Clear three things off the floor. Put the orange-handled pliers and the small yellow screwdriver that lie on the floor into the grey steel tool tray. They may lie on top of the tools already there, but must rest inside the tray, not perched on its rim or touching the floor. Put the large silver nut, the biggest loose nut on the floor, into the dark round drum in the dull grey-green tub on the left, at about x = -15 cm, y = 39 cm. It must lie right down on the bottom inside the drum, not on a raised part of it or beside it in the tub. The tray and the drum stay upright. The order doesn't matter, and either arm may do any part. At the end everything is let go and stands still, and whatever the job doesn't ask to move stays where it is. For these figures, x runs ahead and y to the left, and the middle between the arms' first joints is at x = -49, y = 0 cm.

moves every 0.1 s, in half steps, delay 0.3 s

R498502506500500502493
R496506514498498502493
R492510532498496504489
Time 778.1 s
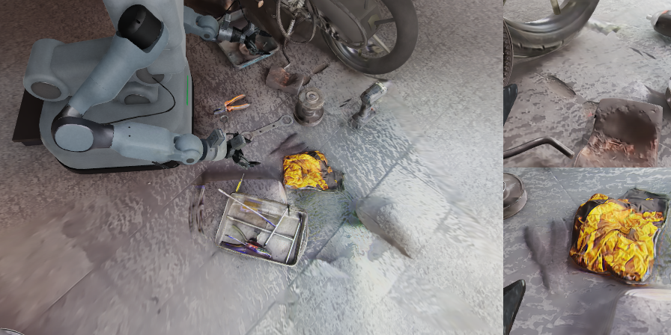C564 R501809415575561527533501406102e365719384 L519809555596527494493502400102e364754564

R490514544498496506493
R488516558496494506489
R486520566496492508492
R484520572496492508489
R486520570496494508493
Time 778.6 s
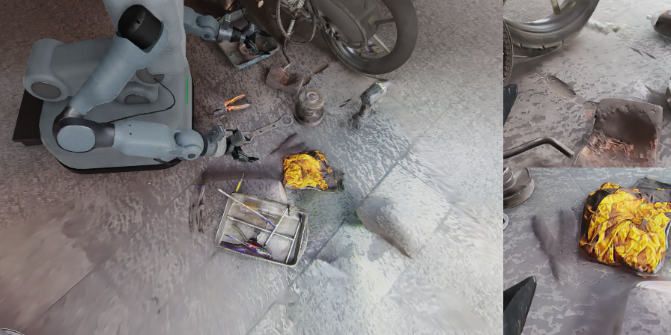C564 R498813421572564527535500406089e366720384 L519809555596527494493502400102e364754564

R484520572496494510489
R484520570496492508492
R486518570498492508489
R484520568496494510493
R486518570496494508489
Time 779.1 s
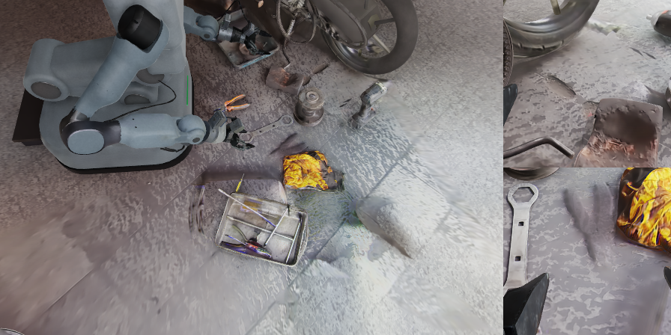C564 R494819436565571527540498408075e368725385 L519809555596527494493502400102e364754564

R486518572498492508492
R486522568496492508489
R486520568496494508492
R482522570496494508489
R484524568496494508493e532538514
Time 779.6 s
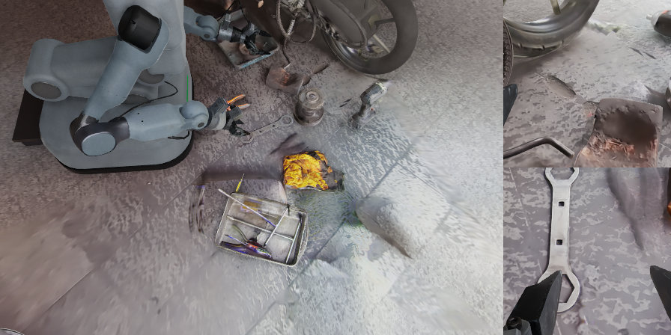C564 R489825454556578528547498412057e373734390 L519809555596527494493502400102e364754564

R482526566496492510489e536538514
R482524566494492510492
R484524566494494510491
R484524568496492510495
R486526560492490506500e638524453
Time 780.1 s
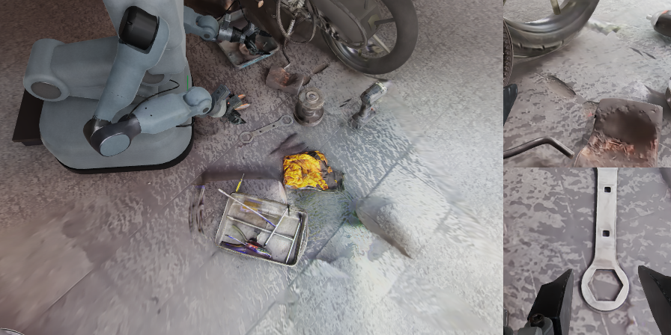C564 R485831470548584527552498414042e380744394 L519809555596527494493502400102e364754564

R484526564494490506500
R482524568494490508500
R484524564494492510500e616528515
R488522564494490508500e608526525
R488524564494490506500
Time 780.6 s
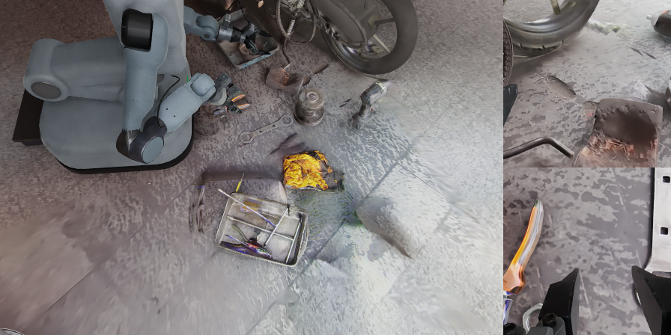C564 R480838487539589525556499417035e405752391 L519809555596527494493502400102e364754564

R486526566494490508500
R482528562494492508500e578522550
R498514534496496502500
R494514530496496504500
R492518534496496506500e540510536
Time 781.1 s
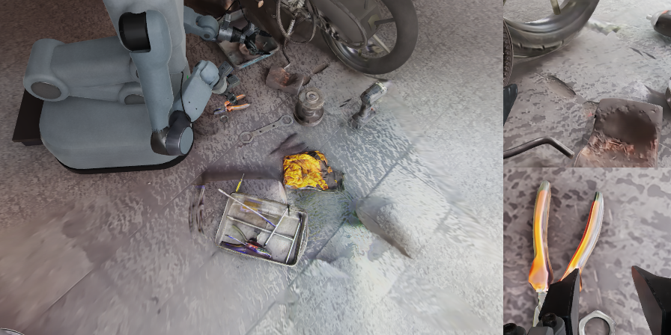C564 R475844504529593523562501421035e427759399 L519809555596527494493502400102e364754564

R490514540496496504500e548508536
R500510518
R496508518498496502500
R496510518e538498516
R496508520498498504500e548494518
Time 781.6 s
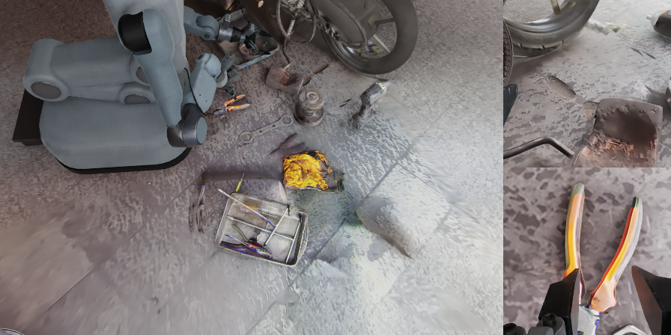C564 R473847512525595521564500423035e438761408 L519809555596527494493502400102e364754564

R502506514
R502504514
R496506508e538490508
R496506508500498502500e550486510
R504504508
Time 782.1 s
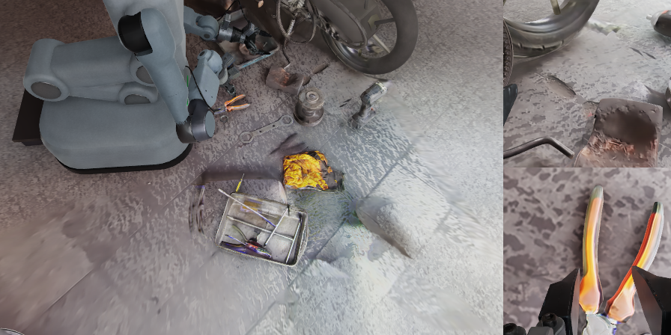C564 R472849517522595520565501424035e445761412 L519809555596527494493502400102e364754564

R502504510498498500500
R498502508e526494512
Re524492506
R506500498
hold
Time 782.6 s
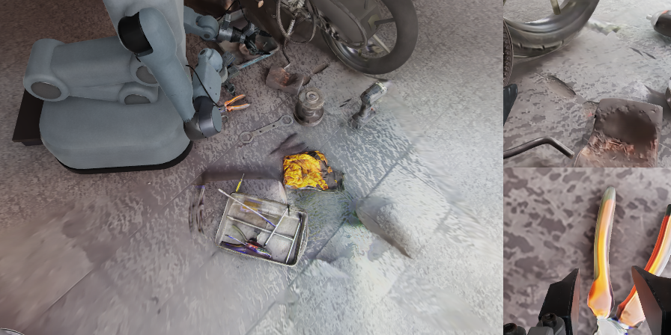C564 R470850519520596520566502425035e451760415 L519809555596527494493502400102e364754564

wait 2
R500514498
R500526498500496500500
R496542496e534488508
R498546496500494500500e540486512
R502540494498494500500
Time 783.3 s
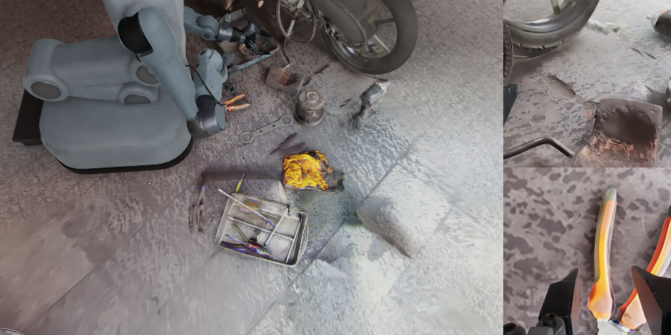C564 R471852519521596520567501425035e454759415 L519809555596527494493502400102e364754564

R500532494
R498526500
R496524498e520494512
R494520498e524492512
R502514500
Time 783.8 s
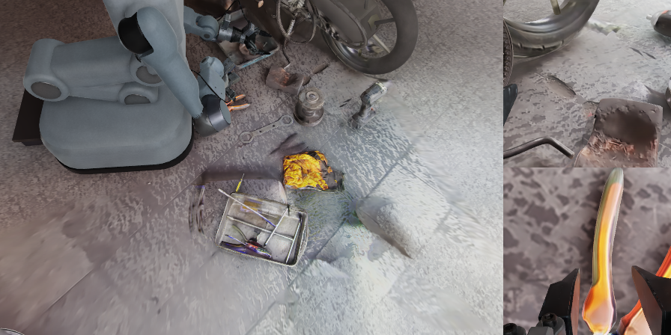C564 R471861518520596520569501427035e459757418 L519809555596527494493502400102e364754564

R500510500
R498510500
R498512502
R496514500e510496508
R496510500e512496508
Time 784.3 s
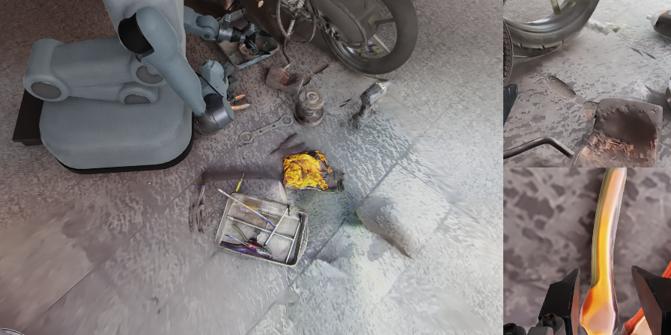C564 R470865518520596520569501427035e462756419 L519809555596527494493502400102e364754564

R500504500500498498464
R500502500500498500465
R498502498500500500477
R500502498500500500487
R500500498498500500487
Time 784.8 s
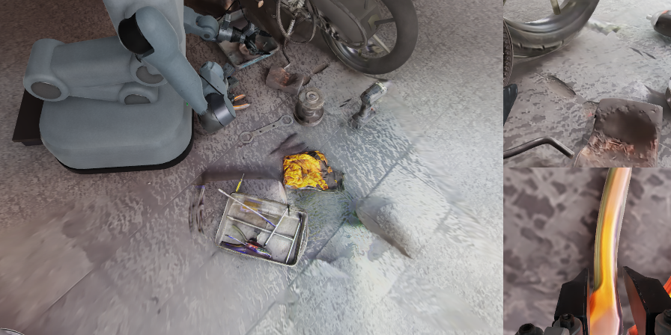C564 R470867518520596521569501428019e463756421 L519809555596527494493502400102e364754564

R500500498498500500487
R500500498
hold
hold
hold
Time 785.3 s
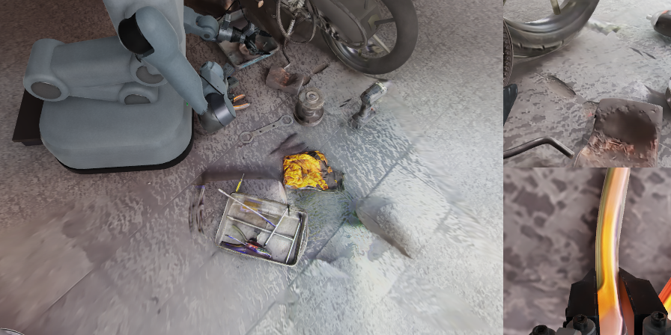C564 R470867518520596520569501428014e463756421 L519809555596527494493502400102e364754564

R500494500
R500486500
R500464492
R502446488504504500490
R504434468504508500490
R500428454504510500490
R504440446502510500490
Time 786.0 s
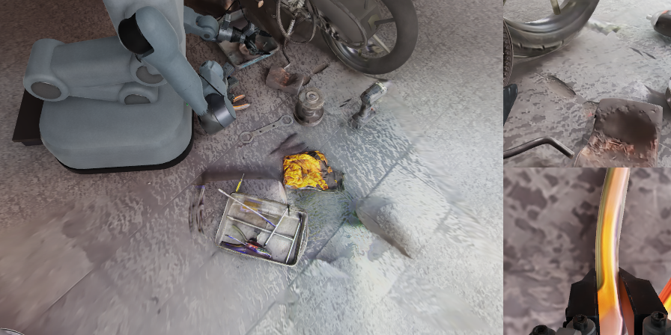C564 R470864515520596519569500427014e463755417 L519809555596527494493502400102e364754564

R504454450504510500490e502468442
R504470466504506500490
R506482458502506500490
R506486448502508500490
R510490434502510500490
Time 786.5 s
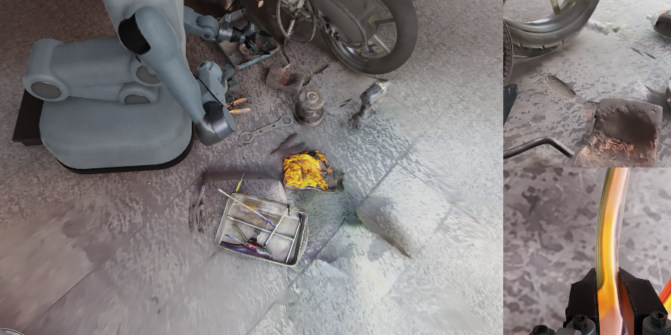C564 R472851501522596517562500421014e463748402 L519809555596527494493502400102e364754564

R510488440502510500490
R512488440502510500490
R512488442502508498490
R514490438502508498490e468470448
R510490440502510500490e466468450
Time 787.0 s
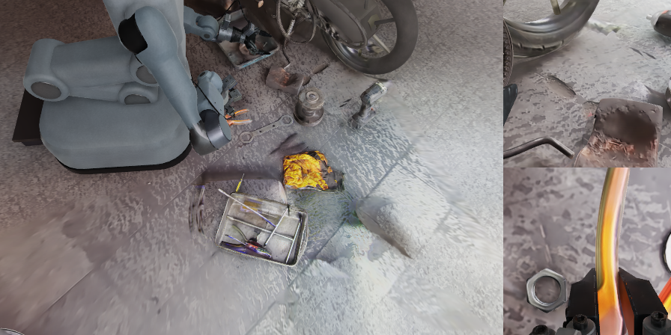C564 R474850484523596515555501416014e460741390 L519809555596527494493502400102e364754564

R508492436502510502490
R508490440502510500490
R512490436502510498490
R512490442502510500490
R510492438502510500490
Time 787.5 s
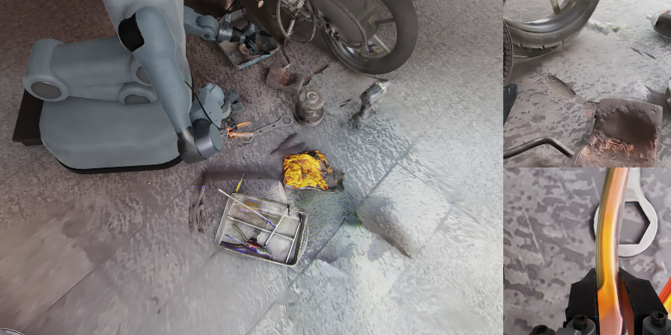C564 R477849466524596513547500412014e454732378 L519809555596527494493502400102e364754564

R512490440502510500490e466464466
R512492434500510500490e464464468
R510492438502510500490
R512492438502510498490
R514494434500510498490
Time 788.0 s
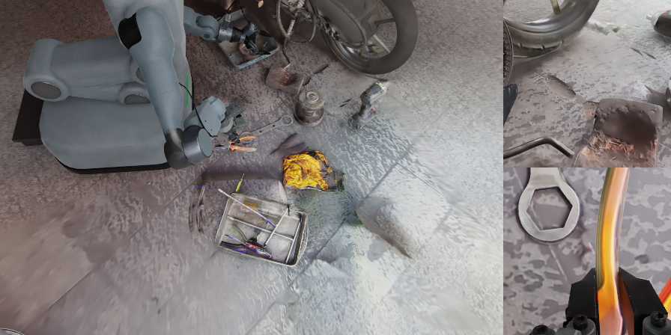C564 R480847449525596511539500408014e447722368 L519809555596527494493502400102e364754564

R512496432500510500490
R512494432500510500490
R514494432500510500490
R516494432502510500490
R518494432500510498490
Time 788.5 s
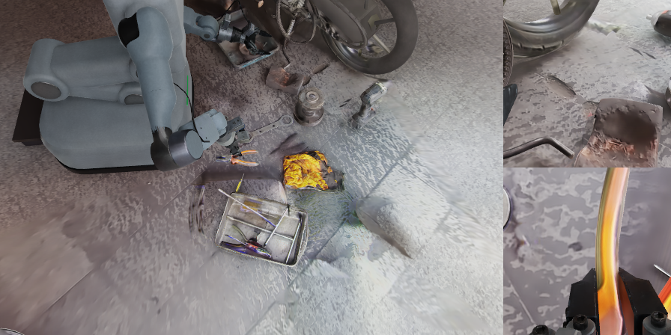C564 R483846431526596509531501405014e442712362 L519809555596527494493502400102e364754564

R518494428500510498490e474470486
R516494434502510498490e474472488
R514494426498510500490
R514494430500510500490
R514494430500510498490
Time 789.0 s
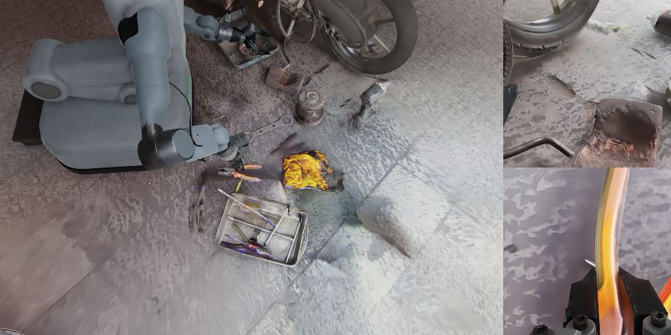C564 R486845414527596508522502402014e437703358 L519809555596527494493502400102e364754564

R516496428498510498490
R514498430500510500490
R518498430500510500490
R520498426498510498490
R522500428500510498490
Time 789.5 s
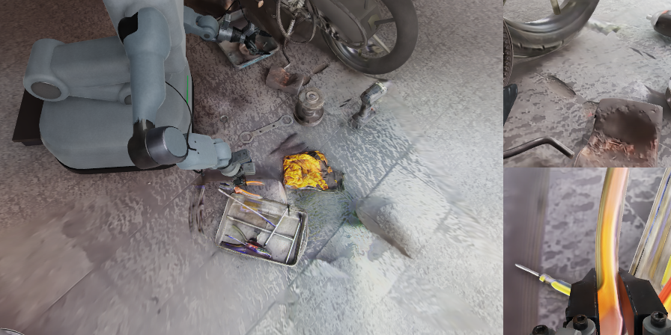C564 R489844396527596505513501401014e433696356 L519809555596527494493502400102e364754564

R520504428500512498490
R522504424498512498490
R522504426500510498490
R516502454
R514502458498504500490
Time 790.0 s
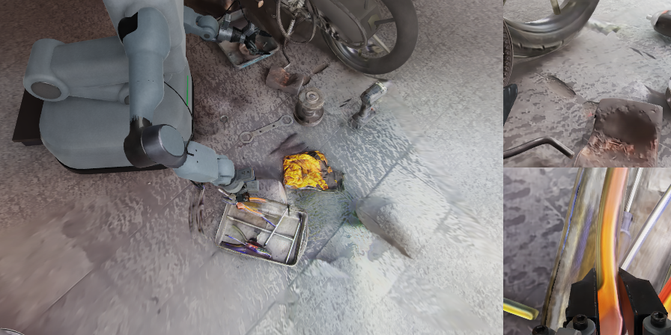C564 R492845378528596502504501400014e432693355 L519809555596527494493502400102e364754564

R514502464500506500490
R516502458500506498490
R512500476
R510500482500504500490
R510502484
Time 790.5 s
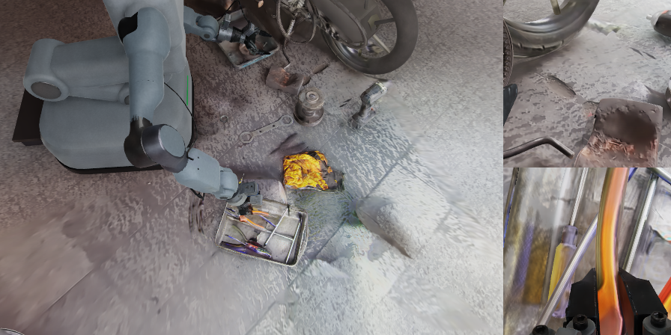C564 R495846365528596500498501400014e432693356 L519809555596527494493502400102e364754564

R510502482
R508500484500502498490
R508500488
R508500494
R508500492500502500490e492508500
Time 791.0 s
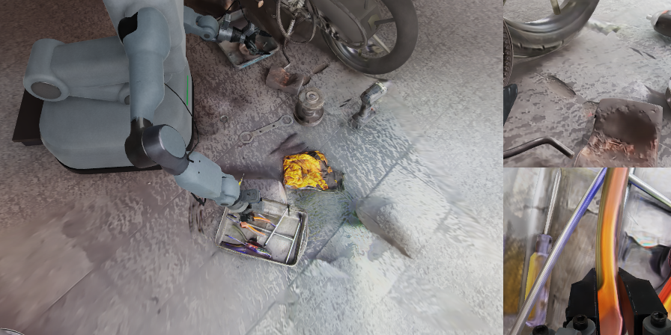C564 R497847360528596499495501400014e432694356 L519809555596527494493502400102e364754564

R508500490e492508500
R506502490502502498490
R502502496
hold
R502500506
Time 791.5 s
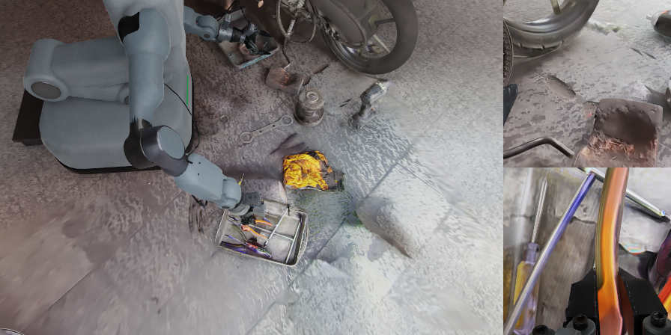C564 R498847356528596499494501400014e432695356 L519809555596527494493502400102e364754564

R502500506
R502500506
R502500506
R502500504
hold
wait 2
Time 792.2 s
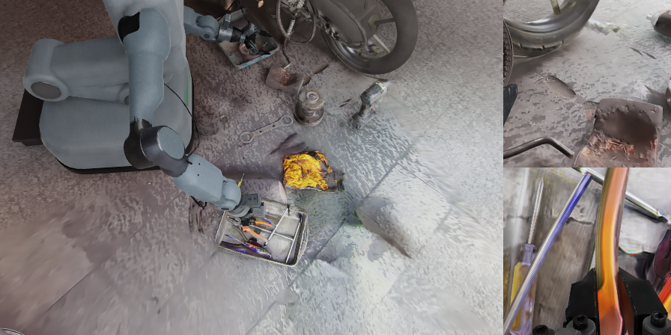C564 R498847356529596499493501400014e432695356 L519809555596527494493502400102e364754564

R496508502500508500490
R492516506500514500490
R486534510500512502490
R486544508500510502490
R488536500498508500490
R490528492
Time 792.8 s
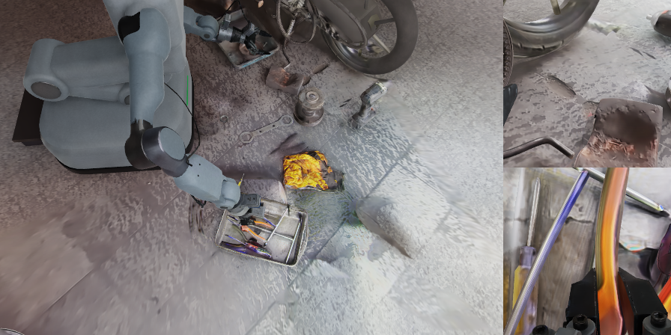C564 R497849357529596498487502401014e432697356 L519809555596527494493502400102e364754564

R494526492
R494524494
R496520492
R496516492
R496512494
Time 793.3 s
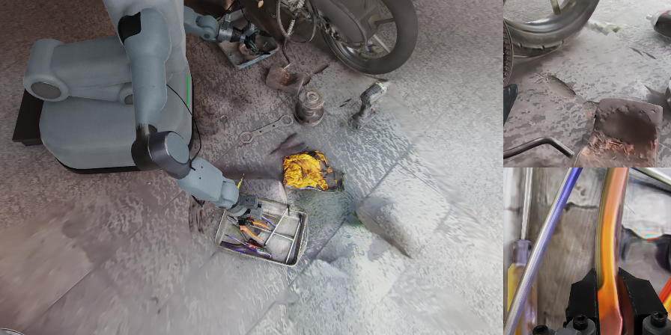C564 R496857359529596497483502402014e433704358 L519809555596527494493502400102e364754564

R496512494
R496514494
R496514494
R496508494
R496504494
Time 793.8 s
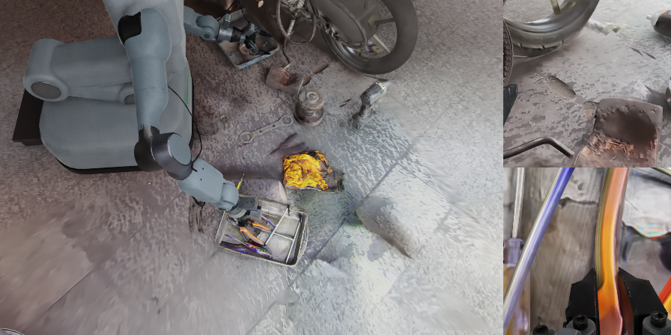C564 R495861358529596496483502402014e434707359 L519809555596527494493502400102e364754564

R498502494
R498502496
R498500496
R498500496
R498500496
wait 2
R498500498500500502518
R500500498500500500518
R502498500500500500514
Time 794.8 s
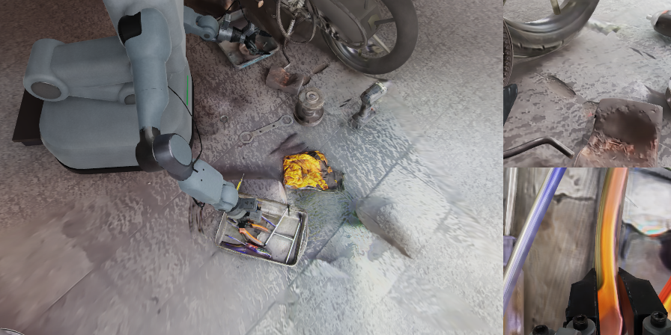C564 R495862358529596496483501402014e434708359 L519809555596527494493502400102e364754564

hold
hold
hold
hold
R502490502
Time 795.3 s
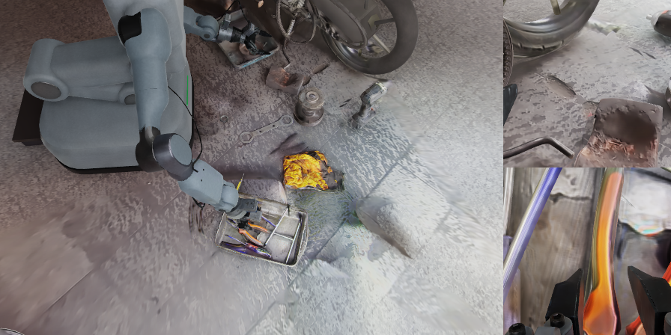C564 R495862357528596496483501402030e434708359 L519809555596527494493502400102e364754564

R502478500
R506450498
R508428502
R510436504
R506454510
R502478508
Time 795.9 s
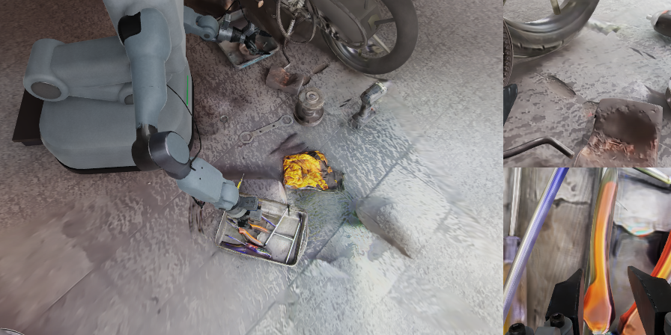C564 R495858357527596496483501402030e433704358 L519809555596527494493502400102e364754564

R502492504
R500502504
hold
hold
hold
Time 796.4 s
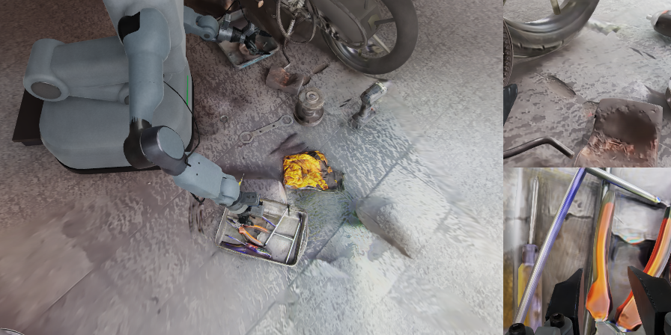C564 R496847357528596496483501401030e431695356 L519809555596527494493502400102e364754564

R498500506500504500500
R498498508500508500500
R496496524502516500500
R494496530500524500500
R492494542500530498500
R490494552502534498500
R488494558504534500500
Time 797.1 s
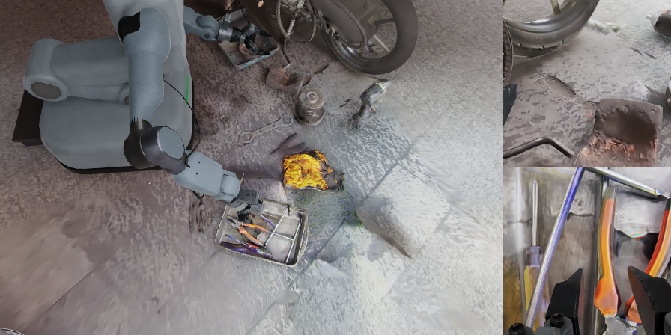C564 R496847359527596493473500404030e431695356 L519809555596527494493502400102e364754564

R492494556502534500500
R492494554502536500500
R492494558502536500500
R492492554502536500500
R494492556502536498500
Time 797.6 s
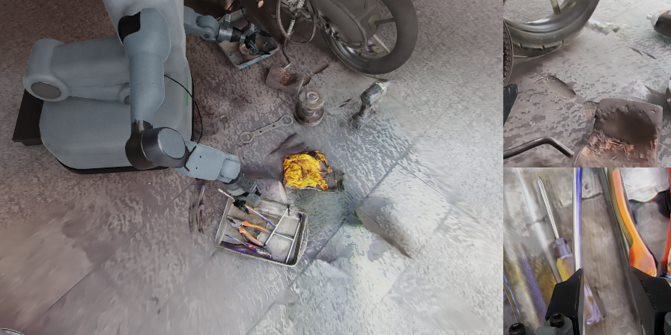C564 R493845369524596484443500418030e432698356 L519809555596527494493502400102e364754564

R496490552500536498500
R494492554502534500500
R494494552502534498500
R494496548500536498500e498546514
R488504550502538500506e494552516
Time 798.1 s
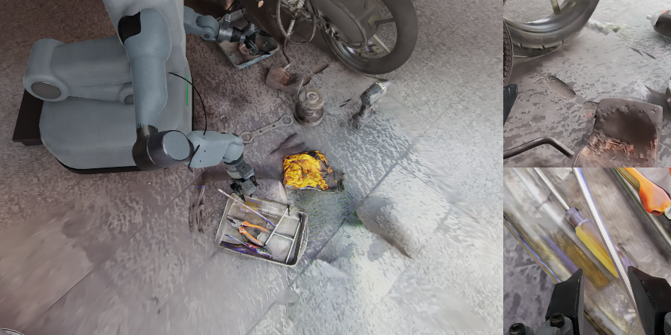C564 R490844380517596477420500440030e434704358 L519809555596527494493502400102e364754564

R484508548502538500506
R482512540500536500500
R484516540502536500500
R482524532500538500500
R482528526500538500500e424600548
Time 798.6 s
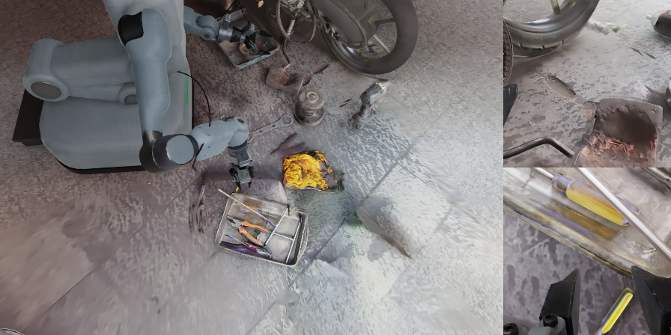C564 R486844393508596473404501473035e433717363 L519809555596527494493502400102e364754564

R476532522500536500500
R474530510500532500500
R482524506500526500500
R490514502500516500500
R490512504502512502500
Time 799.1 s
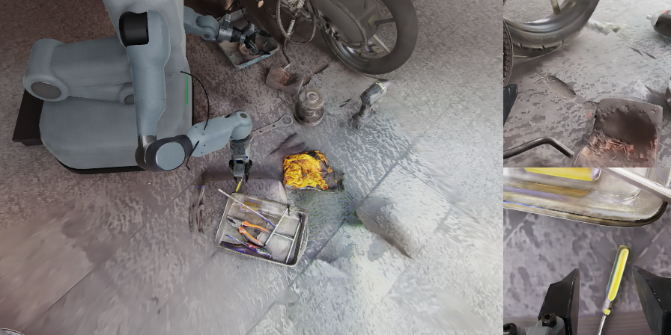C564 R482850401500596471400501504036e423736372 L519809555596527494493502400102e364754564

R492512502500512500500
R492514502500514500500e470534536
R488514504500514502500
R494510502500510500500
R496508502500508500500e478522530
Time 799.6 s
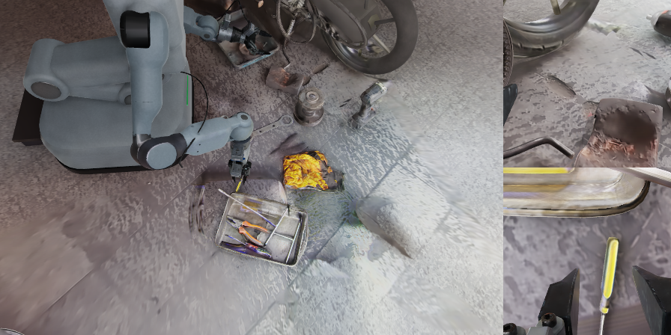C564 R480853403496596472402501518036e415745381 L519809555596527494493502400102e364754564

R494510502498510500500e474526536
R490508504500508500500
R494504498
hold
hold
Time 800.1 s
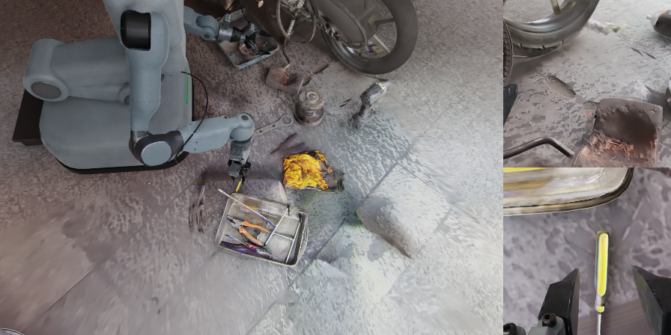C564 R478856404494596472404501526036e411751388 L519809555596527494493502400102e364754564

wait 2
R502512500500504500500
R506526504500510500500
R506532504500512502500e494536552
R504530502500508500500e486536558
R498528504500506500500
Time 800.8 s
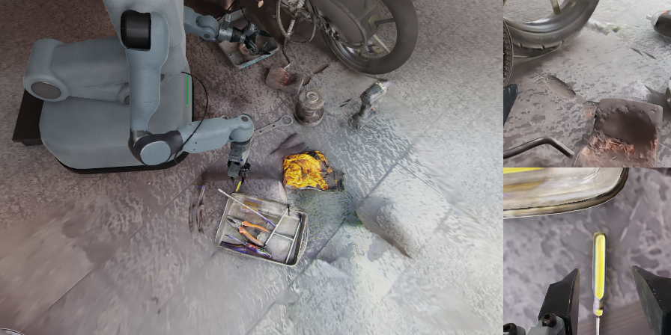C564 R478858404493596473404501529036e410752390 L519809555596527494493502400102e364754564

R496522498500504502500
R502516500e492520540
R504510500500502500500e486522546
R496512506
R498514498
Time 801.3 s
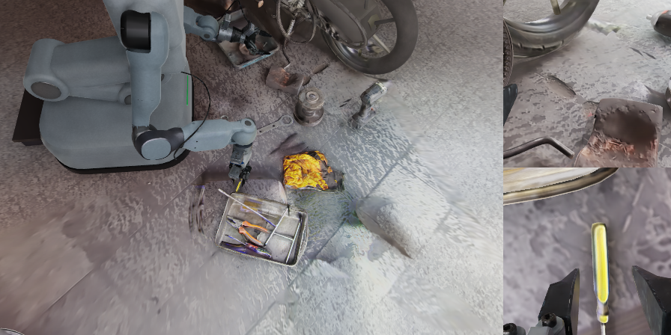C564 R479864405492596473406501534036e409758399 L519809555596527494493502400102e364754564

R500514498e492514536
R502510500e490516542
R496508504500502500464
R496504500500502500464
R492504502500500502476
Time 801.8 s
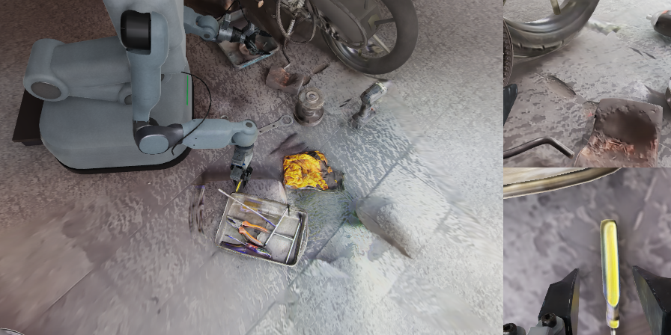C564 R480867405492596473406501534036e407762408 L519809555596527494493502400102e364754564

R494502500500500502491
R496502500500500502491
R496502500500500502491
R496502500
R496502500
R496502500
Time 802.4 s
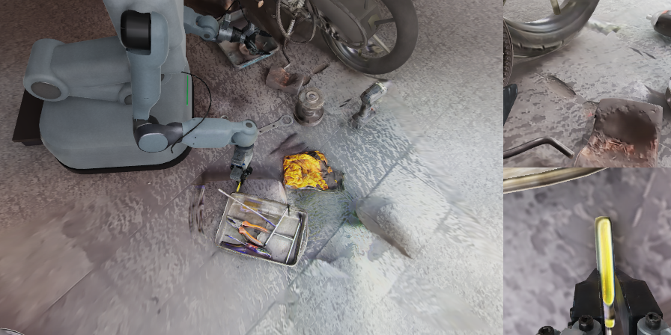C564 R480867405492596473406502535010e406763410 L519809555596527494493502400102e364754564

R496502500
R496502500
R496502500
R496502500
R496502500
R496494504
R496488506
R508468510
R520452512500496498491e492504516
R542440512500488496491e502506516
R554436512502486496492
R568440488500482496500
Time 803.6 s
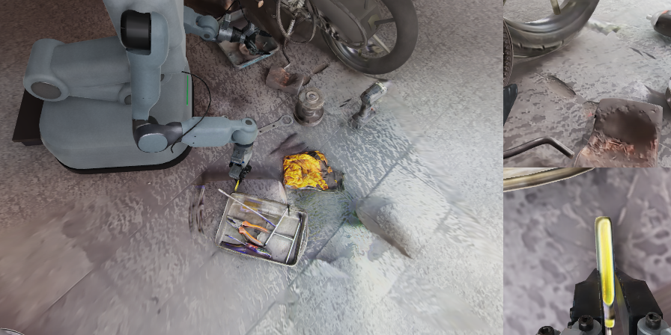C564 R479864407490596473406500535009e406763409 L519809555596527494493502400102e364754564

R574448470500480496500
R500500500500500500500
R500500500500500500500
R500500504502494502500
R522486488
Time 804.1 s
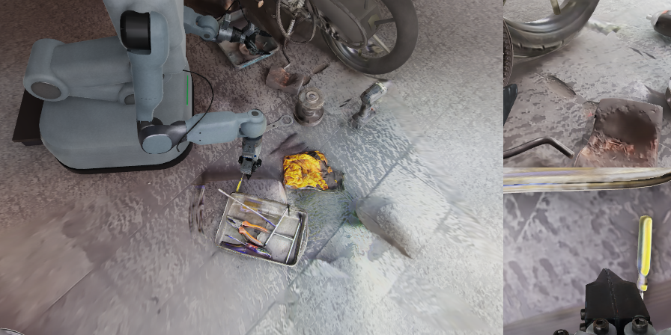C564 R490852405494596472403501523000e410763408 L519809555596527494493502400102e364754564

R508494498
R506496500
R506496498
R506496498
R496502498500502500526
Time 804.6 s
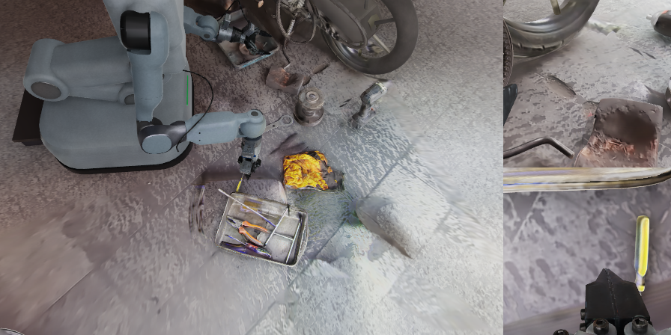C564 R489852406493596473402500522000e409763408 L519809555596527494493502400102e364754564

R488508496500504498526
R468520496500510498530
R454528498500512498515
R466520500500508500508
R478522500500506500500e482506526
R486528500e486508532
R476532502502506502500
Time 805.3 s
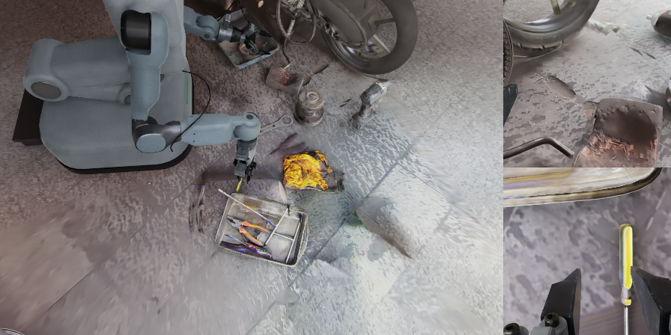C564 R483856405493596472404501527035e405762409 L519809555596527494493502400102e364754564

R486528500
R496524502
R498520504
R500516504
R500516504
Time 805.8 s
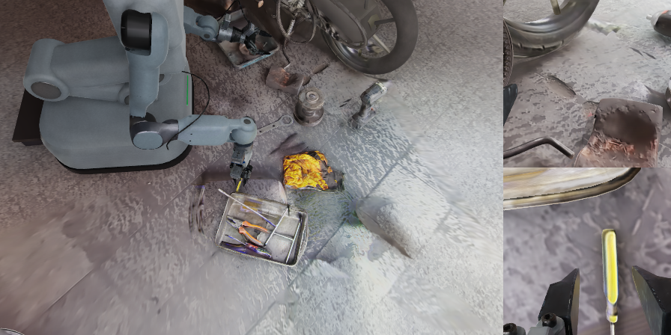C564 R480862404493596473405502531036e402763414 L519809555596527494493502400102e364754564

R500516504
R500516504
R500510504
R500504504
R500502504
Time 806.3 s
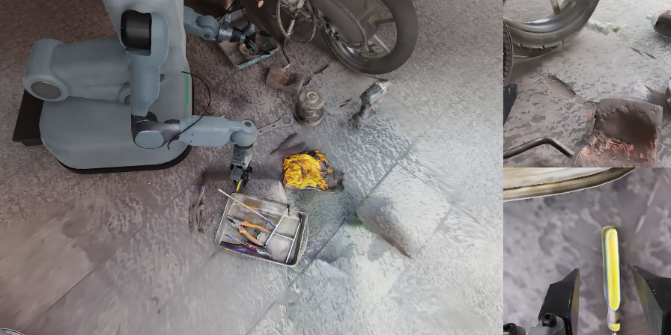C564 R480866405493596473405502531036e403764415 L519809555596527494493502400101e364754564

R500502504
hold
hold
hold
R498502502500500500486
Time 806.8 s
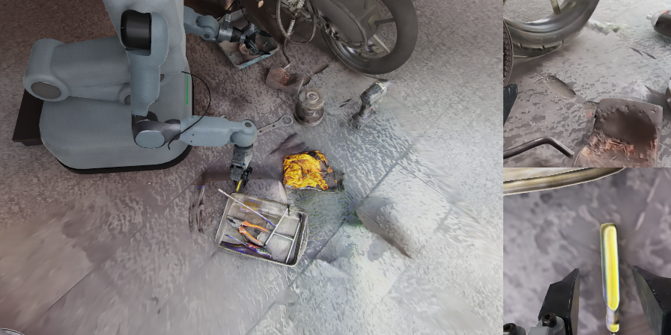C564 R480867405492596473405501531036e403764415 L519809555596527494493502400101e364754564

R496504502500500500486
R496502500500500500468
R496502500500500500476
R496500500500500500488
R498500498498500500490
R498500498498500500490
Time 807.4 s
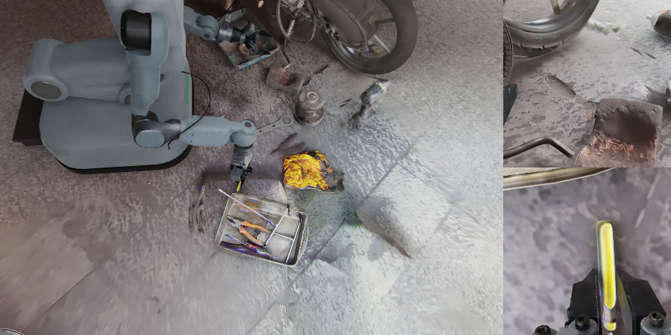C564 R480867405493596473405501531012e403764416 L519809555596527494493502400101e364754564

R498500500500500500490
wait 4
R498494502
R498486506
R504470510
R510456514
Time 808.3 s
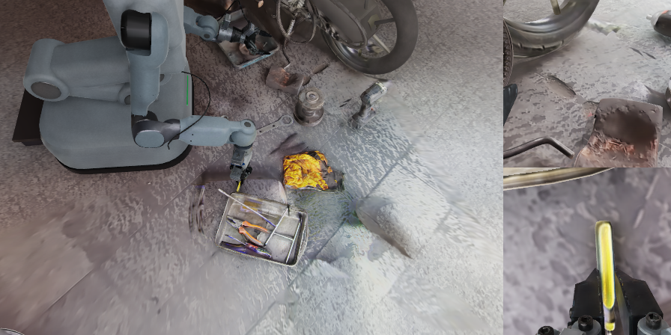C564 R480867406493596473405501531010e403764416 L519809555596527494493502400101e364754564

R522448516500496498490
R532446516500492498490
R548450504500488496490
R558454496500486496490
R558462478498484498490
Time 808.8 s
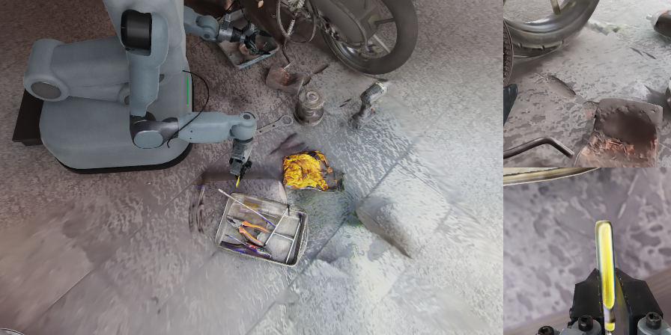C564 R480859409492596473405500530010e403764414 L519809555596527494493502400101e364754564

R556468468500484498490
R548474452500484498490
R544478442498486498490
R542480438498486498490
R542480438500486498490
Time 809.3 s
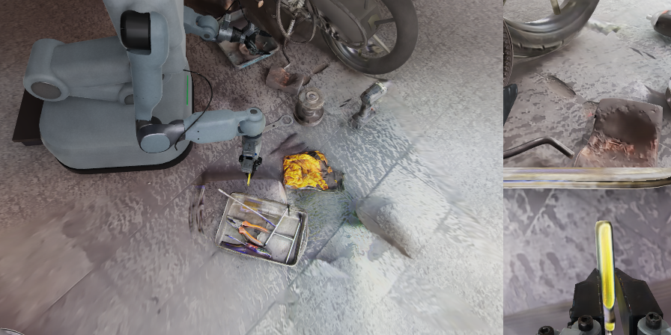C564 R492849405497596473401501516010e409763408 L519809555596527494493502400101e364754564

R540478436498486500490
R542478436498484500490
R542482438500484498490
R540482434498486498490
R534488434498486500490e522470452
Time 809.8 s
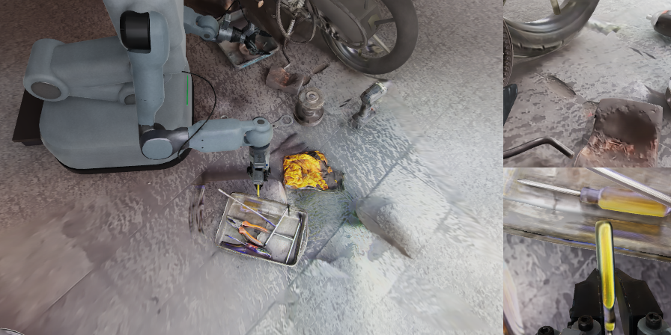C564 R501845390500596472400501502010e414759399 L519809555596527494493502400101e364754564

R534494434500486498490e522466450
R528502428498484500490
R524508430498486500490
R522508430500486500490
R522508428500486500490
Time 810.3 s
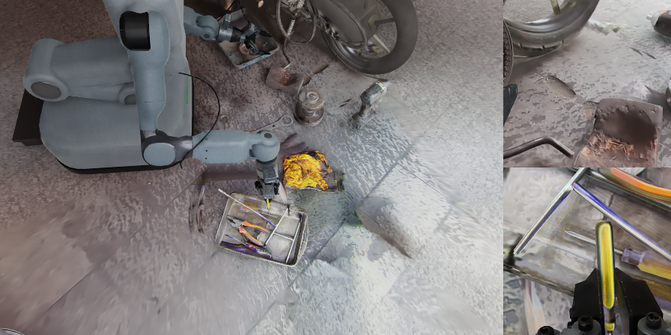C564 R510842374505596473401502487010e419753389 L519809555596527494493502400101e364754564

R524506426498486500490
R524508430498486500490
R522508430500486500490
R522510428500486500490
R512504454498494500490
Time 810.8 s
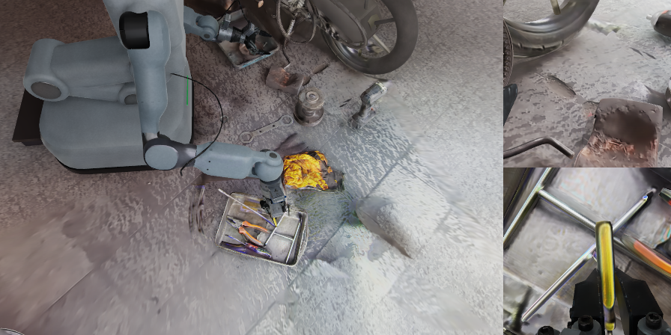C564 R516845358509596474404502473010e423748383 L519809555596527494493502400101e364754564

R510504460498494500490
R516506462500490500490
R514502452498492500490
R510500470
R508500478500496500490
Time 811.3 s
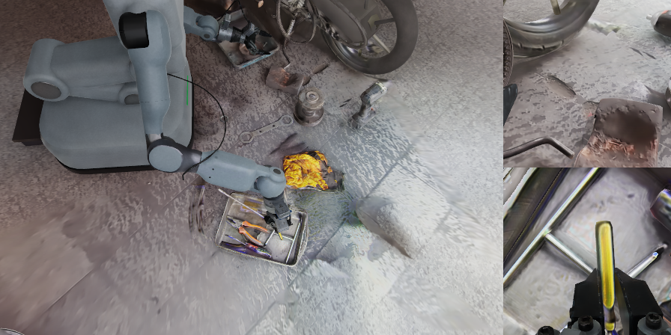C564 R520847347512596475407502464010e427744380 L519809555596527494493502400101e364754564

R510500478
R510500474498496500490e516480484
R508500480e514480484
R506498480498496500490
R506498486
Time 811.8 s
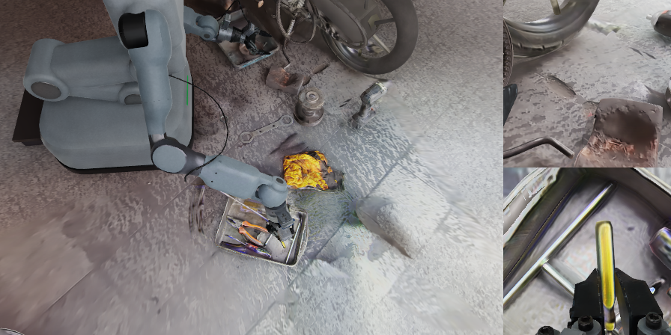C564 R522848339513596476409502459010e430742378 L519809555596527494493502400101e364754564

R506498484
R510498484500498498490
R508498486
R504498490e508486490
R504496496e506486490
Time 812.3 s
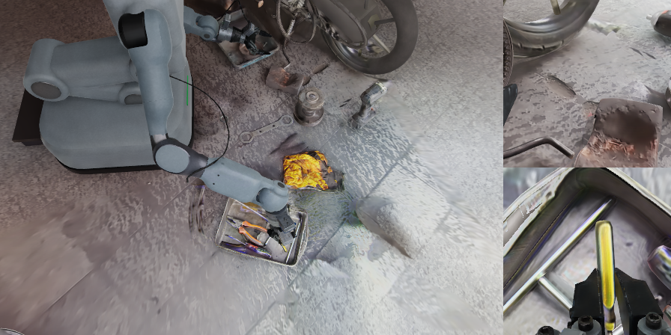C564 R523849335514596476410502456010e433739376 L519809555596527494493502400101e364754564

R504494494
R506496498
R506496500
R504498500
hold
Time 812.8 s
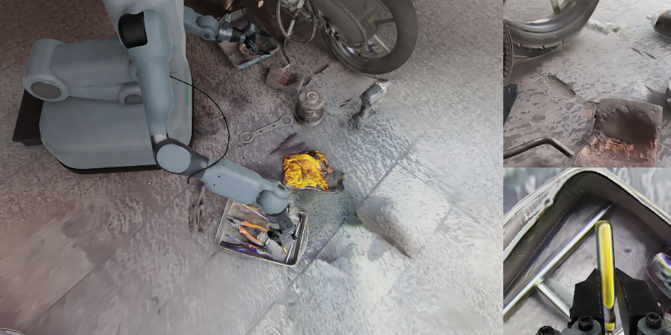C564 R523849334514596476410502456010e434738375 L519809555596527494493502400101e364754564

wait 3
R502512500500498500490
R502524502
R496544508
R494552508500498502490
R492544506
R492534502
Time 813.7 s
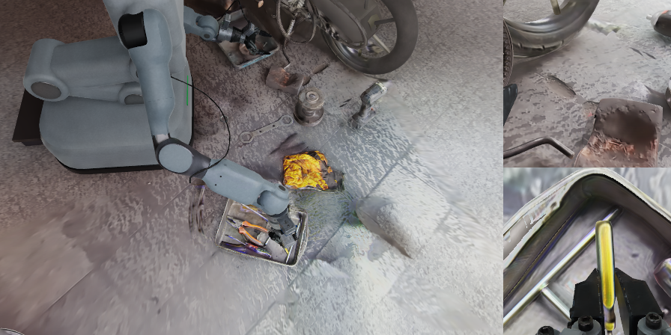C564 R525851334515596476411503455010e435739376 L519809555596527494493502400101e364754564

R496530500
R496528502e518500506
R496522502e514498502
R494516498
R496514498
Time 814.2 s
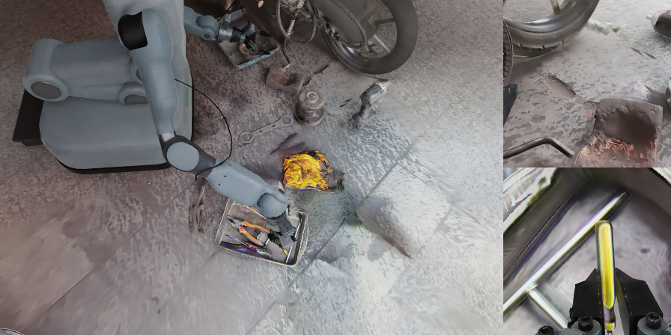C564 R524861335515596476411502454010e439742380 L519809555596527494493502400101e364754564

R496516504
R498516504
R498516502
R498510502
R496506500
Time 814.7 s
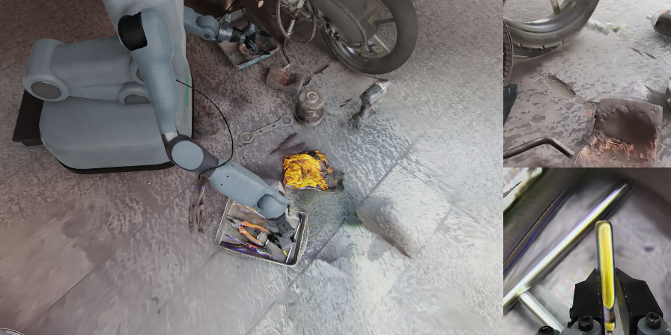C564 R524864335515596476411502454010e441742381 L519809555596527494493502400101e364754564

hold
hold
hold
hold
hold
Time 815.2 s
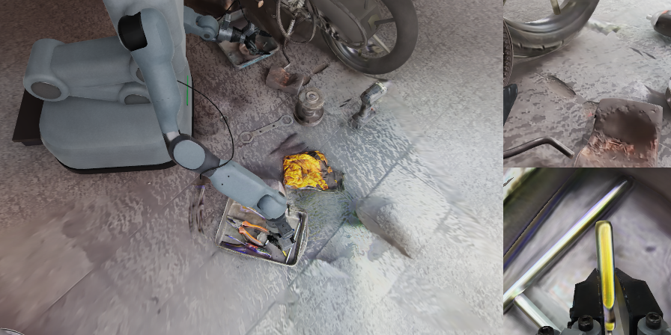C564 R524866335515596476411502454010e442743382 L519809555596527494493502400101e364754564

R500500500500500500518
R500500500500500500518
R500500500500500500515
R500500500500500500505
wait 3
R500488500
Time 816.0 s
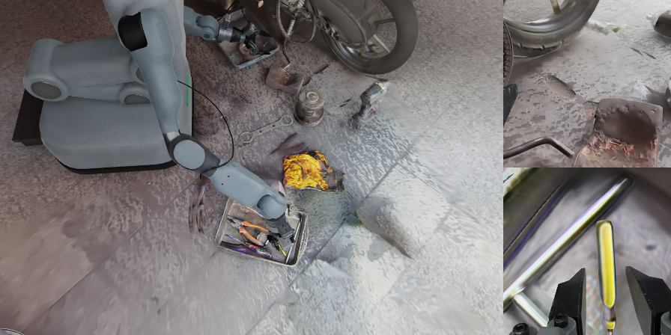C564 R524866335514596476411502454028e442742382 L519809555596527494493502400101e364754564

R500476500
R504442494
R506418492
R510398492
R510394498
R510418500
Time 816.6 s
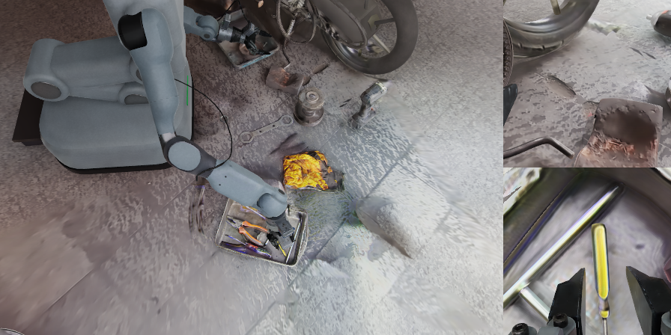C564 R523858334514596475411501455028e439740378 L519809555596527494493502400101e364754564

R508446502
R500478504
R500492500e500486490
Re502490494
hold
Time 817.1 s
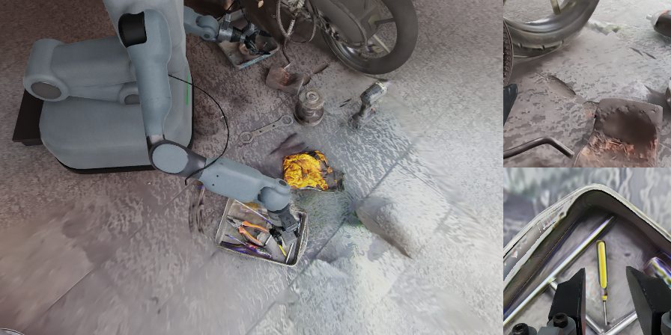C564 R525839333515596475411502455028e432732370 L519809555596527494493502400101e364754564

hold
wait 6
L496504496502504502495
L490508490502506502495
L478516478506512506491
L468526466508520510493e494480552
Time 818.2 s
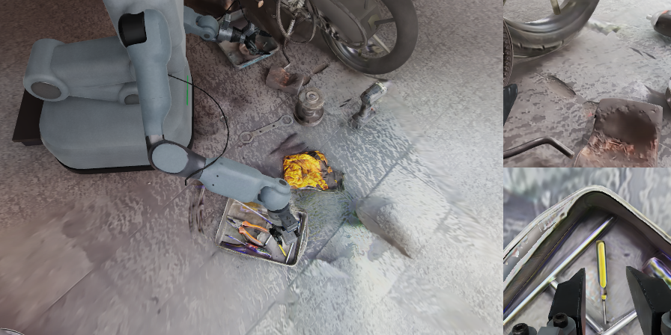C564 R525839333515596476411502454028e432730369 L519809555596528493492503400101e364753565

L462530460510524512491e496476562
L458534454512528512493
L454534448510530512491
L454536454512528514493
L454536454512528514491
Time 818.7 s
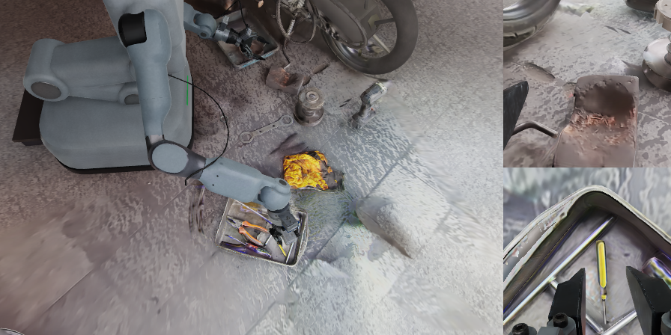C564 R525839333515596476411502454028e432730369 L513815548592535481477508403089e363750574

L454534450512528512494
L454534452512528512491
L454534452510528514493
L458530454512528512491
L460530454512530512494
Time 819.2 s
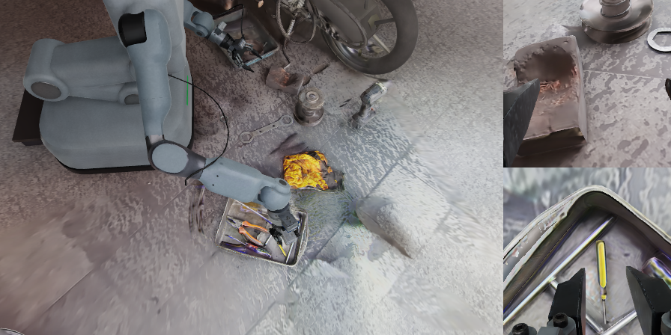C564 R525839333515596476411502454028e432730369 L501824536580548464452514414077e364746583

L458530452510530512491
L460530454512528510493
L458532452512528512492
L458530452510528512495
L462530454510528512500
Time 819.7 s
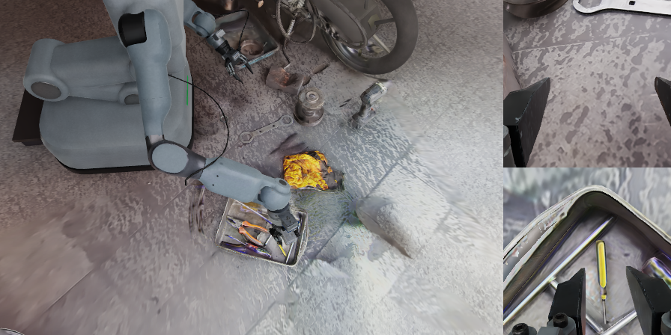C564 R525839333515596476411502454028e432730369 L489833525562562451429516431064e369745591

L458534454512528512500
L460532456512528512500
L458532454512528512500
L460532456512528512500
L458532454510528512500
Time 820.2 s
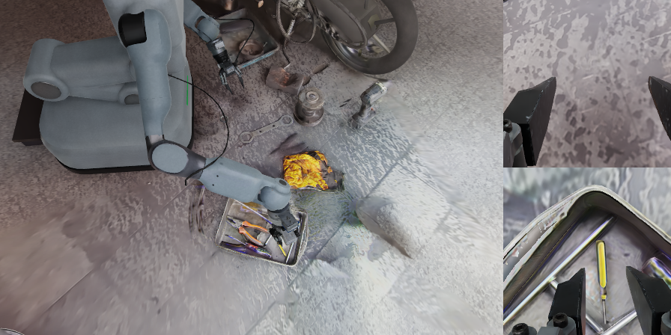C564 R525839333515596476411502454028e432730369 L479841514543572445414513450058e377747594

L478518472506516506500
L480518474506514506500
L474522474508518508500
L476518470506518508500
L488512484504510504500
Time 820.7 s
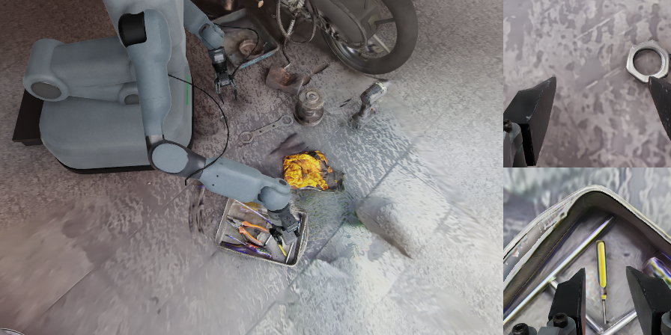C564 R525839333515596476411502454028e432730369 L468849503521581445404507473058e387752594

L490510486504508504500
L486512486504508504500
L490510484502508504500
L490510490502506504500
L494508492504506502500
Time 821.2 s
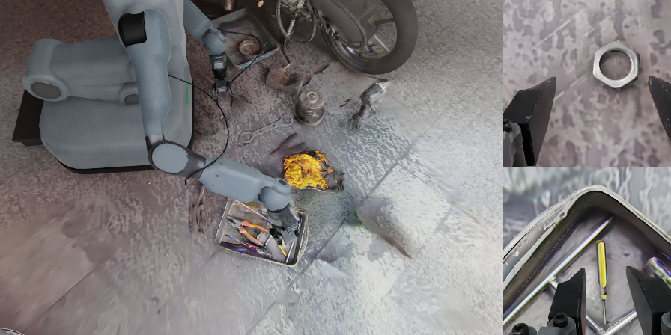C564 R525839333515596476411502454028e432730369 L463853498511585448401503485058e392755592

L494506492
L494504490502504502500
L492506492502506502500
L494504492
L498502496
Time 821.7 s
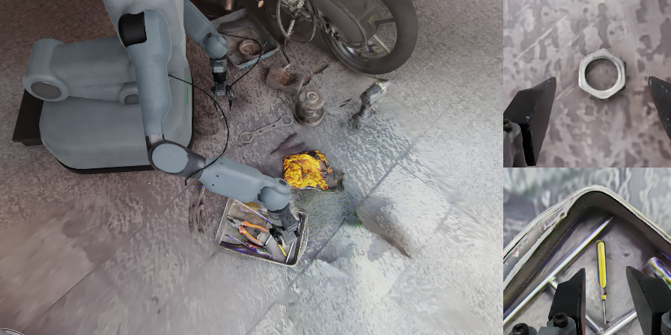C564 R525839333515596476411502454028e432730369 L461855496506586449401501489058e395756590

hold
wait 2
L502512496
L504522496
L504528498
L506528500
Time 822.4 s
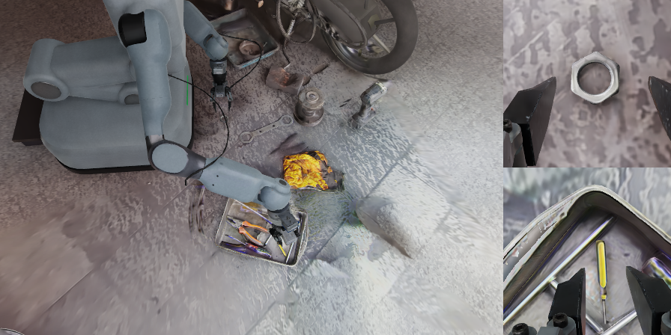C564 R525839333515596476411502454028e432730369 L460856495504586450400500492058e396757589

L504524498
L504518500502502502500
L502516500
L504510500
L500512500
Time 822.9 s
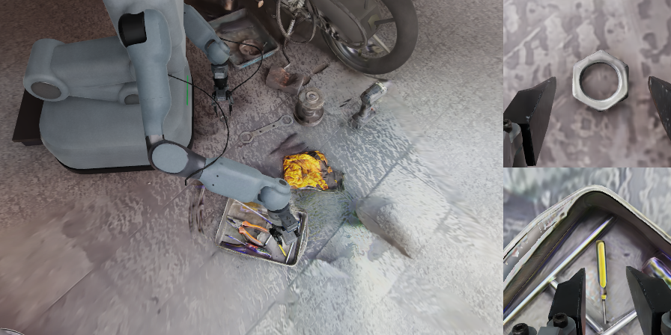C564 R525839333515596476411502454028e432730369 L460862494504586450400500493058e398759587

L502514498
L502514498
L500508500500498500460
L502502500500498498460
L500500500500500500460
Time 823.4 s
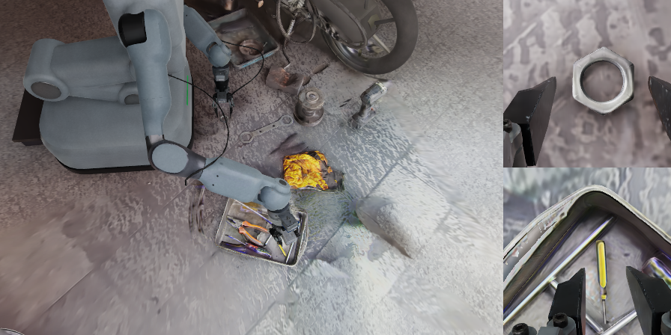C564 R525839333515596476411502454028e432730369 L461865493503587450400499493058e399760585

L496500500500500500463
L498500500500500500462
L500500500500500500462
hold
hold
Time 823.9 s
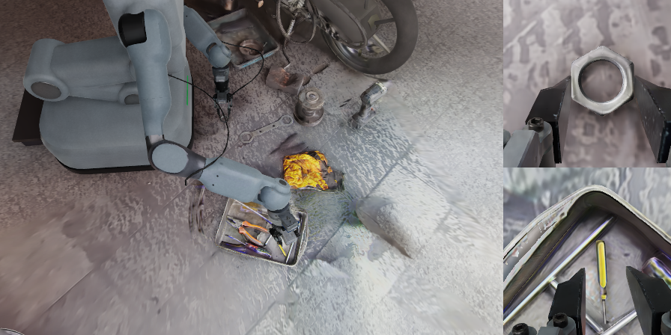C564 R525839333515596476411502454028e432730369 L461866493503587450400500493038e399760585

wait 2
L498492500
L500486500
L502470508500496500490
L506458514500490500490
L510448526498480500490
L514444534498472498490
L518454550500466498490
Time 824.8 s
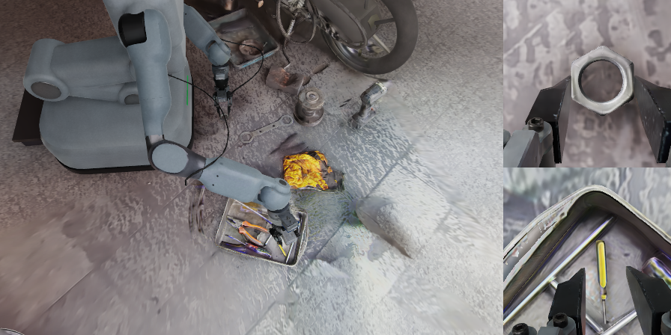C564 R525839333515596476411502454028e432730369 L461862494504587451400499491038e397759586

L520458554500462500490
L522470564500462500490
L522476566500462498490e432480486
L520486570500462500490e432482476
L518488566500460500490
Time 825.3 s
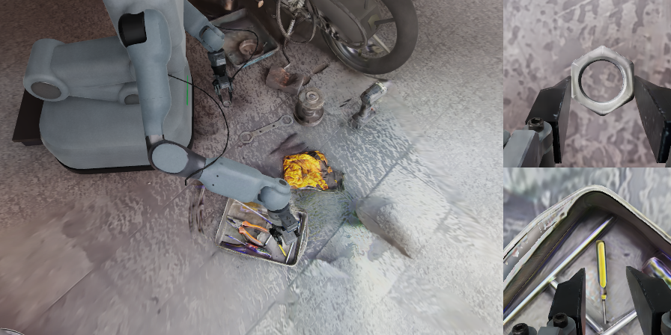C564 R525839333515596476411502454028e432730369 L466850505518586453407499463038e385753590

L522490572502460500490
L518488570500462500490
L522488572500462500490
L520490572500462500490
L522490570500462500490
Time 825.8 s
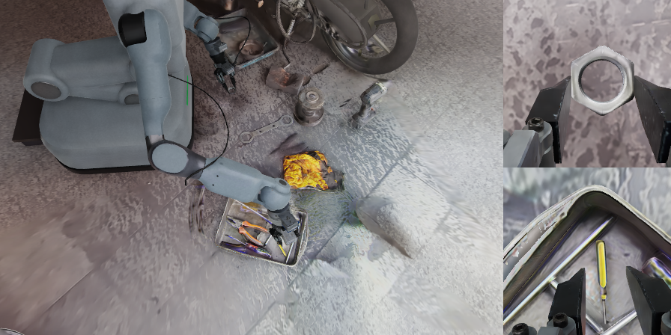C564 R525839333515596476411502454028e432730369 L471847523533586462425500433038e370749585

L518490572500460500490e464502442
L520488572502460500490e470504438
L518490572502462500490
L522488572500462498490
L520490574500462500490
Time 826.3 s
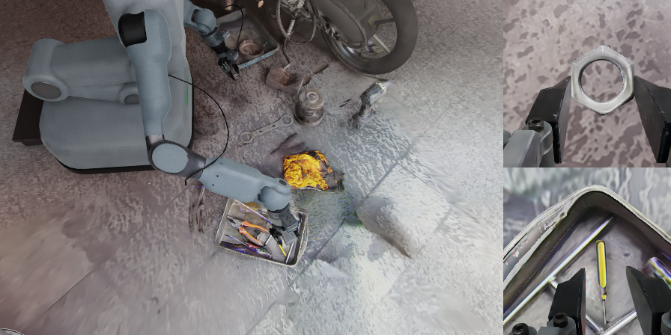C564 R525839333515596476411502454028e432730369 L477844540544586476453499412038e361748574

L520492572500462500490
L524494572502460500490
L526500572502460500490e514516476
L526504570500462498490e518506532
L520512572502464502490
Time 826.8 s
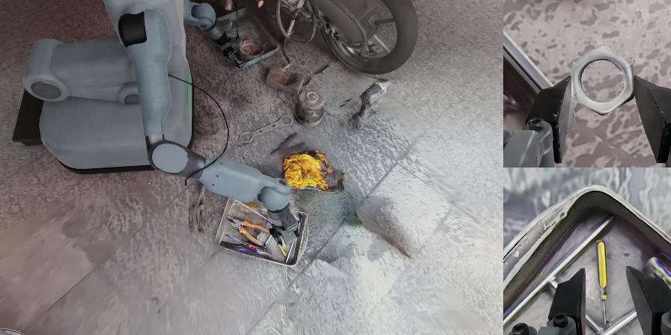C564 R525839333515596476411502454028e432730369 L482842559549587492485499401038e359750562

L520514568502464502490
L524514566502466500490
L522514568500464500490e532526484
L522512566500464500490e534524490
L520510556502470500490
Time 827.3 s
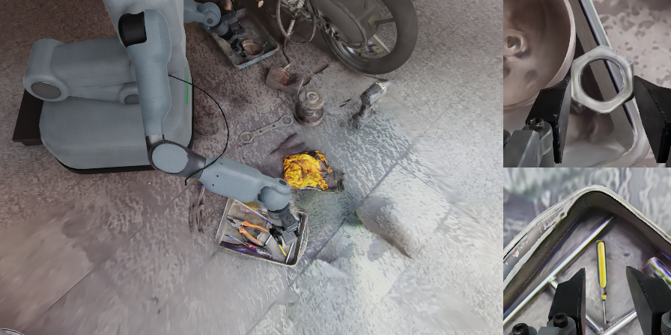C564 R525839333515596476411502454028e432730369 L488844576549586510521500402038e364753565

L516508542500478500490
L508504524500488500490e514504516
L508502524500488500490e512500530
L508504524502488500490
L510504522502490500490
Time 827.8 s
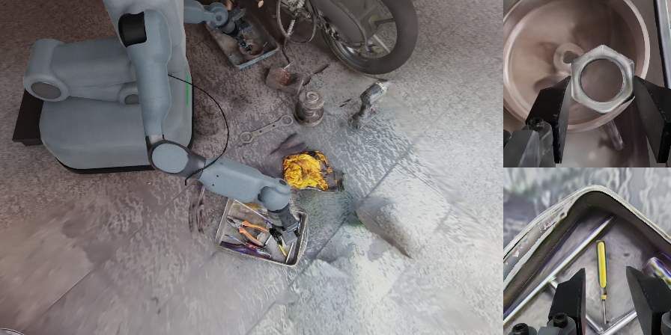C564 R525839333515596476411502454028e432730369 L492847590545587522545499411038e371759561

L506504516500490500490e510500524
L504502516500490500490e510494538
L504502514
L506502510500496500490
L506502514500492500490
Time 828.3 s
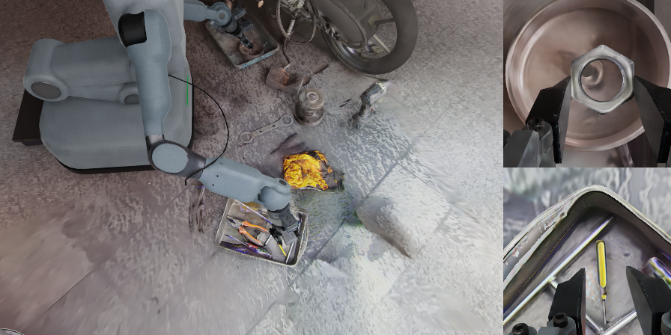C564 R525839333515596476411502454028e432730369 L494848595543587527554499416038e374759566

L506500514500492500490e510492538
L504500508e506490542
L502500506
hold
hold
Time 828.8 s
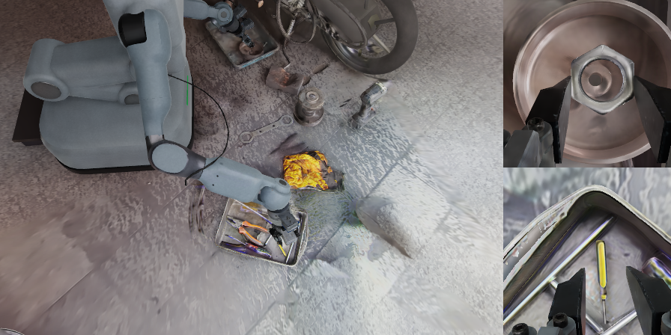C564 R525839333515596476411502454028e432730369 L495848598541587528558499419038e376759571

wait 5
L508508510
L514516520
L520526532e528494548
L520530534e532490556
L516528532
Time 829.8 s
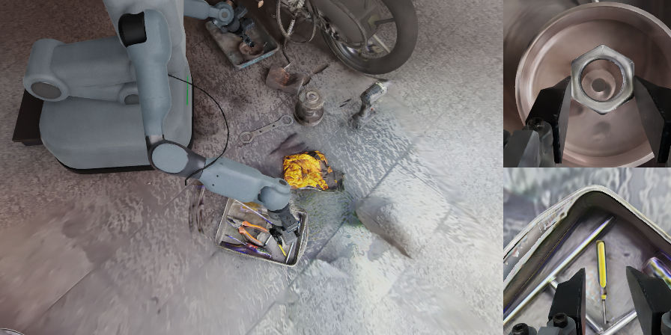C564 R525839333515596476411502454028e432730369 L496849599541587529558499419038e378758573

L510530514
L506528510
L502524508e514492528
L502518506e512490532
L500514508
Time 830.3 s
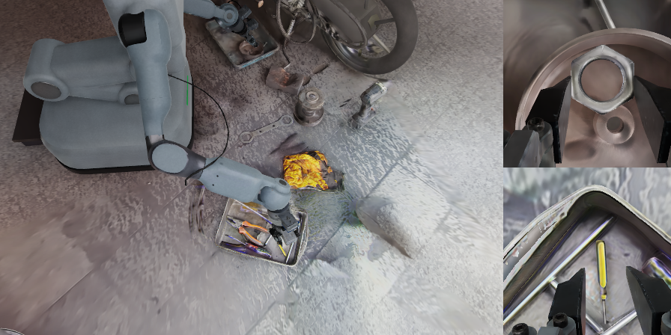C564 R525839333515596476411502454028e432730369 L500856605541586529558499419038e384758581

L500514500
L500514502
L500514500
L500512500e506494516
L500504498e504494516
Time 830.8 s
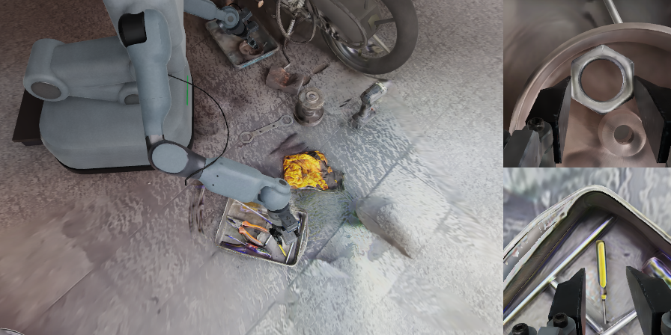C564 R525839333515596476411502454028e432730369 L500860606541587529558500419038e387757585

hold
hold
hold
hold
L500500502500500500514
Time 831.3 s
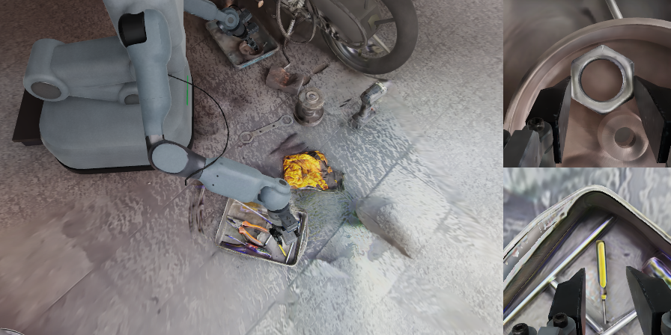C564 R525839333515596476411502454028e432730369 L501862606541587529558500419038e388757586

L500500500500500500511
L500502500500500500509
hold
hold
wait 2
L500490500
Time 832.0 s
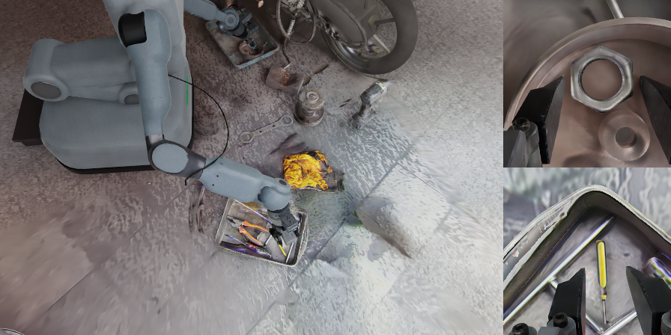C564 R525839333515596476411502454028e432730369 L500862606541587529558500419048e387757586

L500480500
L492454496
L486436490
L480422478e460468526
L474418470e458462530
L478438472
L484460476
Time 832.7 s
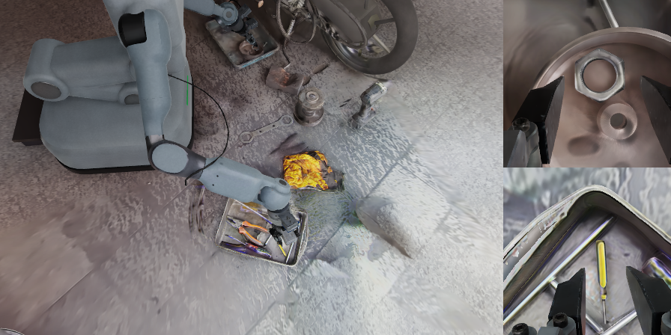C564 R525839333515596476411502454028e432730369 L499852604540587529559500419048e383754587

L490480492
L494494498e498490514
L496500502e502492514
hold
hold
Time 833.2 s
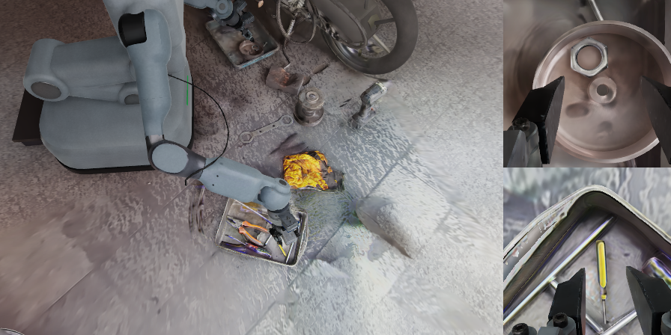C564 R525839333515596476411502454028e432730369 L495841600541586529558499419048e377749591

hold
hold
hold
hold
hold
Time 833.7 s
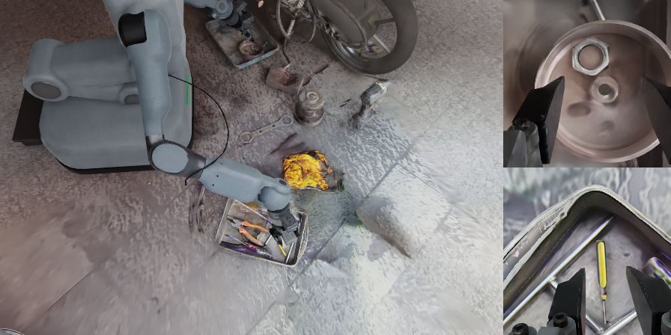C564 R525839333515596476411502454028e432730369 L495841600541586529558500419048e378749592

hold
hold
hold
hold
hold
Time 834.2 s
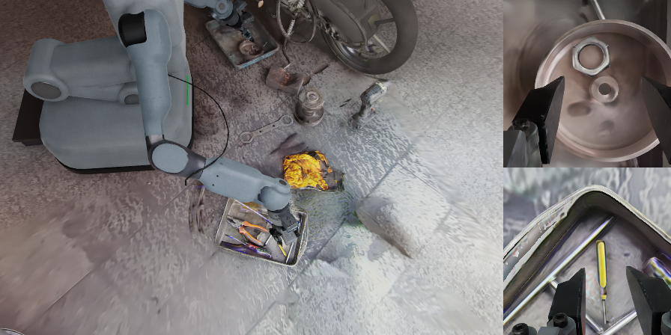C564 R525839333515596476411502454028e432730369 L494841600541586529558500419048e378749592

hold
hold
hold
hold
hold
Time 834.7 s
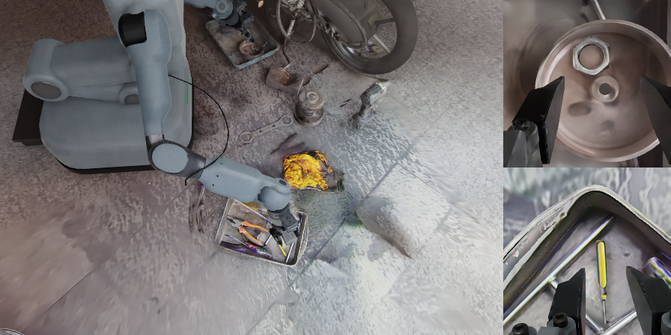C564 R525839333515596476411502454028e432730369 L494841600541586529558500419048e378749592

done
